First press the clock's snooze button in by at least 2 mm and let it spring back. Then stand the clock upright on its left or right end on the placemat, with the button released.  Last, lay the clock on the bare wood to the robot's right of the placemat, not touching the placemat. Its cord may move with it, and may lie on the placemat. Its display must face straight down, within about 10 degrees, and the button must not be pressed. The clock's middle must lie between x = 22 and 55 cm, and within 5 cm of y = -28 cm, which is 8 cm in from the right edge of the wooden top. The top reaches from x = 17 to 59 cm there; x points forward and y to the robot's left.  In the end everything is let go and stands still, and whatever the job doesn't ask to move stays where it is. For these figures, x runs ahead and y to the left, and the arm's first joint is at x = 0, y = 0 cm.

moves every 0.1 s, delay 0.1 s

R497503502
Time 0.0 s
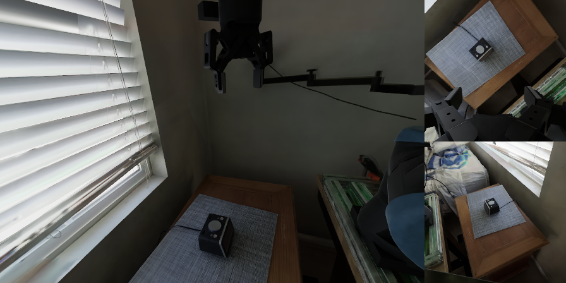C521 R510509339500600502588499547085

R490511507500503500500
R481523514500507500500
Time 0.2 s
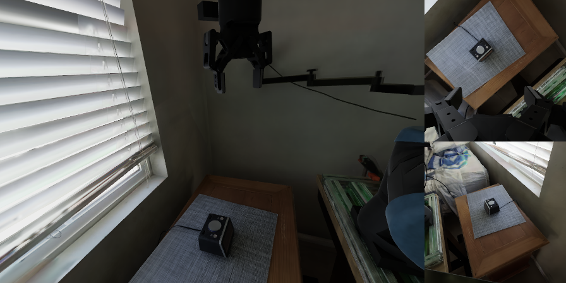C521 R509510340500600502589499546085

R472537519499511500500
R465550523499514500500
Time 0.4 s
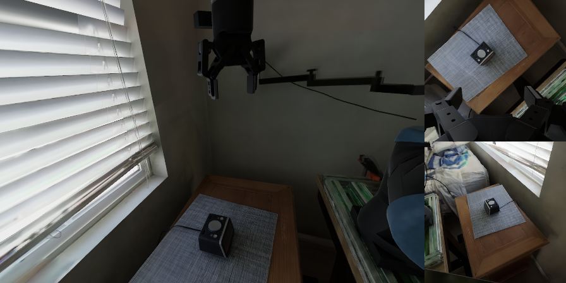C521 R505514343499600502591500542085

R460563523499516500500
R459573521499519499500
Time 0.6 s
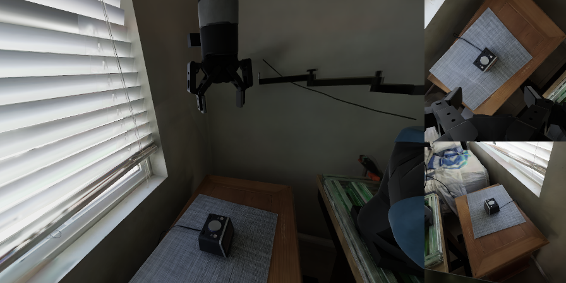C521 R496526349499600502595500531085

R461582517499520499500
R465589513499521499500
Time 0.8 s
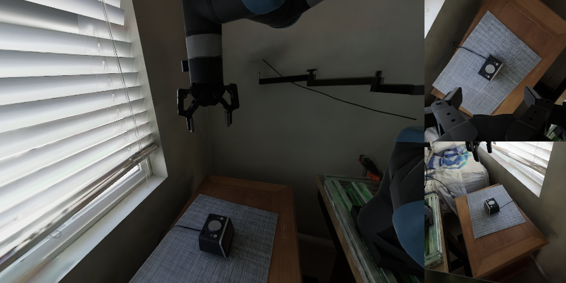C521 R491536352499600502598500522085

R470593507499521500500
R477594500498521499500
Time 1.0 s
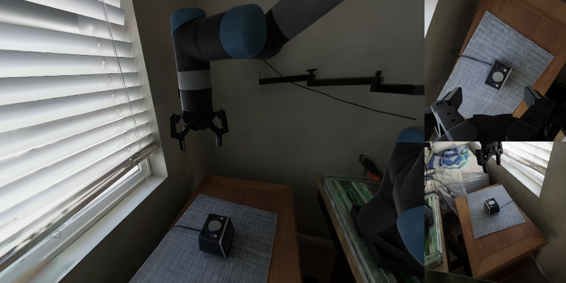C521 R484552354499600502600500508085

R484591494498521499500
R492586489499520499500
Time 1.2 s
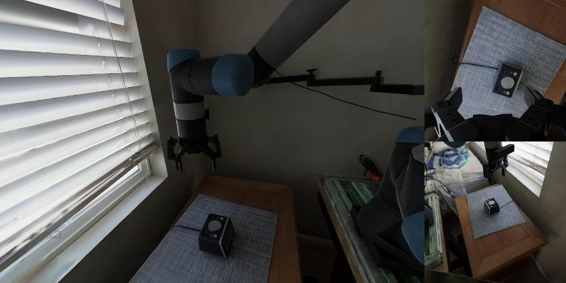C521 R479569355499600501600501495085

R497577486499518499500
R502567484499516499500
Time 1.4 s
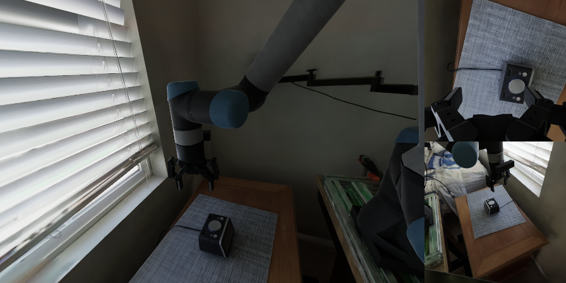C521 R477584353500600501598501482085

R505555485499513499500
R506541487499510499500
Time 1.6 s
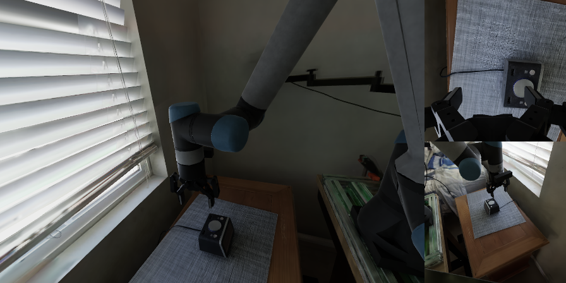C521 R477596351500600500596500472085

R505526490499506499500
R504512494
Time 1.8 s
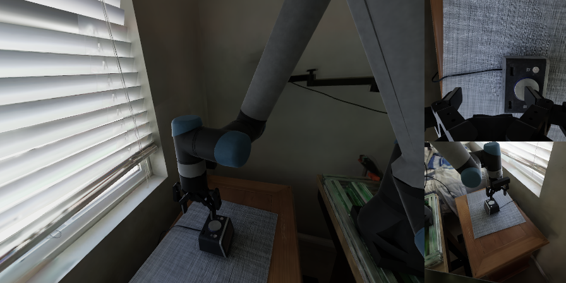C521 R478603349500600500594500466085

R503505496
R503502498
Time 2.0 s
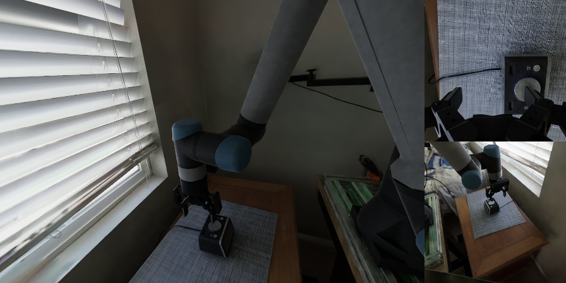C521 R478604348500600500594500465085

R503502498
R503502498
R502502498
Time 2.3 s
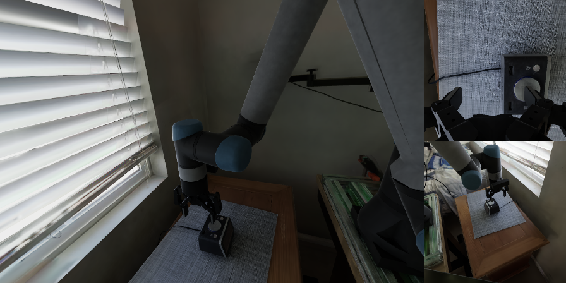C521 R478604348500600500594500465085

R502501498
R501501499
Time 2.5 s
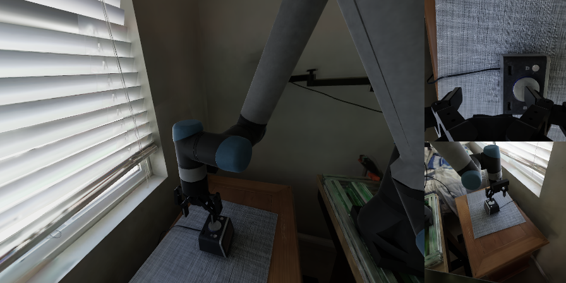C521 R479604348500600500594500465085

hold
hold
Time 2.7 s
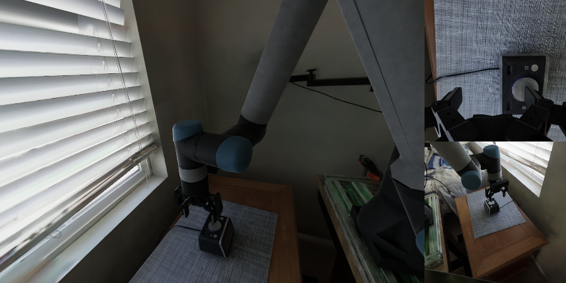C521 R479604348501600500594499465085

hold
R500501500
R500502499
R500503499
R500503500
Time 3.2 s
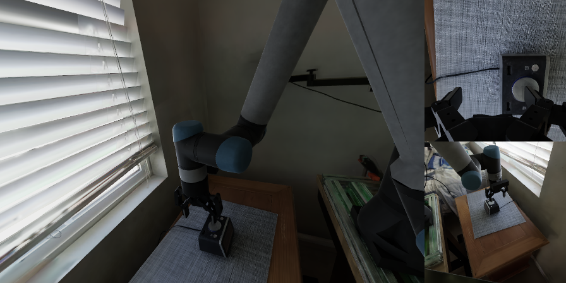C521 R479605348501600500594499465085

R501503500
R501503500
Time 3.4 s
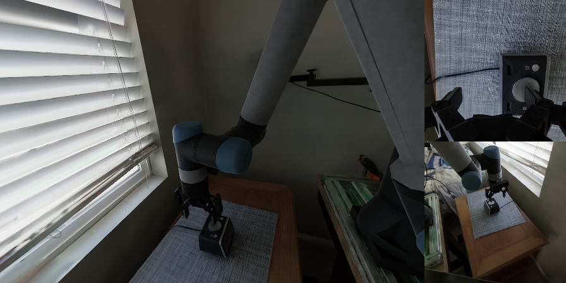C521 R479605348501600500594499465085

R500503500
R500503500
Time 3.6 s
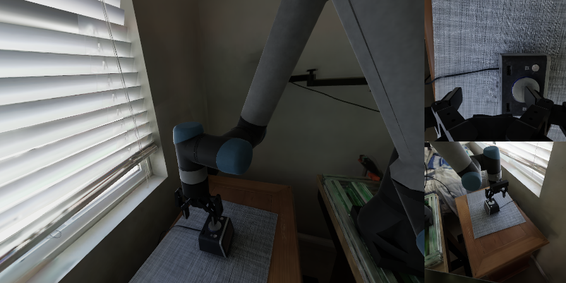C521 R479606348501600500594499465085

R500503500
R500503500
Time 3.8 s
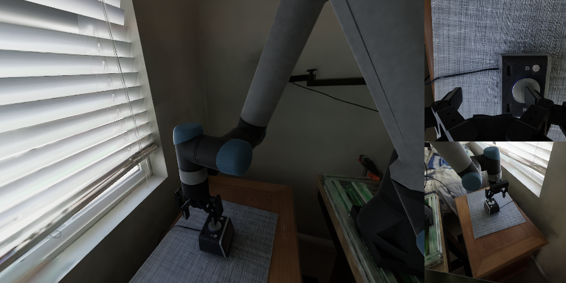C521 R479606347501600500594499465085

R500503500
R500503500
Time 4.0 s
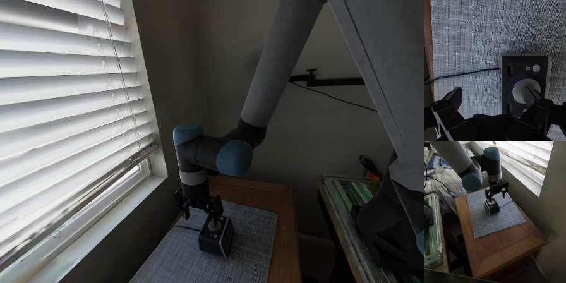C521 R479606347501600500594499465085

R501503500
hold
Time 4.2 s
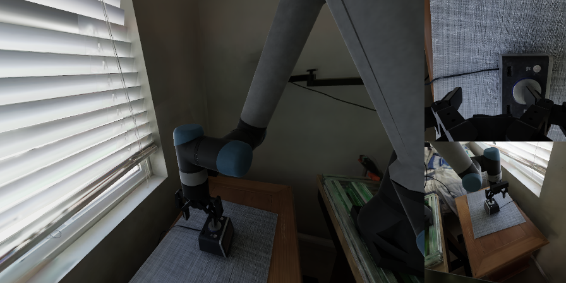C521 R479607347501600500594499465085

hold
R500502500
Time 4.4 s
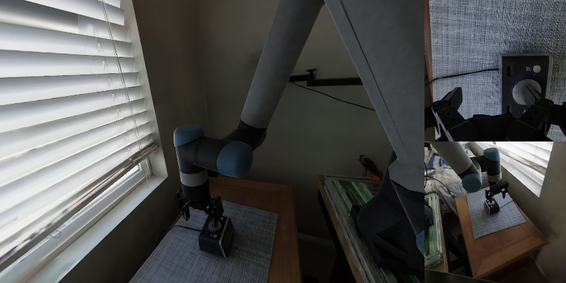C521 R479607347501600500594499465085

R500503500
R500504500
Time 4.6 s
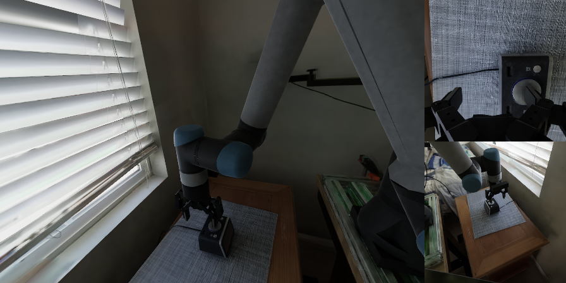C521 R479607347501600500594499465085

R500502500
R500502500
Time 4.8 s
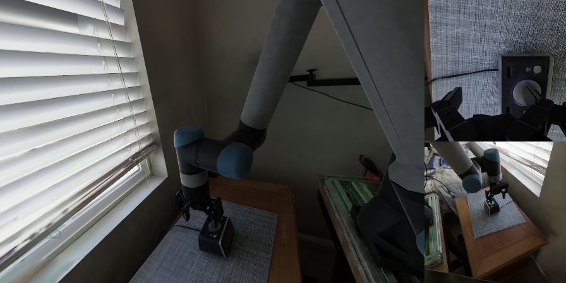C521 R479608347501600500594499465085

R501502500
R501502500
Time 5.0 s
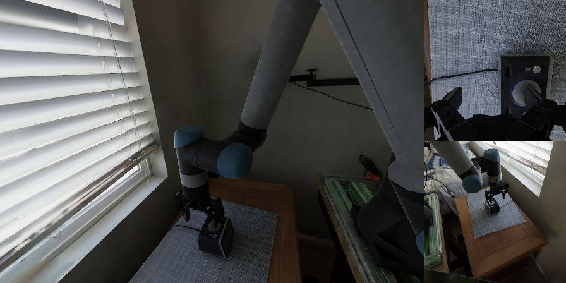C521 R479608347501600500594499465085

hold
hold
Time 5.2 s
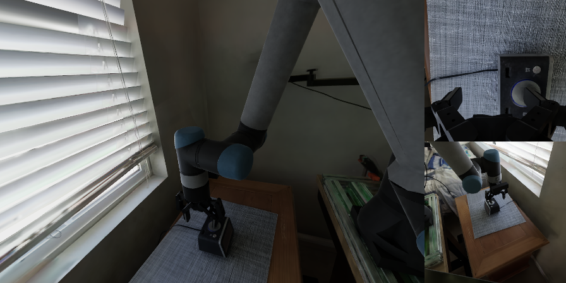C521 R479609347501600500594499465085

hold
hold
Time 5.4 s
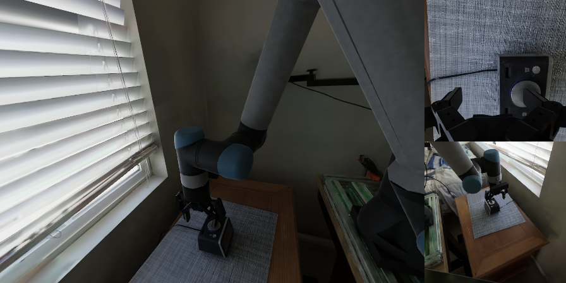C521 R479609347501600500594499465085

hold
R499495500
R498489500
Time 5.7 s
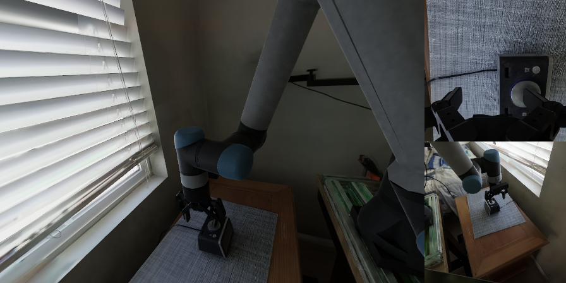C521 R479609347501600500594499465085

R502488498506499496500
R506490496512498492500
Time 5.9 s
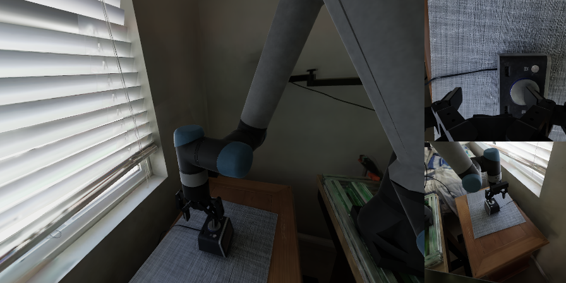C521 R480606347502600501594498465085

R508495495517497488500
R508496496518497488500
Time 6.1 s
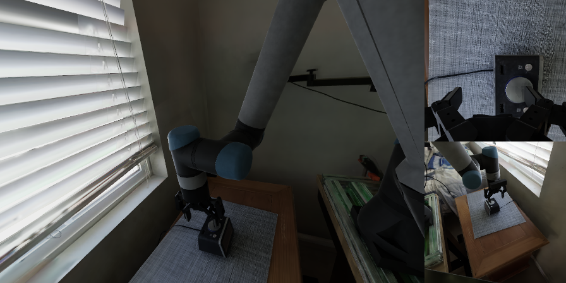C521 R481606346508599508594496467085

R508498496518497487500
R509498495518497487500
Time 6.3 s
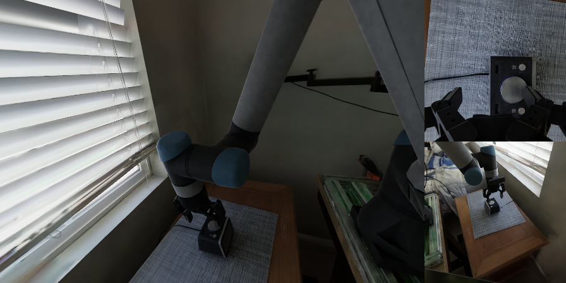C521 R483606345517596523594491468085

R508499495518497487500
R509499494518497487500
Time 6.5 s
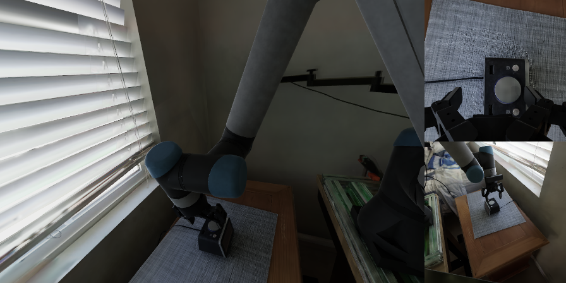C521 R485606344525591534594486468085

R508500495518497487500
R508501495517497487500
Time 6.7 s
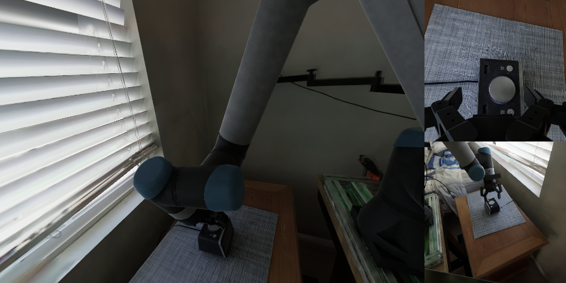C521 R487606343532584544593482468085

R505505496517498488500
R504508497516498489500
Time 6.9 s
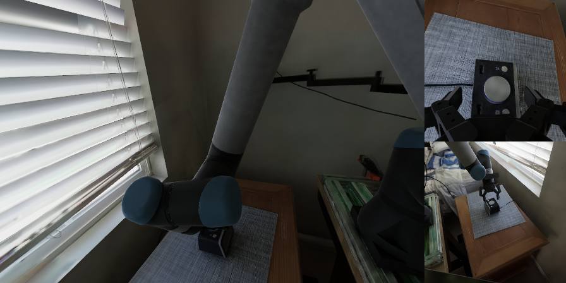C521 R489606343537576553592477468085

R501512498510498493500
R501513499505499497500
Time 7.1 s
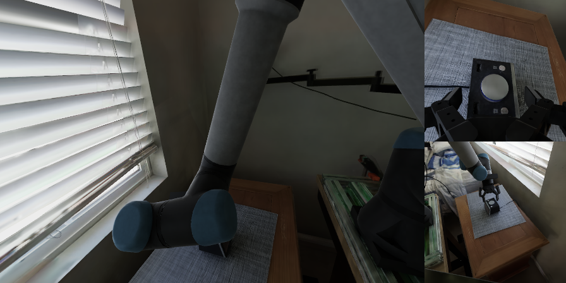C521 R489608342540570558591475467085

R500512498
R499510498
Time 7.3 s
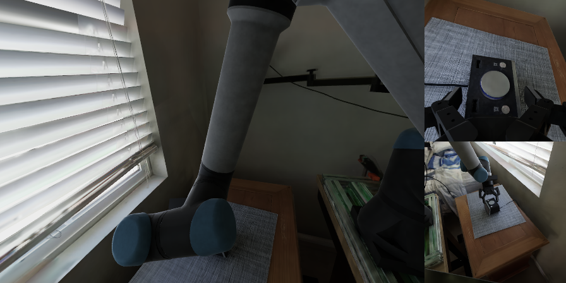C521 R489611342541568560591475467085

R498505499
R498502500
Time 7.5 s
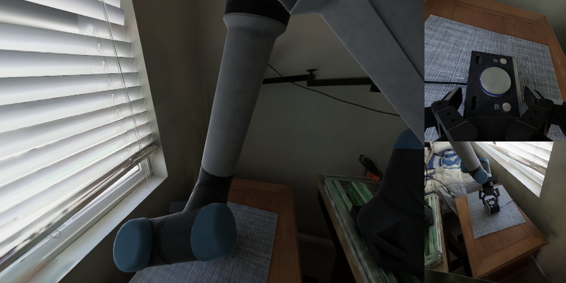C521 R490612342541568560591475466085

hold
hold
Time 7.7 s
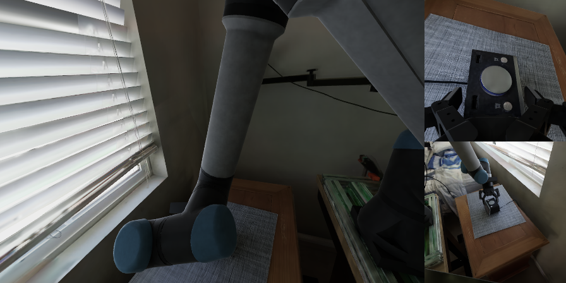C521 R489613342541568560591475466085

R499499500500500500460
R499498500500500500460
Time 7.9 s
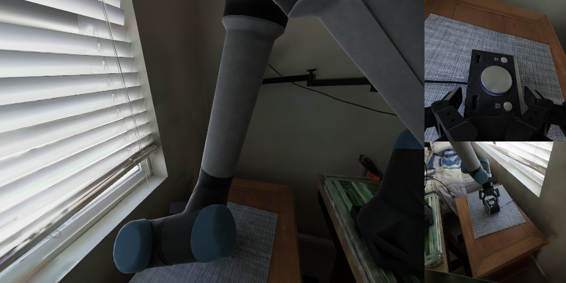C521 R489613342541568560591475466084

R499498500500500500460
R499497500500500500460
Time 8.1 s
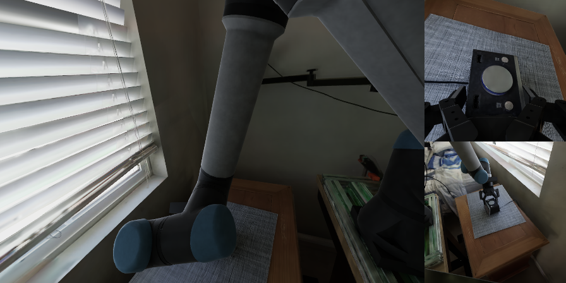C521 R489613342542568560591474466073

R501494503500500500460
R503491505499500501460
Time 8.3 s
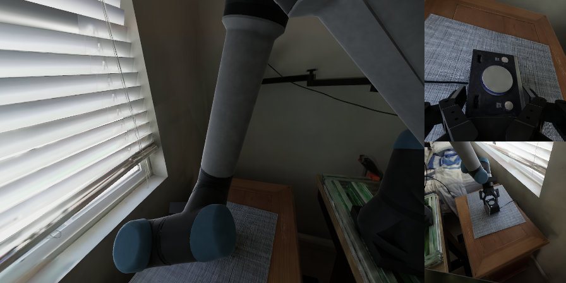C521 R490612342542568560591474466073

R505490508497500502490
R506489510495501504490
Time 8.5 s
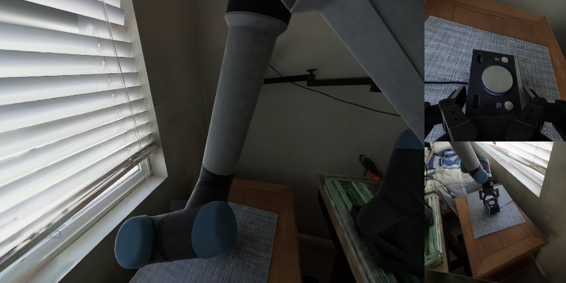C521 R490611343541569560591474467073

R507490511492502505490
R507490511490502507490
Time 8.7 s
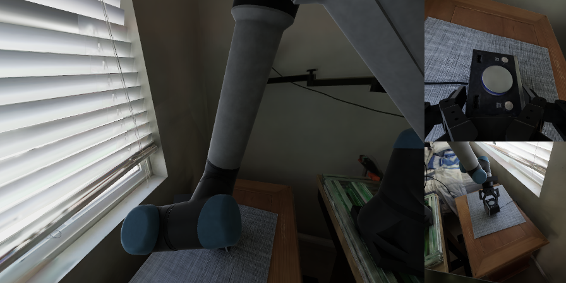C521 R492609345540573556591476467073

R507491511488502507490
R507491511488503508490
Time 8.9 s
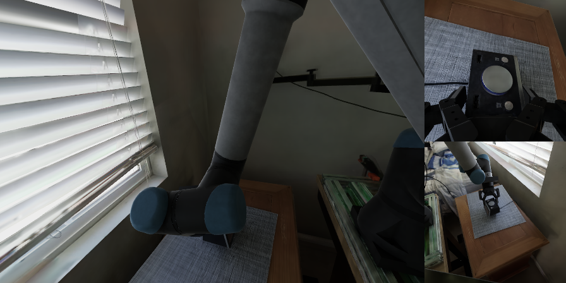C521 R493608347537579550592477468073

R507491512488503507490
R507491512488503507490
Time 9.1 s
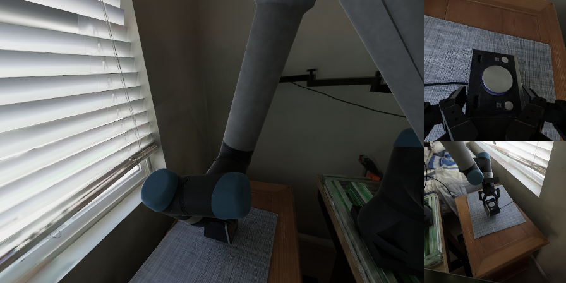C521 R495607349534584542592479467073

R507492512488502507490
R508493511489503508490
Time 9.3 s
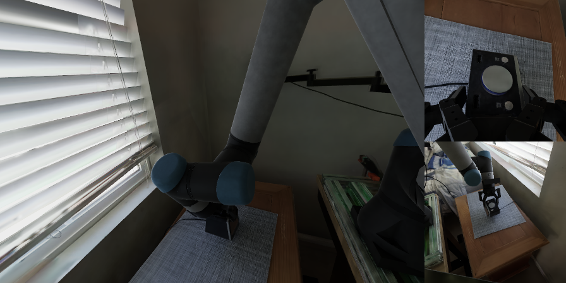C521 R496606350532587537592480468073

R508493512489503508490
R508493512489503507490
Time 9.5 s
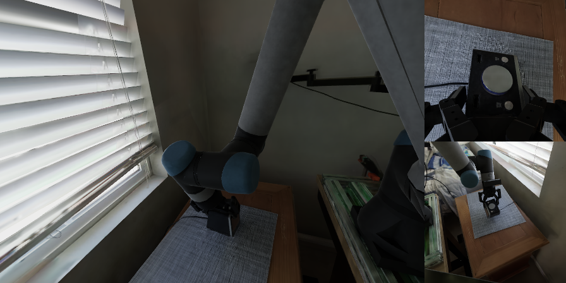C521 R497605352528591530593482467073

R505495508492501505490
R504496507493501504490
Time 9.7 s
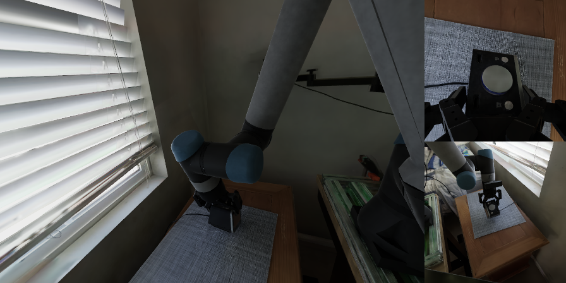C521 R499604355524595522593483467073

R504497507494501504490
R505496509493502505490
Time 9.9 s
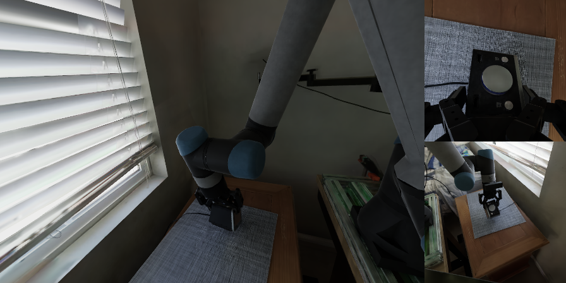C521 R499604355523595519593484467073

R506497507493502505490
R505497507493502505490
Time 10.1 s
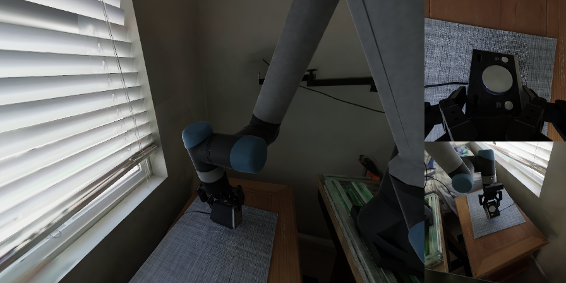C521 R500603357520597513593486467073

R505498506493502504490
R503498505495501503490
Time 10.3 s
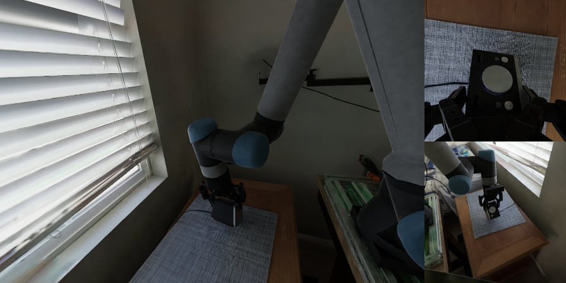C521 R501603358517598509593487466073

R503498504493501504490
R502498503491502506490
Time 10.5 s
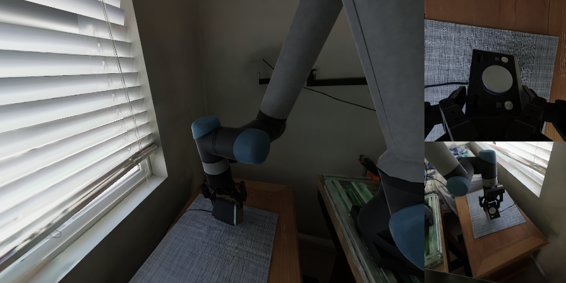C521 R502603359516599505593487466073

R502499503488503508490
R502499502488503507490
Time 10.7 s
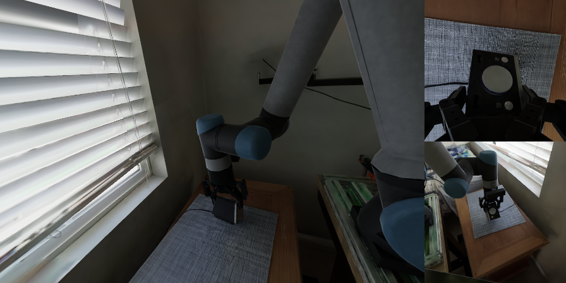C521 R502603359512599499593488466073

R502499502488503507490
R501498501489503507490
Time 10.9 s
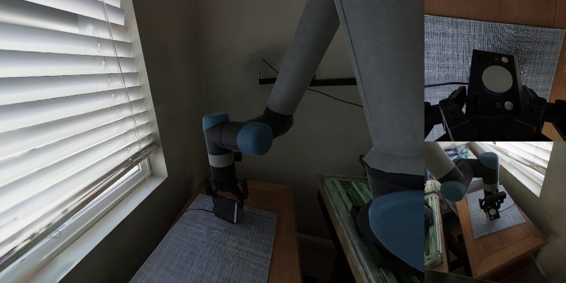C521 R502604359507599489593490465073

R500498502489503508490
R501499502488502507490
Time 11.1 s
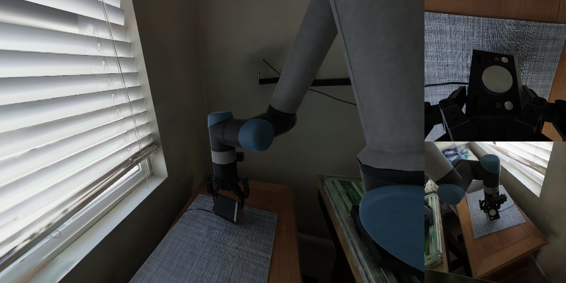C521 R502603360502598482593492463073

R501499502488502507490
R501499502488502507490
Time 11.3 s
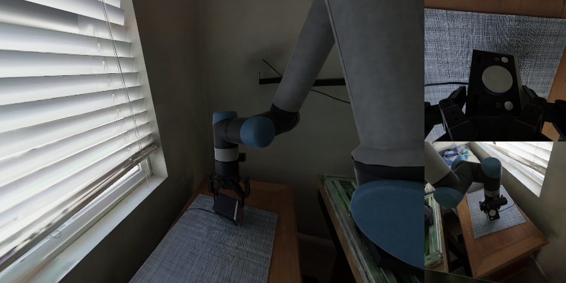C521 R503603360498597476593493463073

R500499501489503508490
R501500502488503507490
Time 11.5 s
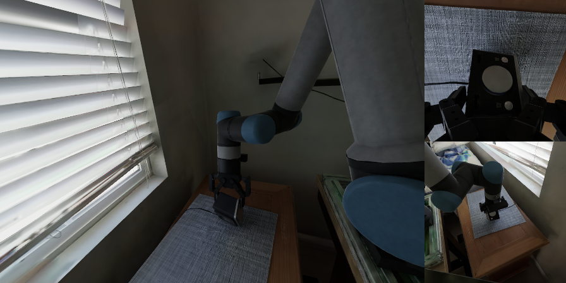C521 R503603360493595469592494462073

R501501501488503507490
R501501502488503507490
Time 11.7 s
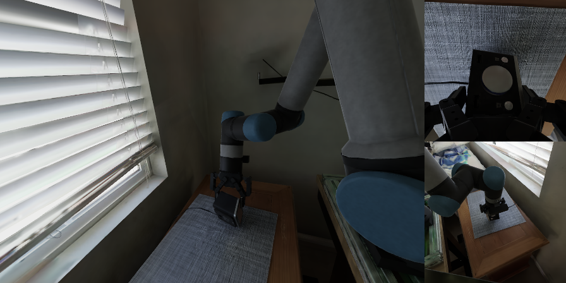C521 R503603360488592462592496461073

R500501501493502505490
R500500501492502505490
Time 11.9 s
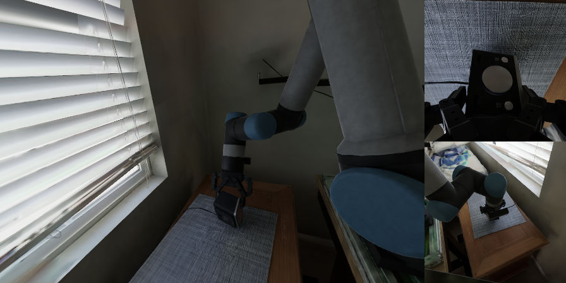C521 R503604360484589456591497459073

R501501500491502505490
R501501501488502507490
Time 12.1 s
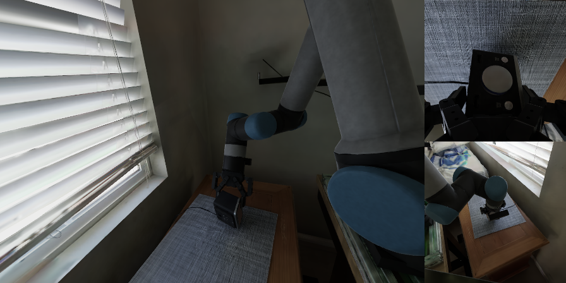C521 R503604360480585451591498458073

R501501501488502507490
R500501502488502507490
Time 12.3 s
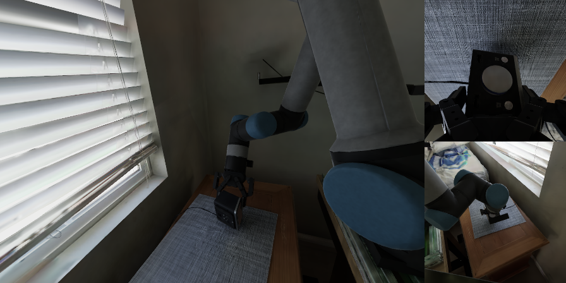C521 R503604361477581447591498458073

R500501502489503507490
R500502502492502505490
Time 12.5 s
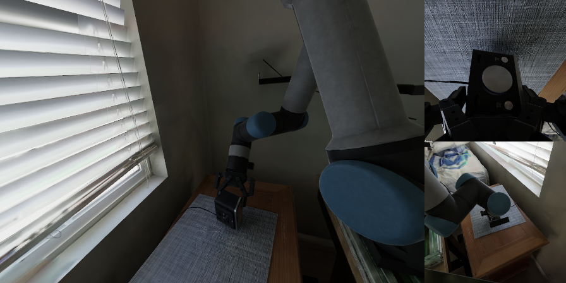C521 R503604361471575440590499456073

R501502501494502503490
R501501501497501501490
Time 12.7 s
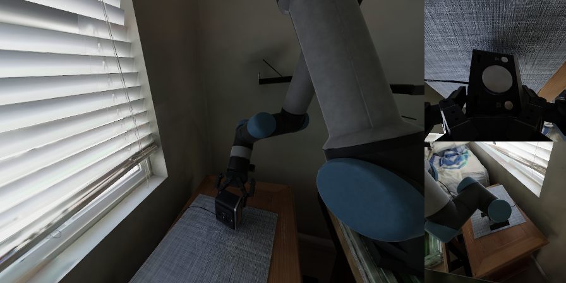C521 R503604361469572438589500455073

hold
hold
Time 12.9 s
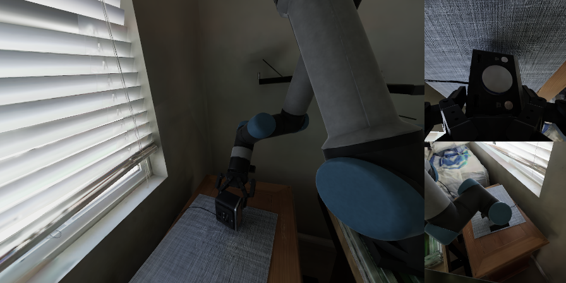C521 R503605361469571437589499455073

hold
R500504500
R500509500
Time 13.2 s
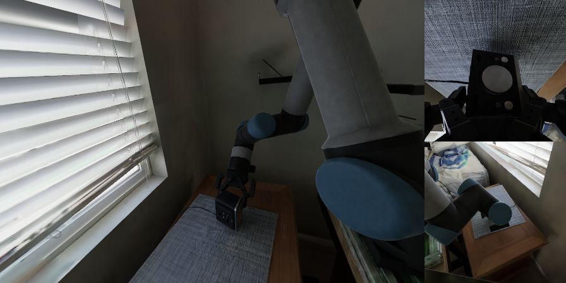C521 R503605361468571437589499455073

R500510500
R500508500
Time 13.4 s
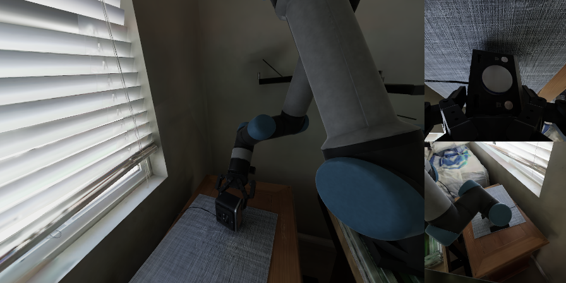C521 R503607361468571437589499455073

R500505500
R500504500
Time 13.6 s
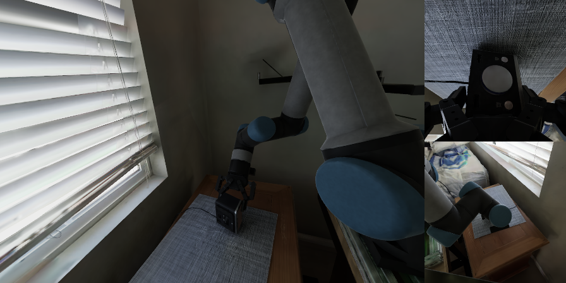C521 R504608361468571437589499455073

R499502501500500500514
R499501501500500500512
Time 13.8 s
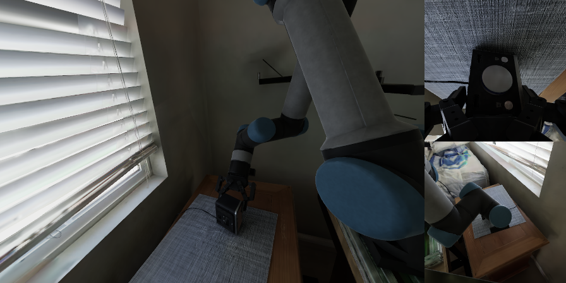C521 R503608361468571437589499455073

R500496500500500500512
R500491499500500500507
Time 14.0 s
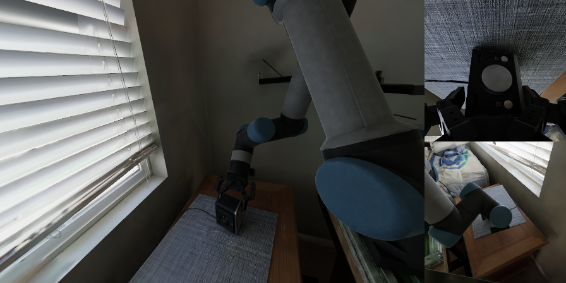C521 R503608361468571437589499455085

R500486500
R500484500
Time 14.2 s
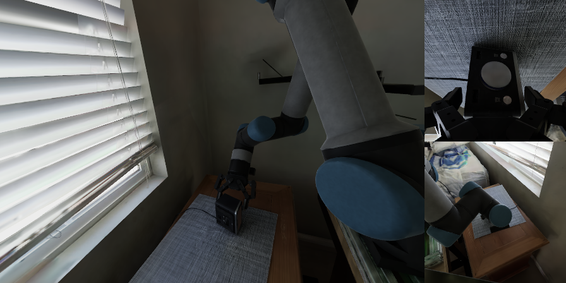C521 R503607361468571437589499455085

R500483500
R500483500
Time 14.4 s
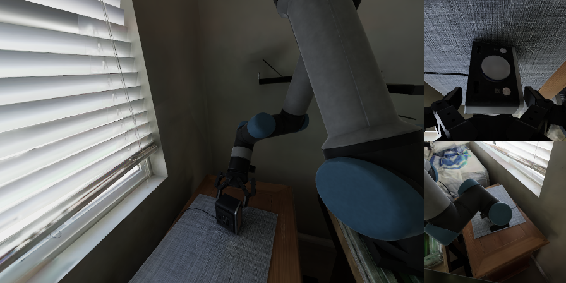C521 R503603361468571436589499455085

R500484501
R500484501
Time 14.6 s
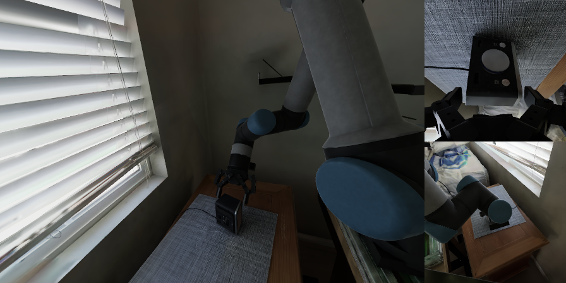C521 R503601361468570436589499455085

R499485501501498500500
R499486501501496501500
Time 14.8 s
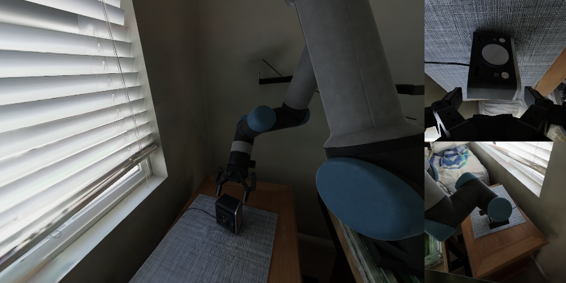C521 R503598361469570436589499455085

R498490501501490501500
R497494501501485501500
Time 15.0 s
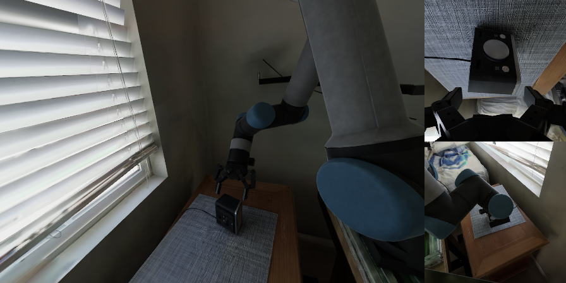C521 R503596361470570436591500458085

R497498501502481500500
R498499500502480500500
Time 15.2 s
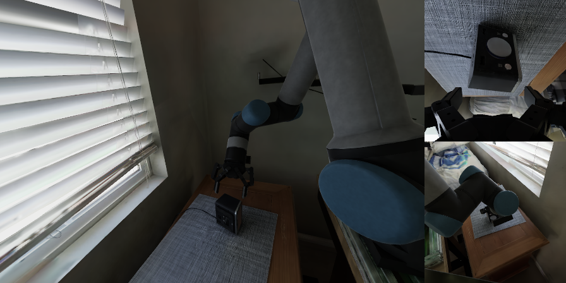C521 R503595361476571433594500467085

R499500499502480500500
R498500499501481501500
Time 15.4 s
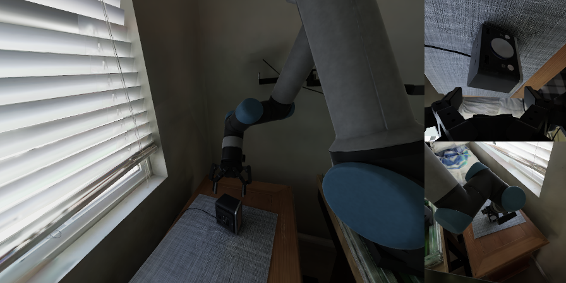C521 R502595362487572432598501482085

R498501499501481501500
R498500500501481500500
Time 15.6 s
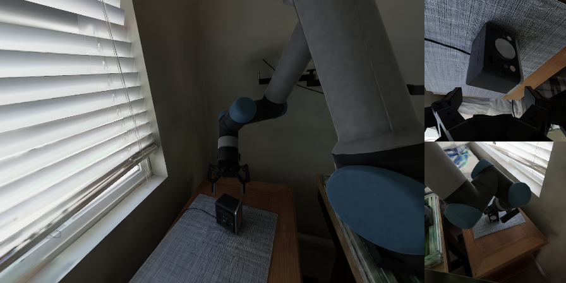C521 R502595362493572431600502491085

R499500500502480500500
R499500500501481500500
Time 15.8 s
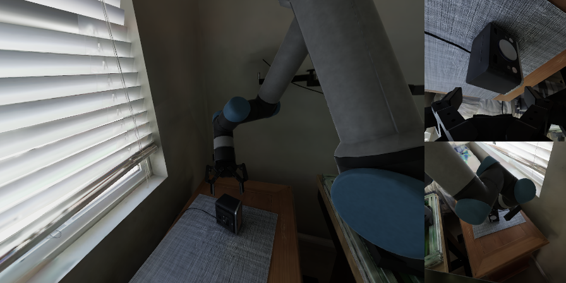C521 R502595362501573431600502503085

R499501499501480501500
R499501499501481500500
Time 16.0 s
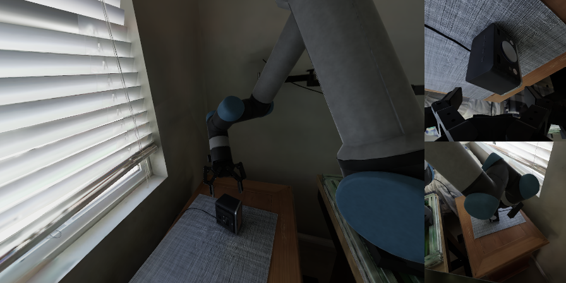C521 R501595362511573433598502518085

R499501500502480500500
R498500500501481500500
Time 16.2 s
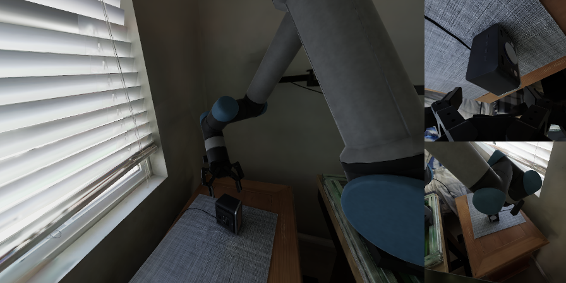C521 R501595362517574435596502527085

R498500500501480501500
R498500500501481501500
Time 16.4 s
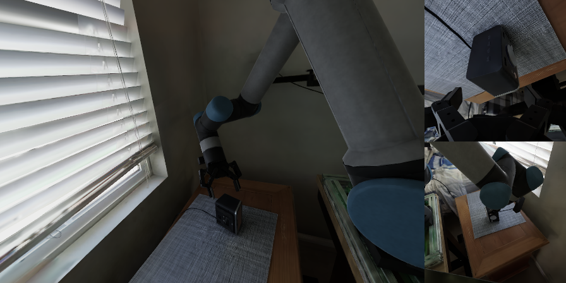C521 R501595362524575438592502539085

R499501500502481500500
R499501500501481500500
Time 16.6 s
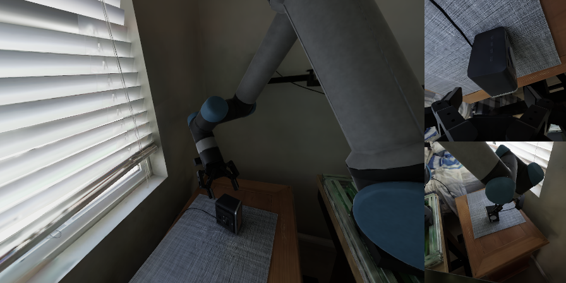C521 R501595362531575442587502550085

R499501500501480500500
R498500501501480500500
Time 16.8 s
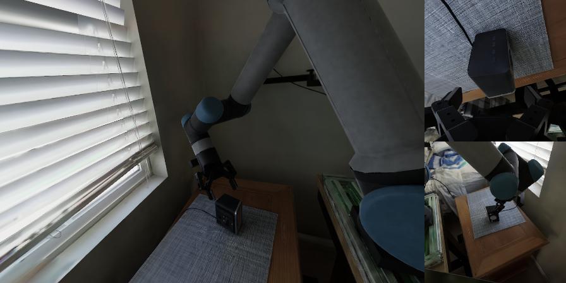C521 R500595362539576448578502562085

R498500500501484500500
R498500500501487500500
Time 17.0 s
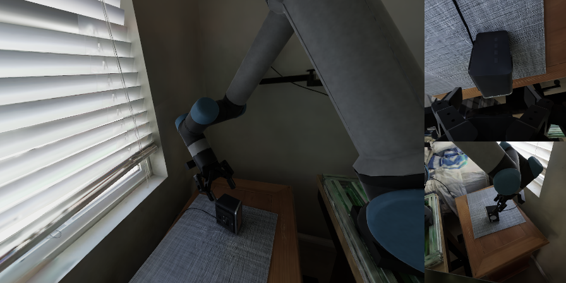C521 R500595362544576452572502569085

R499501500500493500500
R499501500500497500500
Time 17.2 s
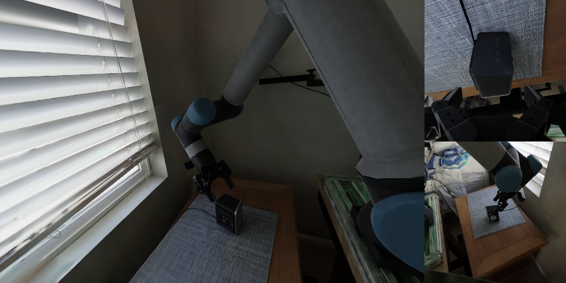C521 R500595362547577456567501574085

hold
hold
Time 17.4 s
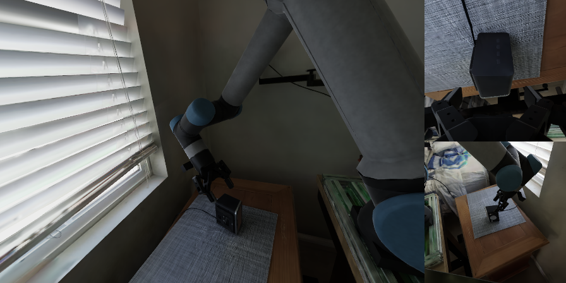C521 R500595363547576456566502575085

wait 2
R499505499501499499500
R497509499502497499500
R497513499501498499500
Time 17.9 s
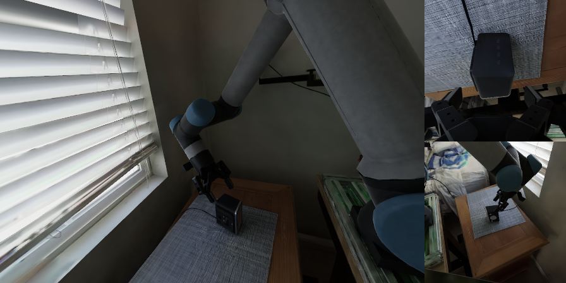C521 R500596362548576457566501575085

R498513500
R499513500
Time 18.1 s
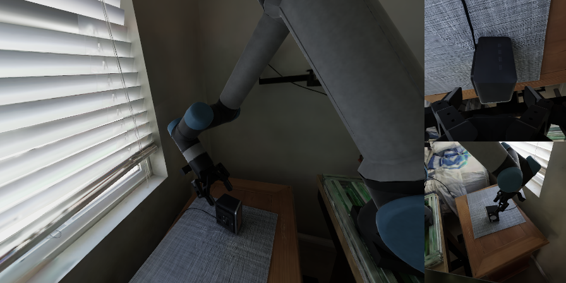C521 R499599362549576458565500576085

R499513500
R499513500
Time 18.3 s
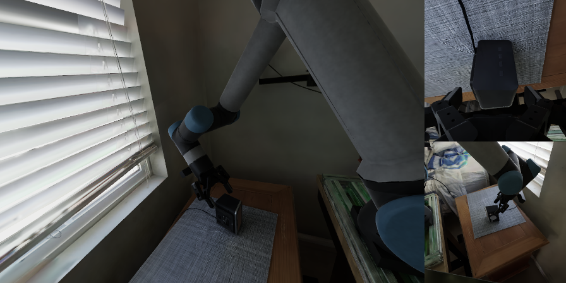C521 R499601362549576458565500576085

R500513500
R500512500501499500494
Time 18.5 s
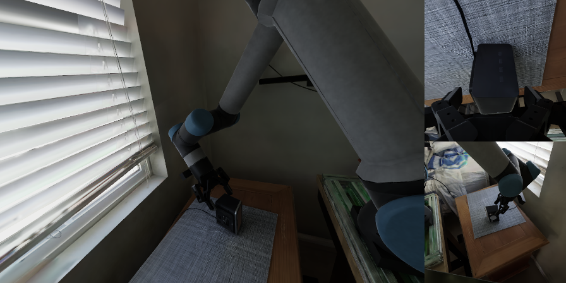C521 R499604362549576458565500576085

R500510499501499500494
R500506499500500500494
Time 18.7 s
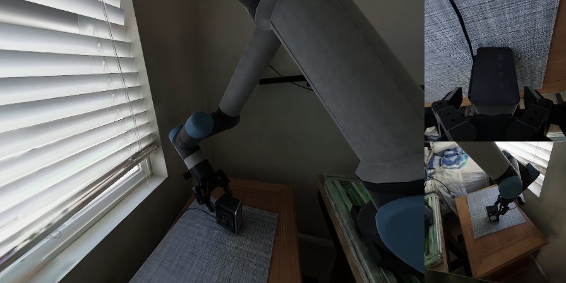C521 R499605362549577459564500576082

R500502499
hold
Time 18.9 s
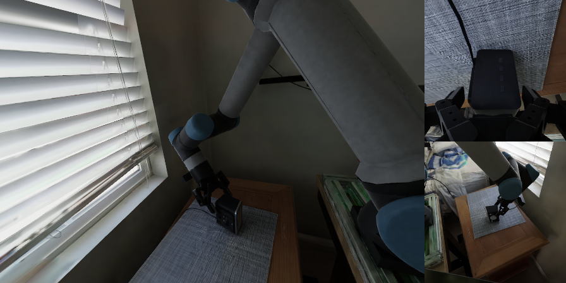C521 R499606362549577459565500576079

hold
R501500499500500500460
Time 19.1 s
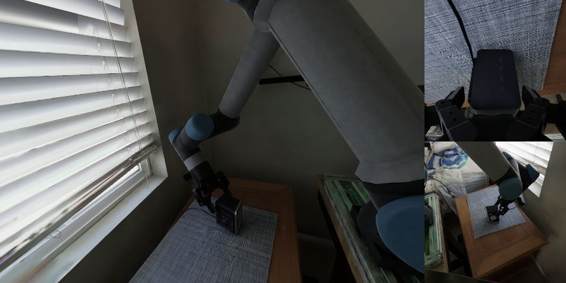C521 R499606362549577459565500576079

R501499499500500500460
R500499500500500500460
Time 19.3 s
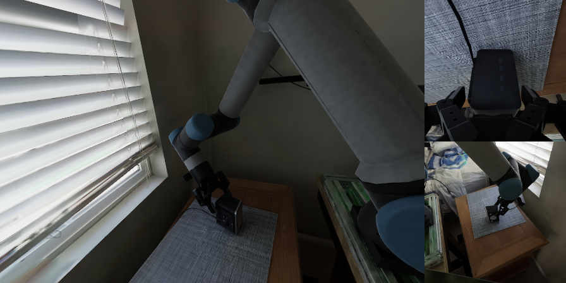C521 R499606362549577458565500576063

R499498500500500500460
R499493502501500500460
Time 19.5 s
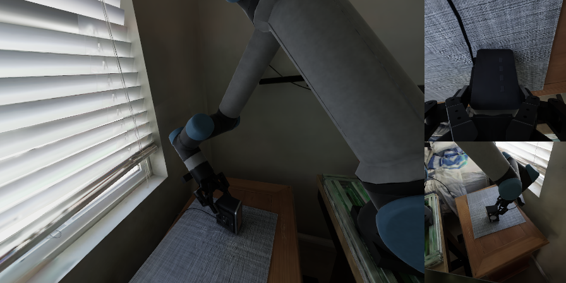C521 R499606362549577458565500576063

R500489502501500500460
R499485505504502502490
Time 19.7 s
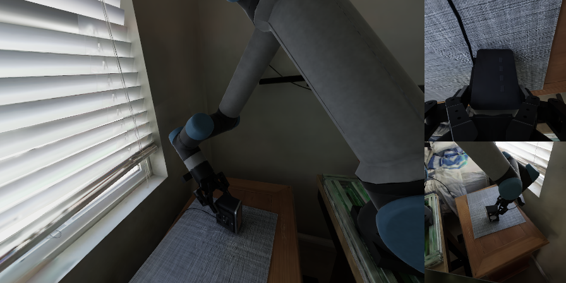C521 R499605362549577459565500576063

R499484506507504504490
R498483508511507506490
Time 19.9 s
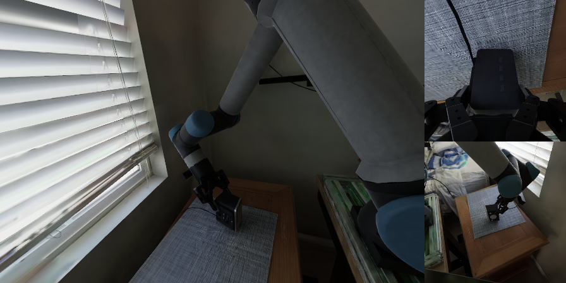C521 R499602363547579460566498575063

R498484509513509507490
R498485511514510507490
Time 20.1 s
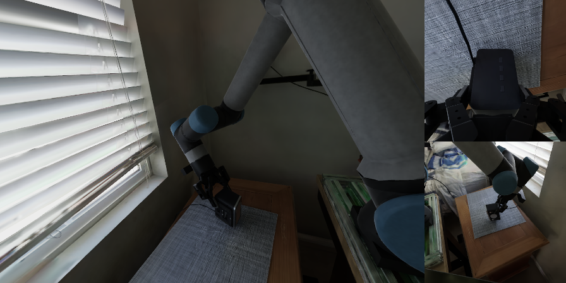C521 R498600365542584464570495571063

R498486512514510508490
R498487513514510508490
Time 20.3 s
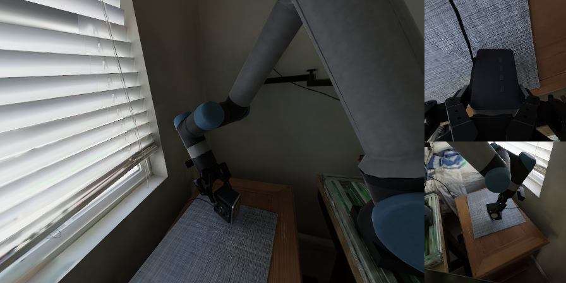C521 R498598367536588470575492566063

R498488514514510508490
R498490515514509507490
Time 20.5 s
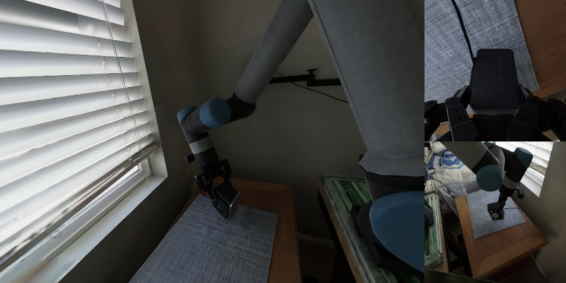C521 R498596369530592475579491560063

R498491516515509507490
R499493517515509507490
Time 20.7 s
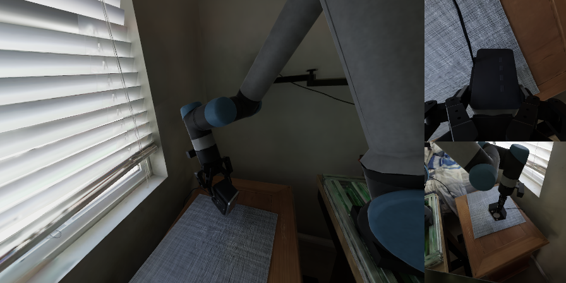C521 R497595372525595482583489555063

R499493517514510508490
R499495518514510508490
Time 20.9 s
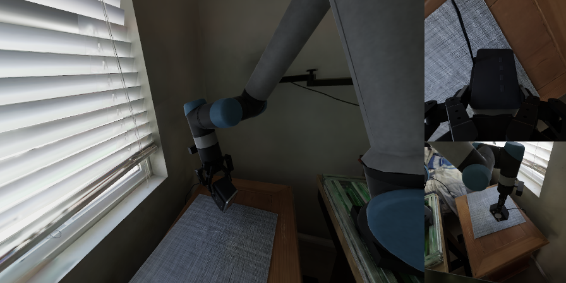C521 R497594375519598490586488549063

R498495518514510508490
R498497518515510507490
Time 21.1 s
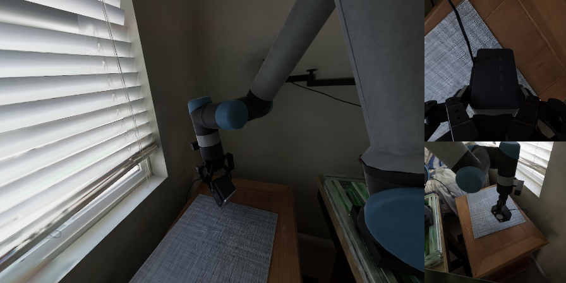C521 R497594377515599495589489544063

R499497518514509507490
R499498518514509507490
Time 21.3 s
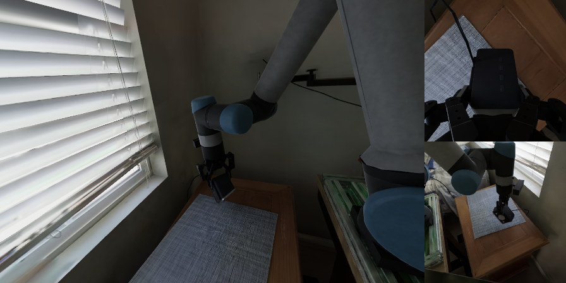C521 R497593380511599503592489538063

R499499517514509508490
R499500517514510508490
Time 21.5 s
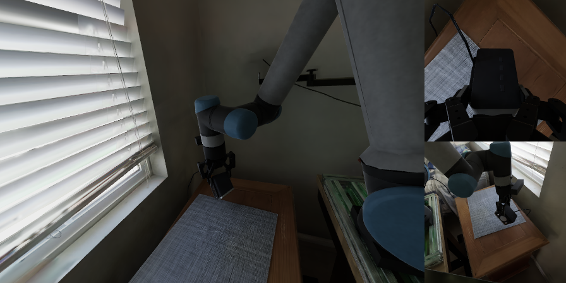C521 R496593383506599512594490532063

R500502517514510507490
R500503517514510507490
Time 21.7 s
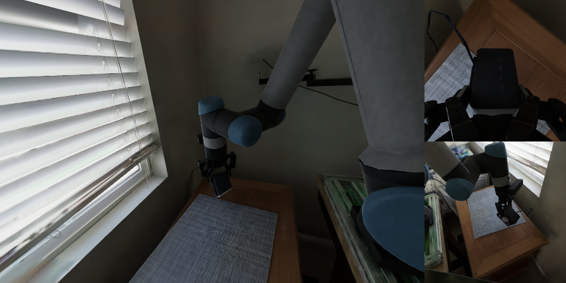C521 R496593386502598520597493525063

R500504516514510507490
R499504515514509507490
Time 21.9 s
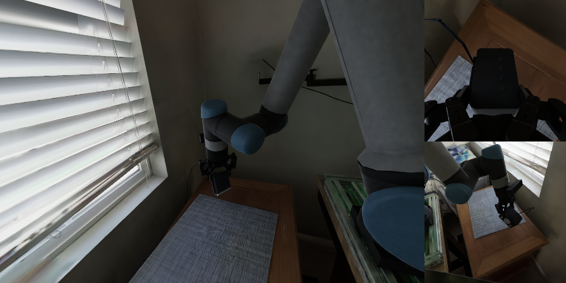C521 R496594390499595531599496516063

R499504515514509507490
R499505515514509507490
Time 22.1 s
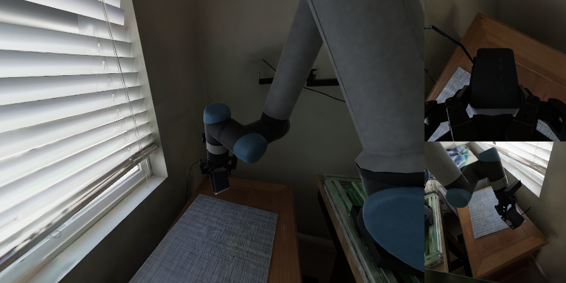C521 R495595393497592540599499511063

R499505515513510507490
R499506514513510507490
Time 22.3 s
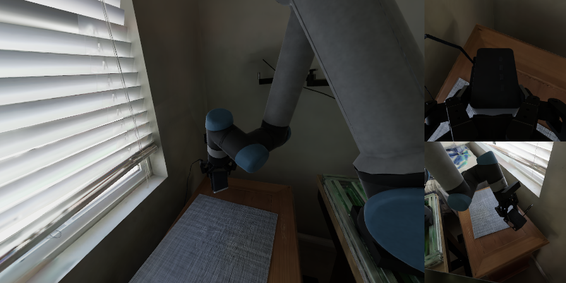C521 R495596395496589546600502506063

R499506514514509507490
R499506514514509507490
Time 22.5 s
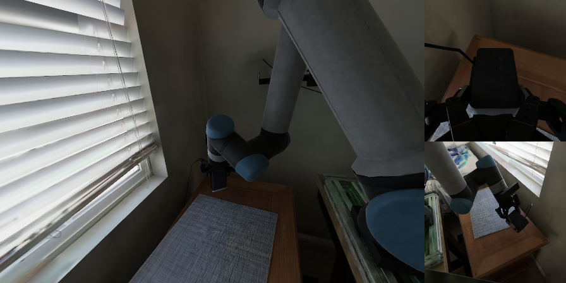C521 R495597398495584553600506500063

R499506513513508506490
R500504509508506505490
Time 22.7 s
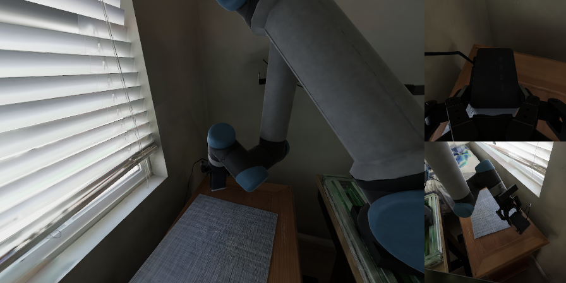C521 R495598401495579561599511495063

R500504508508505504490
R499504508508506505490
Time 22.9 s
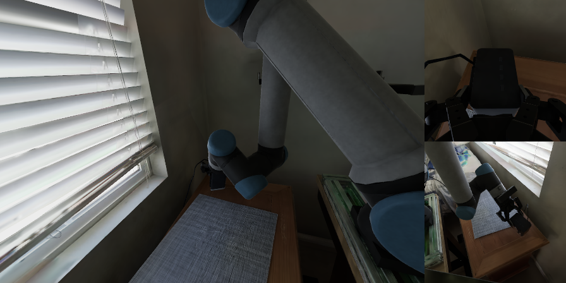C521 R495599403494575566599515492063

R499505509510506505490
R499504508508506504490
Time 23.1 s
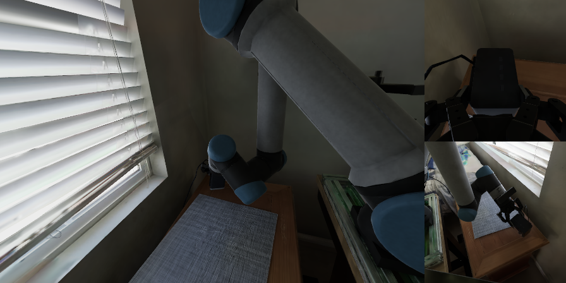C521 R495600404495571571598518488063

R499504507508505504490
R499503506507505504490
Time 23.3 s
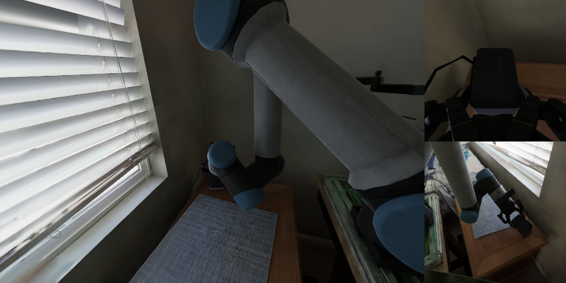C521 R495601405496568573597520487063

R499502504505503503490
R499501503503502502490
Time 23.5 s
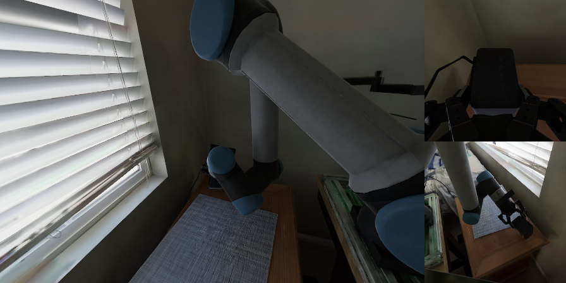C521 R495602406496565576596523485063

R499502503503502501490
R500503504
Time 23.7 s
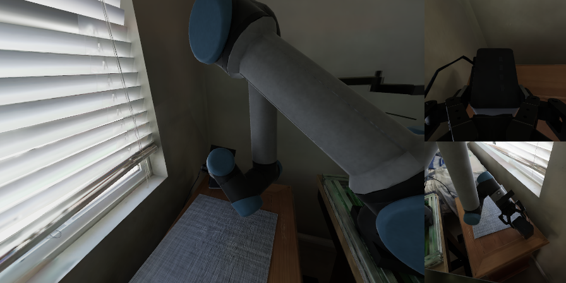C521 R495602407497563577596525484063

R499503504
R499501503
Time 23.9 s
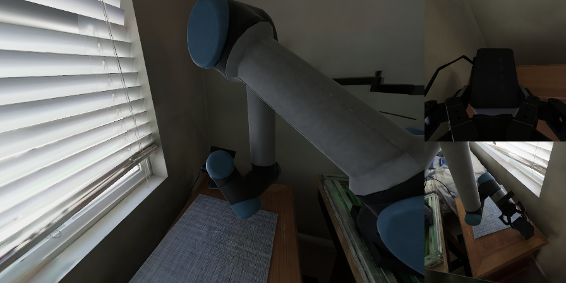C521 R495603408497562578595525484063

R499501502
R500501502
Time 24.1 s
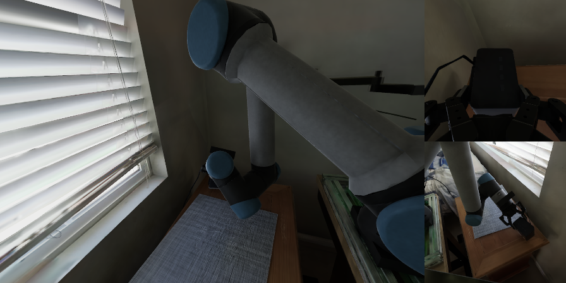C521 R494603408497562578595525484063

R500502503
R500501503
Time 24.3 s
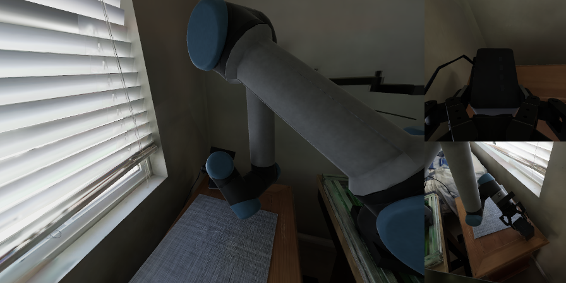C521 R494603408497562578595525484063

R500501503
R500501503
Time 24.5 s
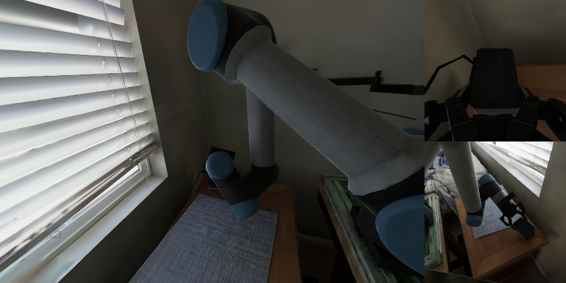C521 R494604409497562578595525484063

R500502503
R500502503
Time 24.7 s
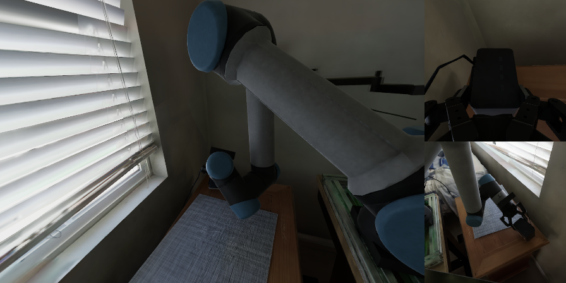C521 R494604409497562578595525484063

R500501502
R500501503
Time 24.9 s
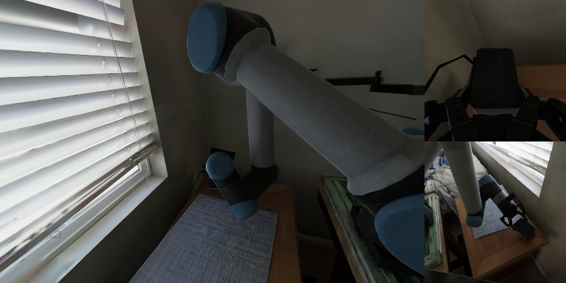C521 R494605409497562578595525484063

R500501502
R500501502
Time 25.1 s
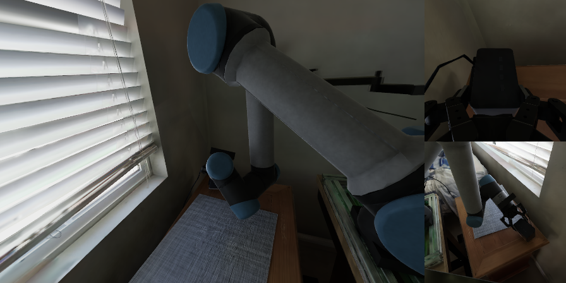C521 R494605410497562578595525484063

R500501502
R500501502
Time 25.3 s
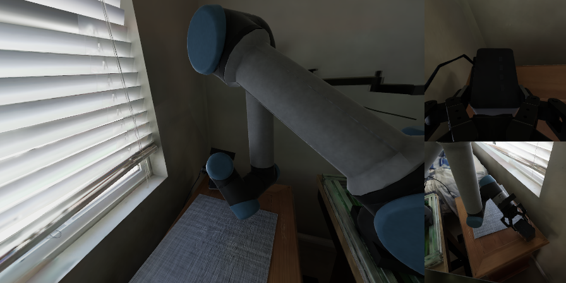C521 R495605410497562578595525484063

R500501502
R500501502
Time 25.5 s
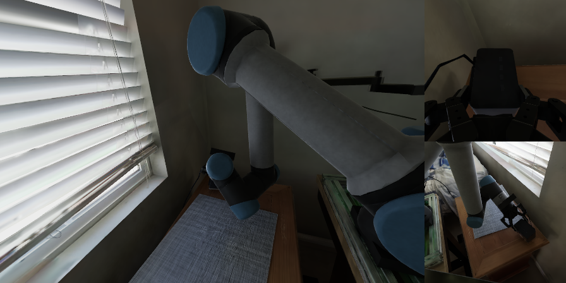C521 R495606410497562578595525484063

R499501502
hold
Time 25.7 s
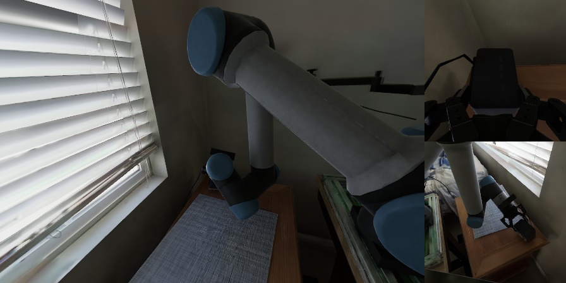C521 R494606410497562578595525484063

hold
hold
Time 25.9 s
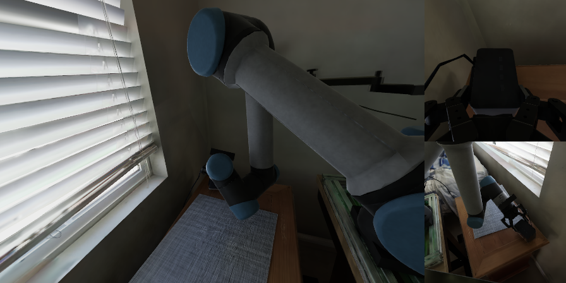C521 R494606410497562578595525484063

hold
R500504501
R500509501
R500510500
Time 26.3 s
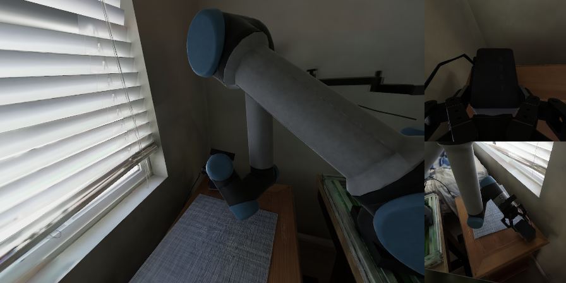C521 R494607410497562578595525484063

R500508500
R500505500
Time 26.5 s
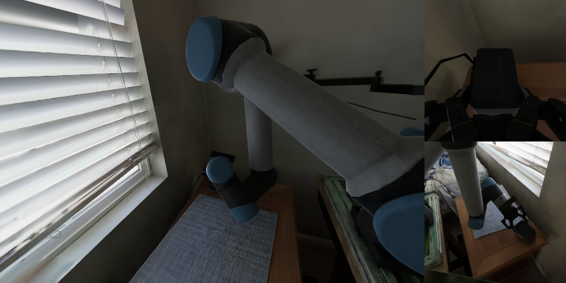C521 R494609411497562578595525484063

R500504500
R500502500500500500522
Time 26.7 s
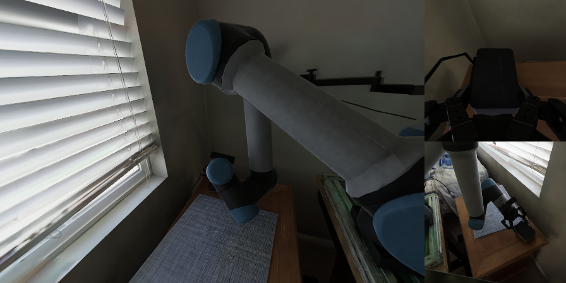C521 R494610410497562578595525484063

R500501500500500500522
R501497498500500500522
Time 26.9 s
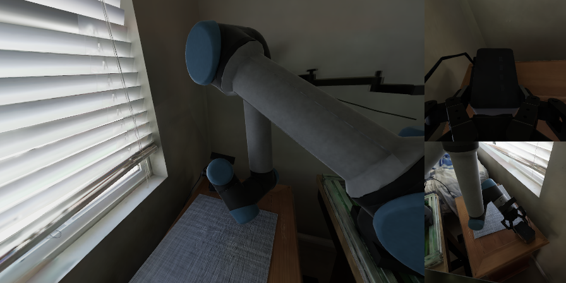C521 R494610410497562578595525484066

R501494496500500500516
R501490493
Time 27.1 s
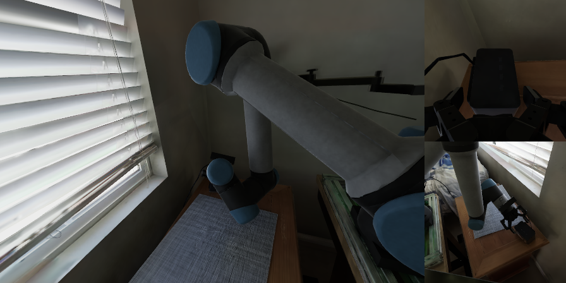C521 R495609410497562578595525484084

R501488491
R501486490
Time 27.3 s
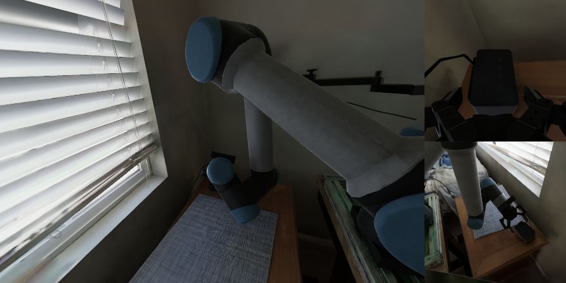C521 R495608409497562578596525484085

R501485491
R501484492
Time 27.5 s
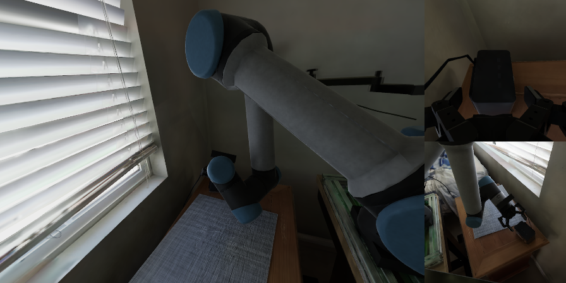C521 R495606407497562578596525484085

R501484492
R502484492
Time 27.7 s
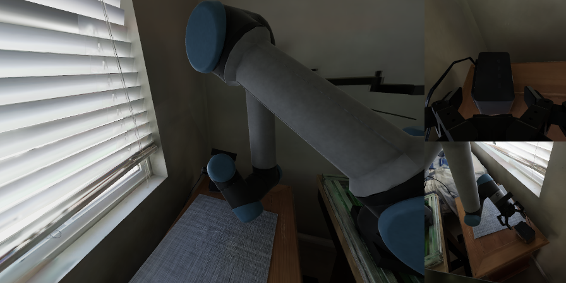C521 R496604406497562578596525484085

R502484492
R502484493
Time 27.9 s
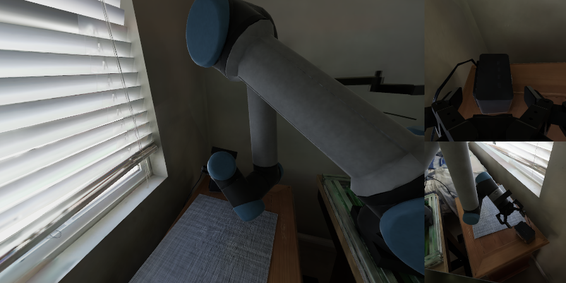C521 R496601404497562578596525484085

R501484493
R502484494
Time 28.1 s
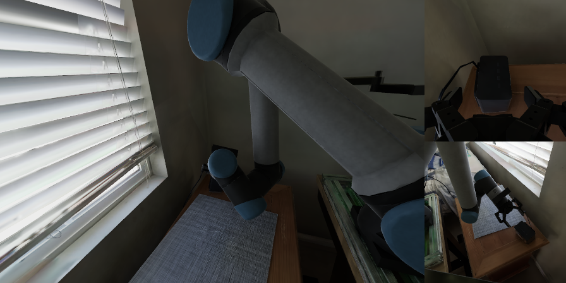C521 R496599403497562578596525484085

R502484494
R502483495
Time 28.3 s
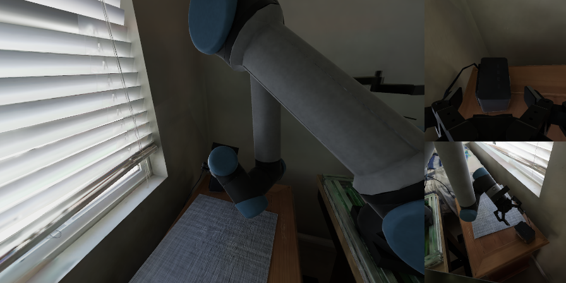C521 R497596402497562578596525484085

R502483494
R503483495
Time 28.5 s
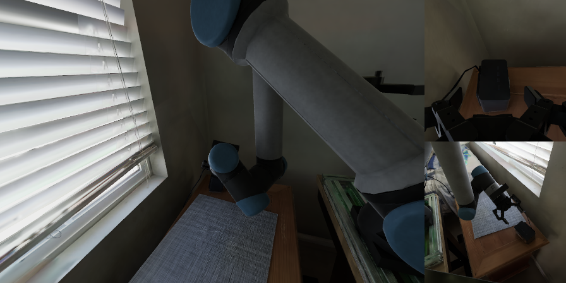C521 R497594401497562578596525484085

R503484495
R502489497
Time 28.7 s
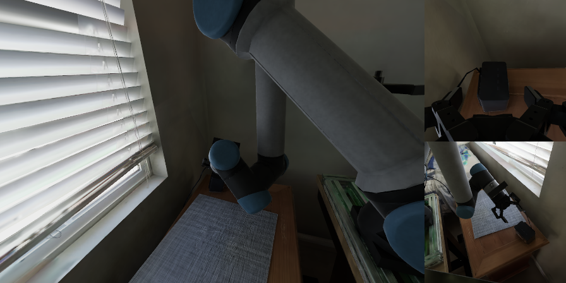C521 R498591400497562578596525484085

R500494498
R500497500
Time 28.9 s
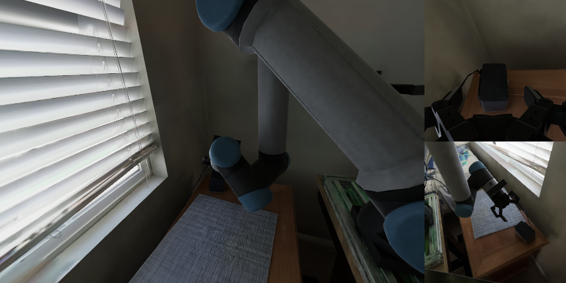C521 R498590400497562578595525484085

R500497500
R500497500
R499498499
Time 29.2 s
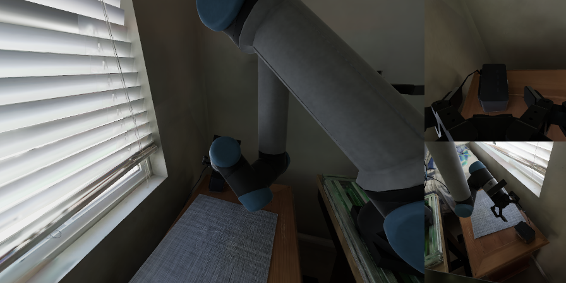C521 R498589400497562578595525484085

hold
hold
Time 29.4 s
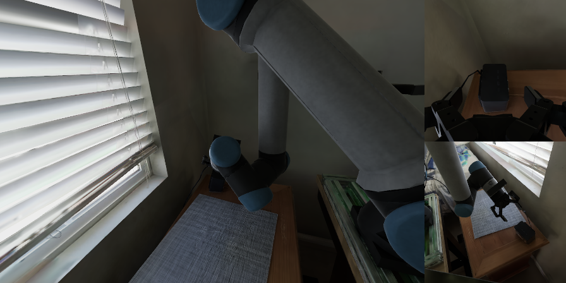C521 R498589400497562578595525484085

hold
hold
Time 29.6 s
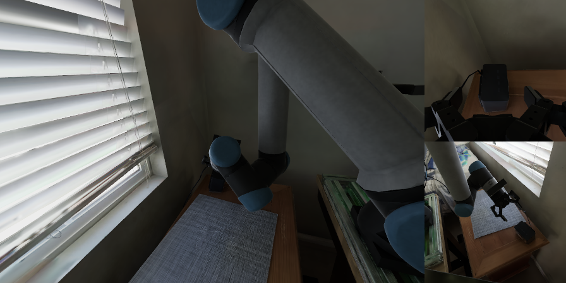C521 R498589400497562578595525484085

hold
hold
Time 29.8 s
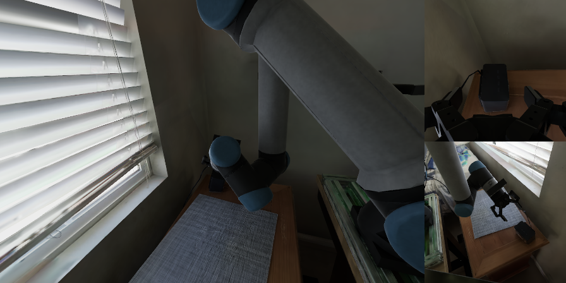C521 R498589400497562578595525484085

hold
hold
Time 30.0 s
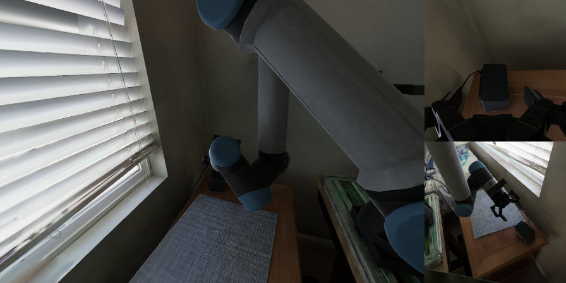C521 R498589400497562578595525484085

hold
hold
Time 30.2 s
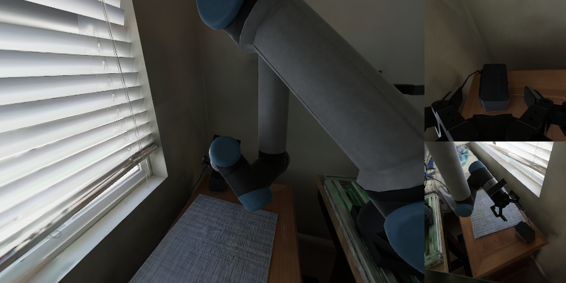C521 R498589400497562578595525484085

hold
hold
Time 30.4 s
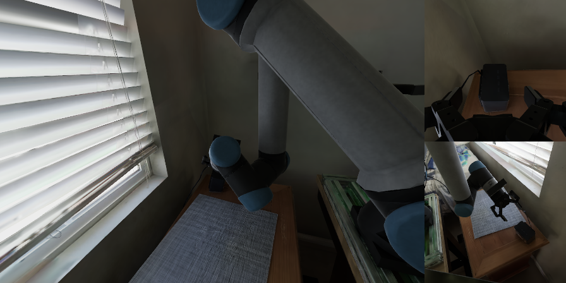C521 R498589400497562578595525484085

done
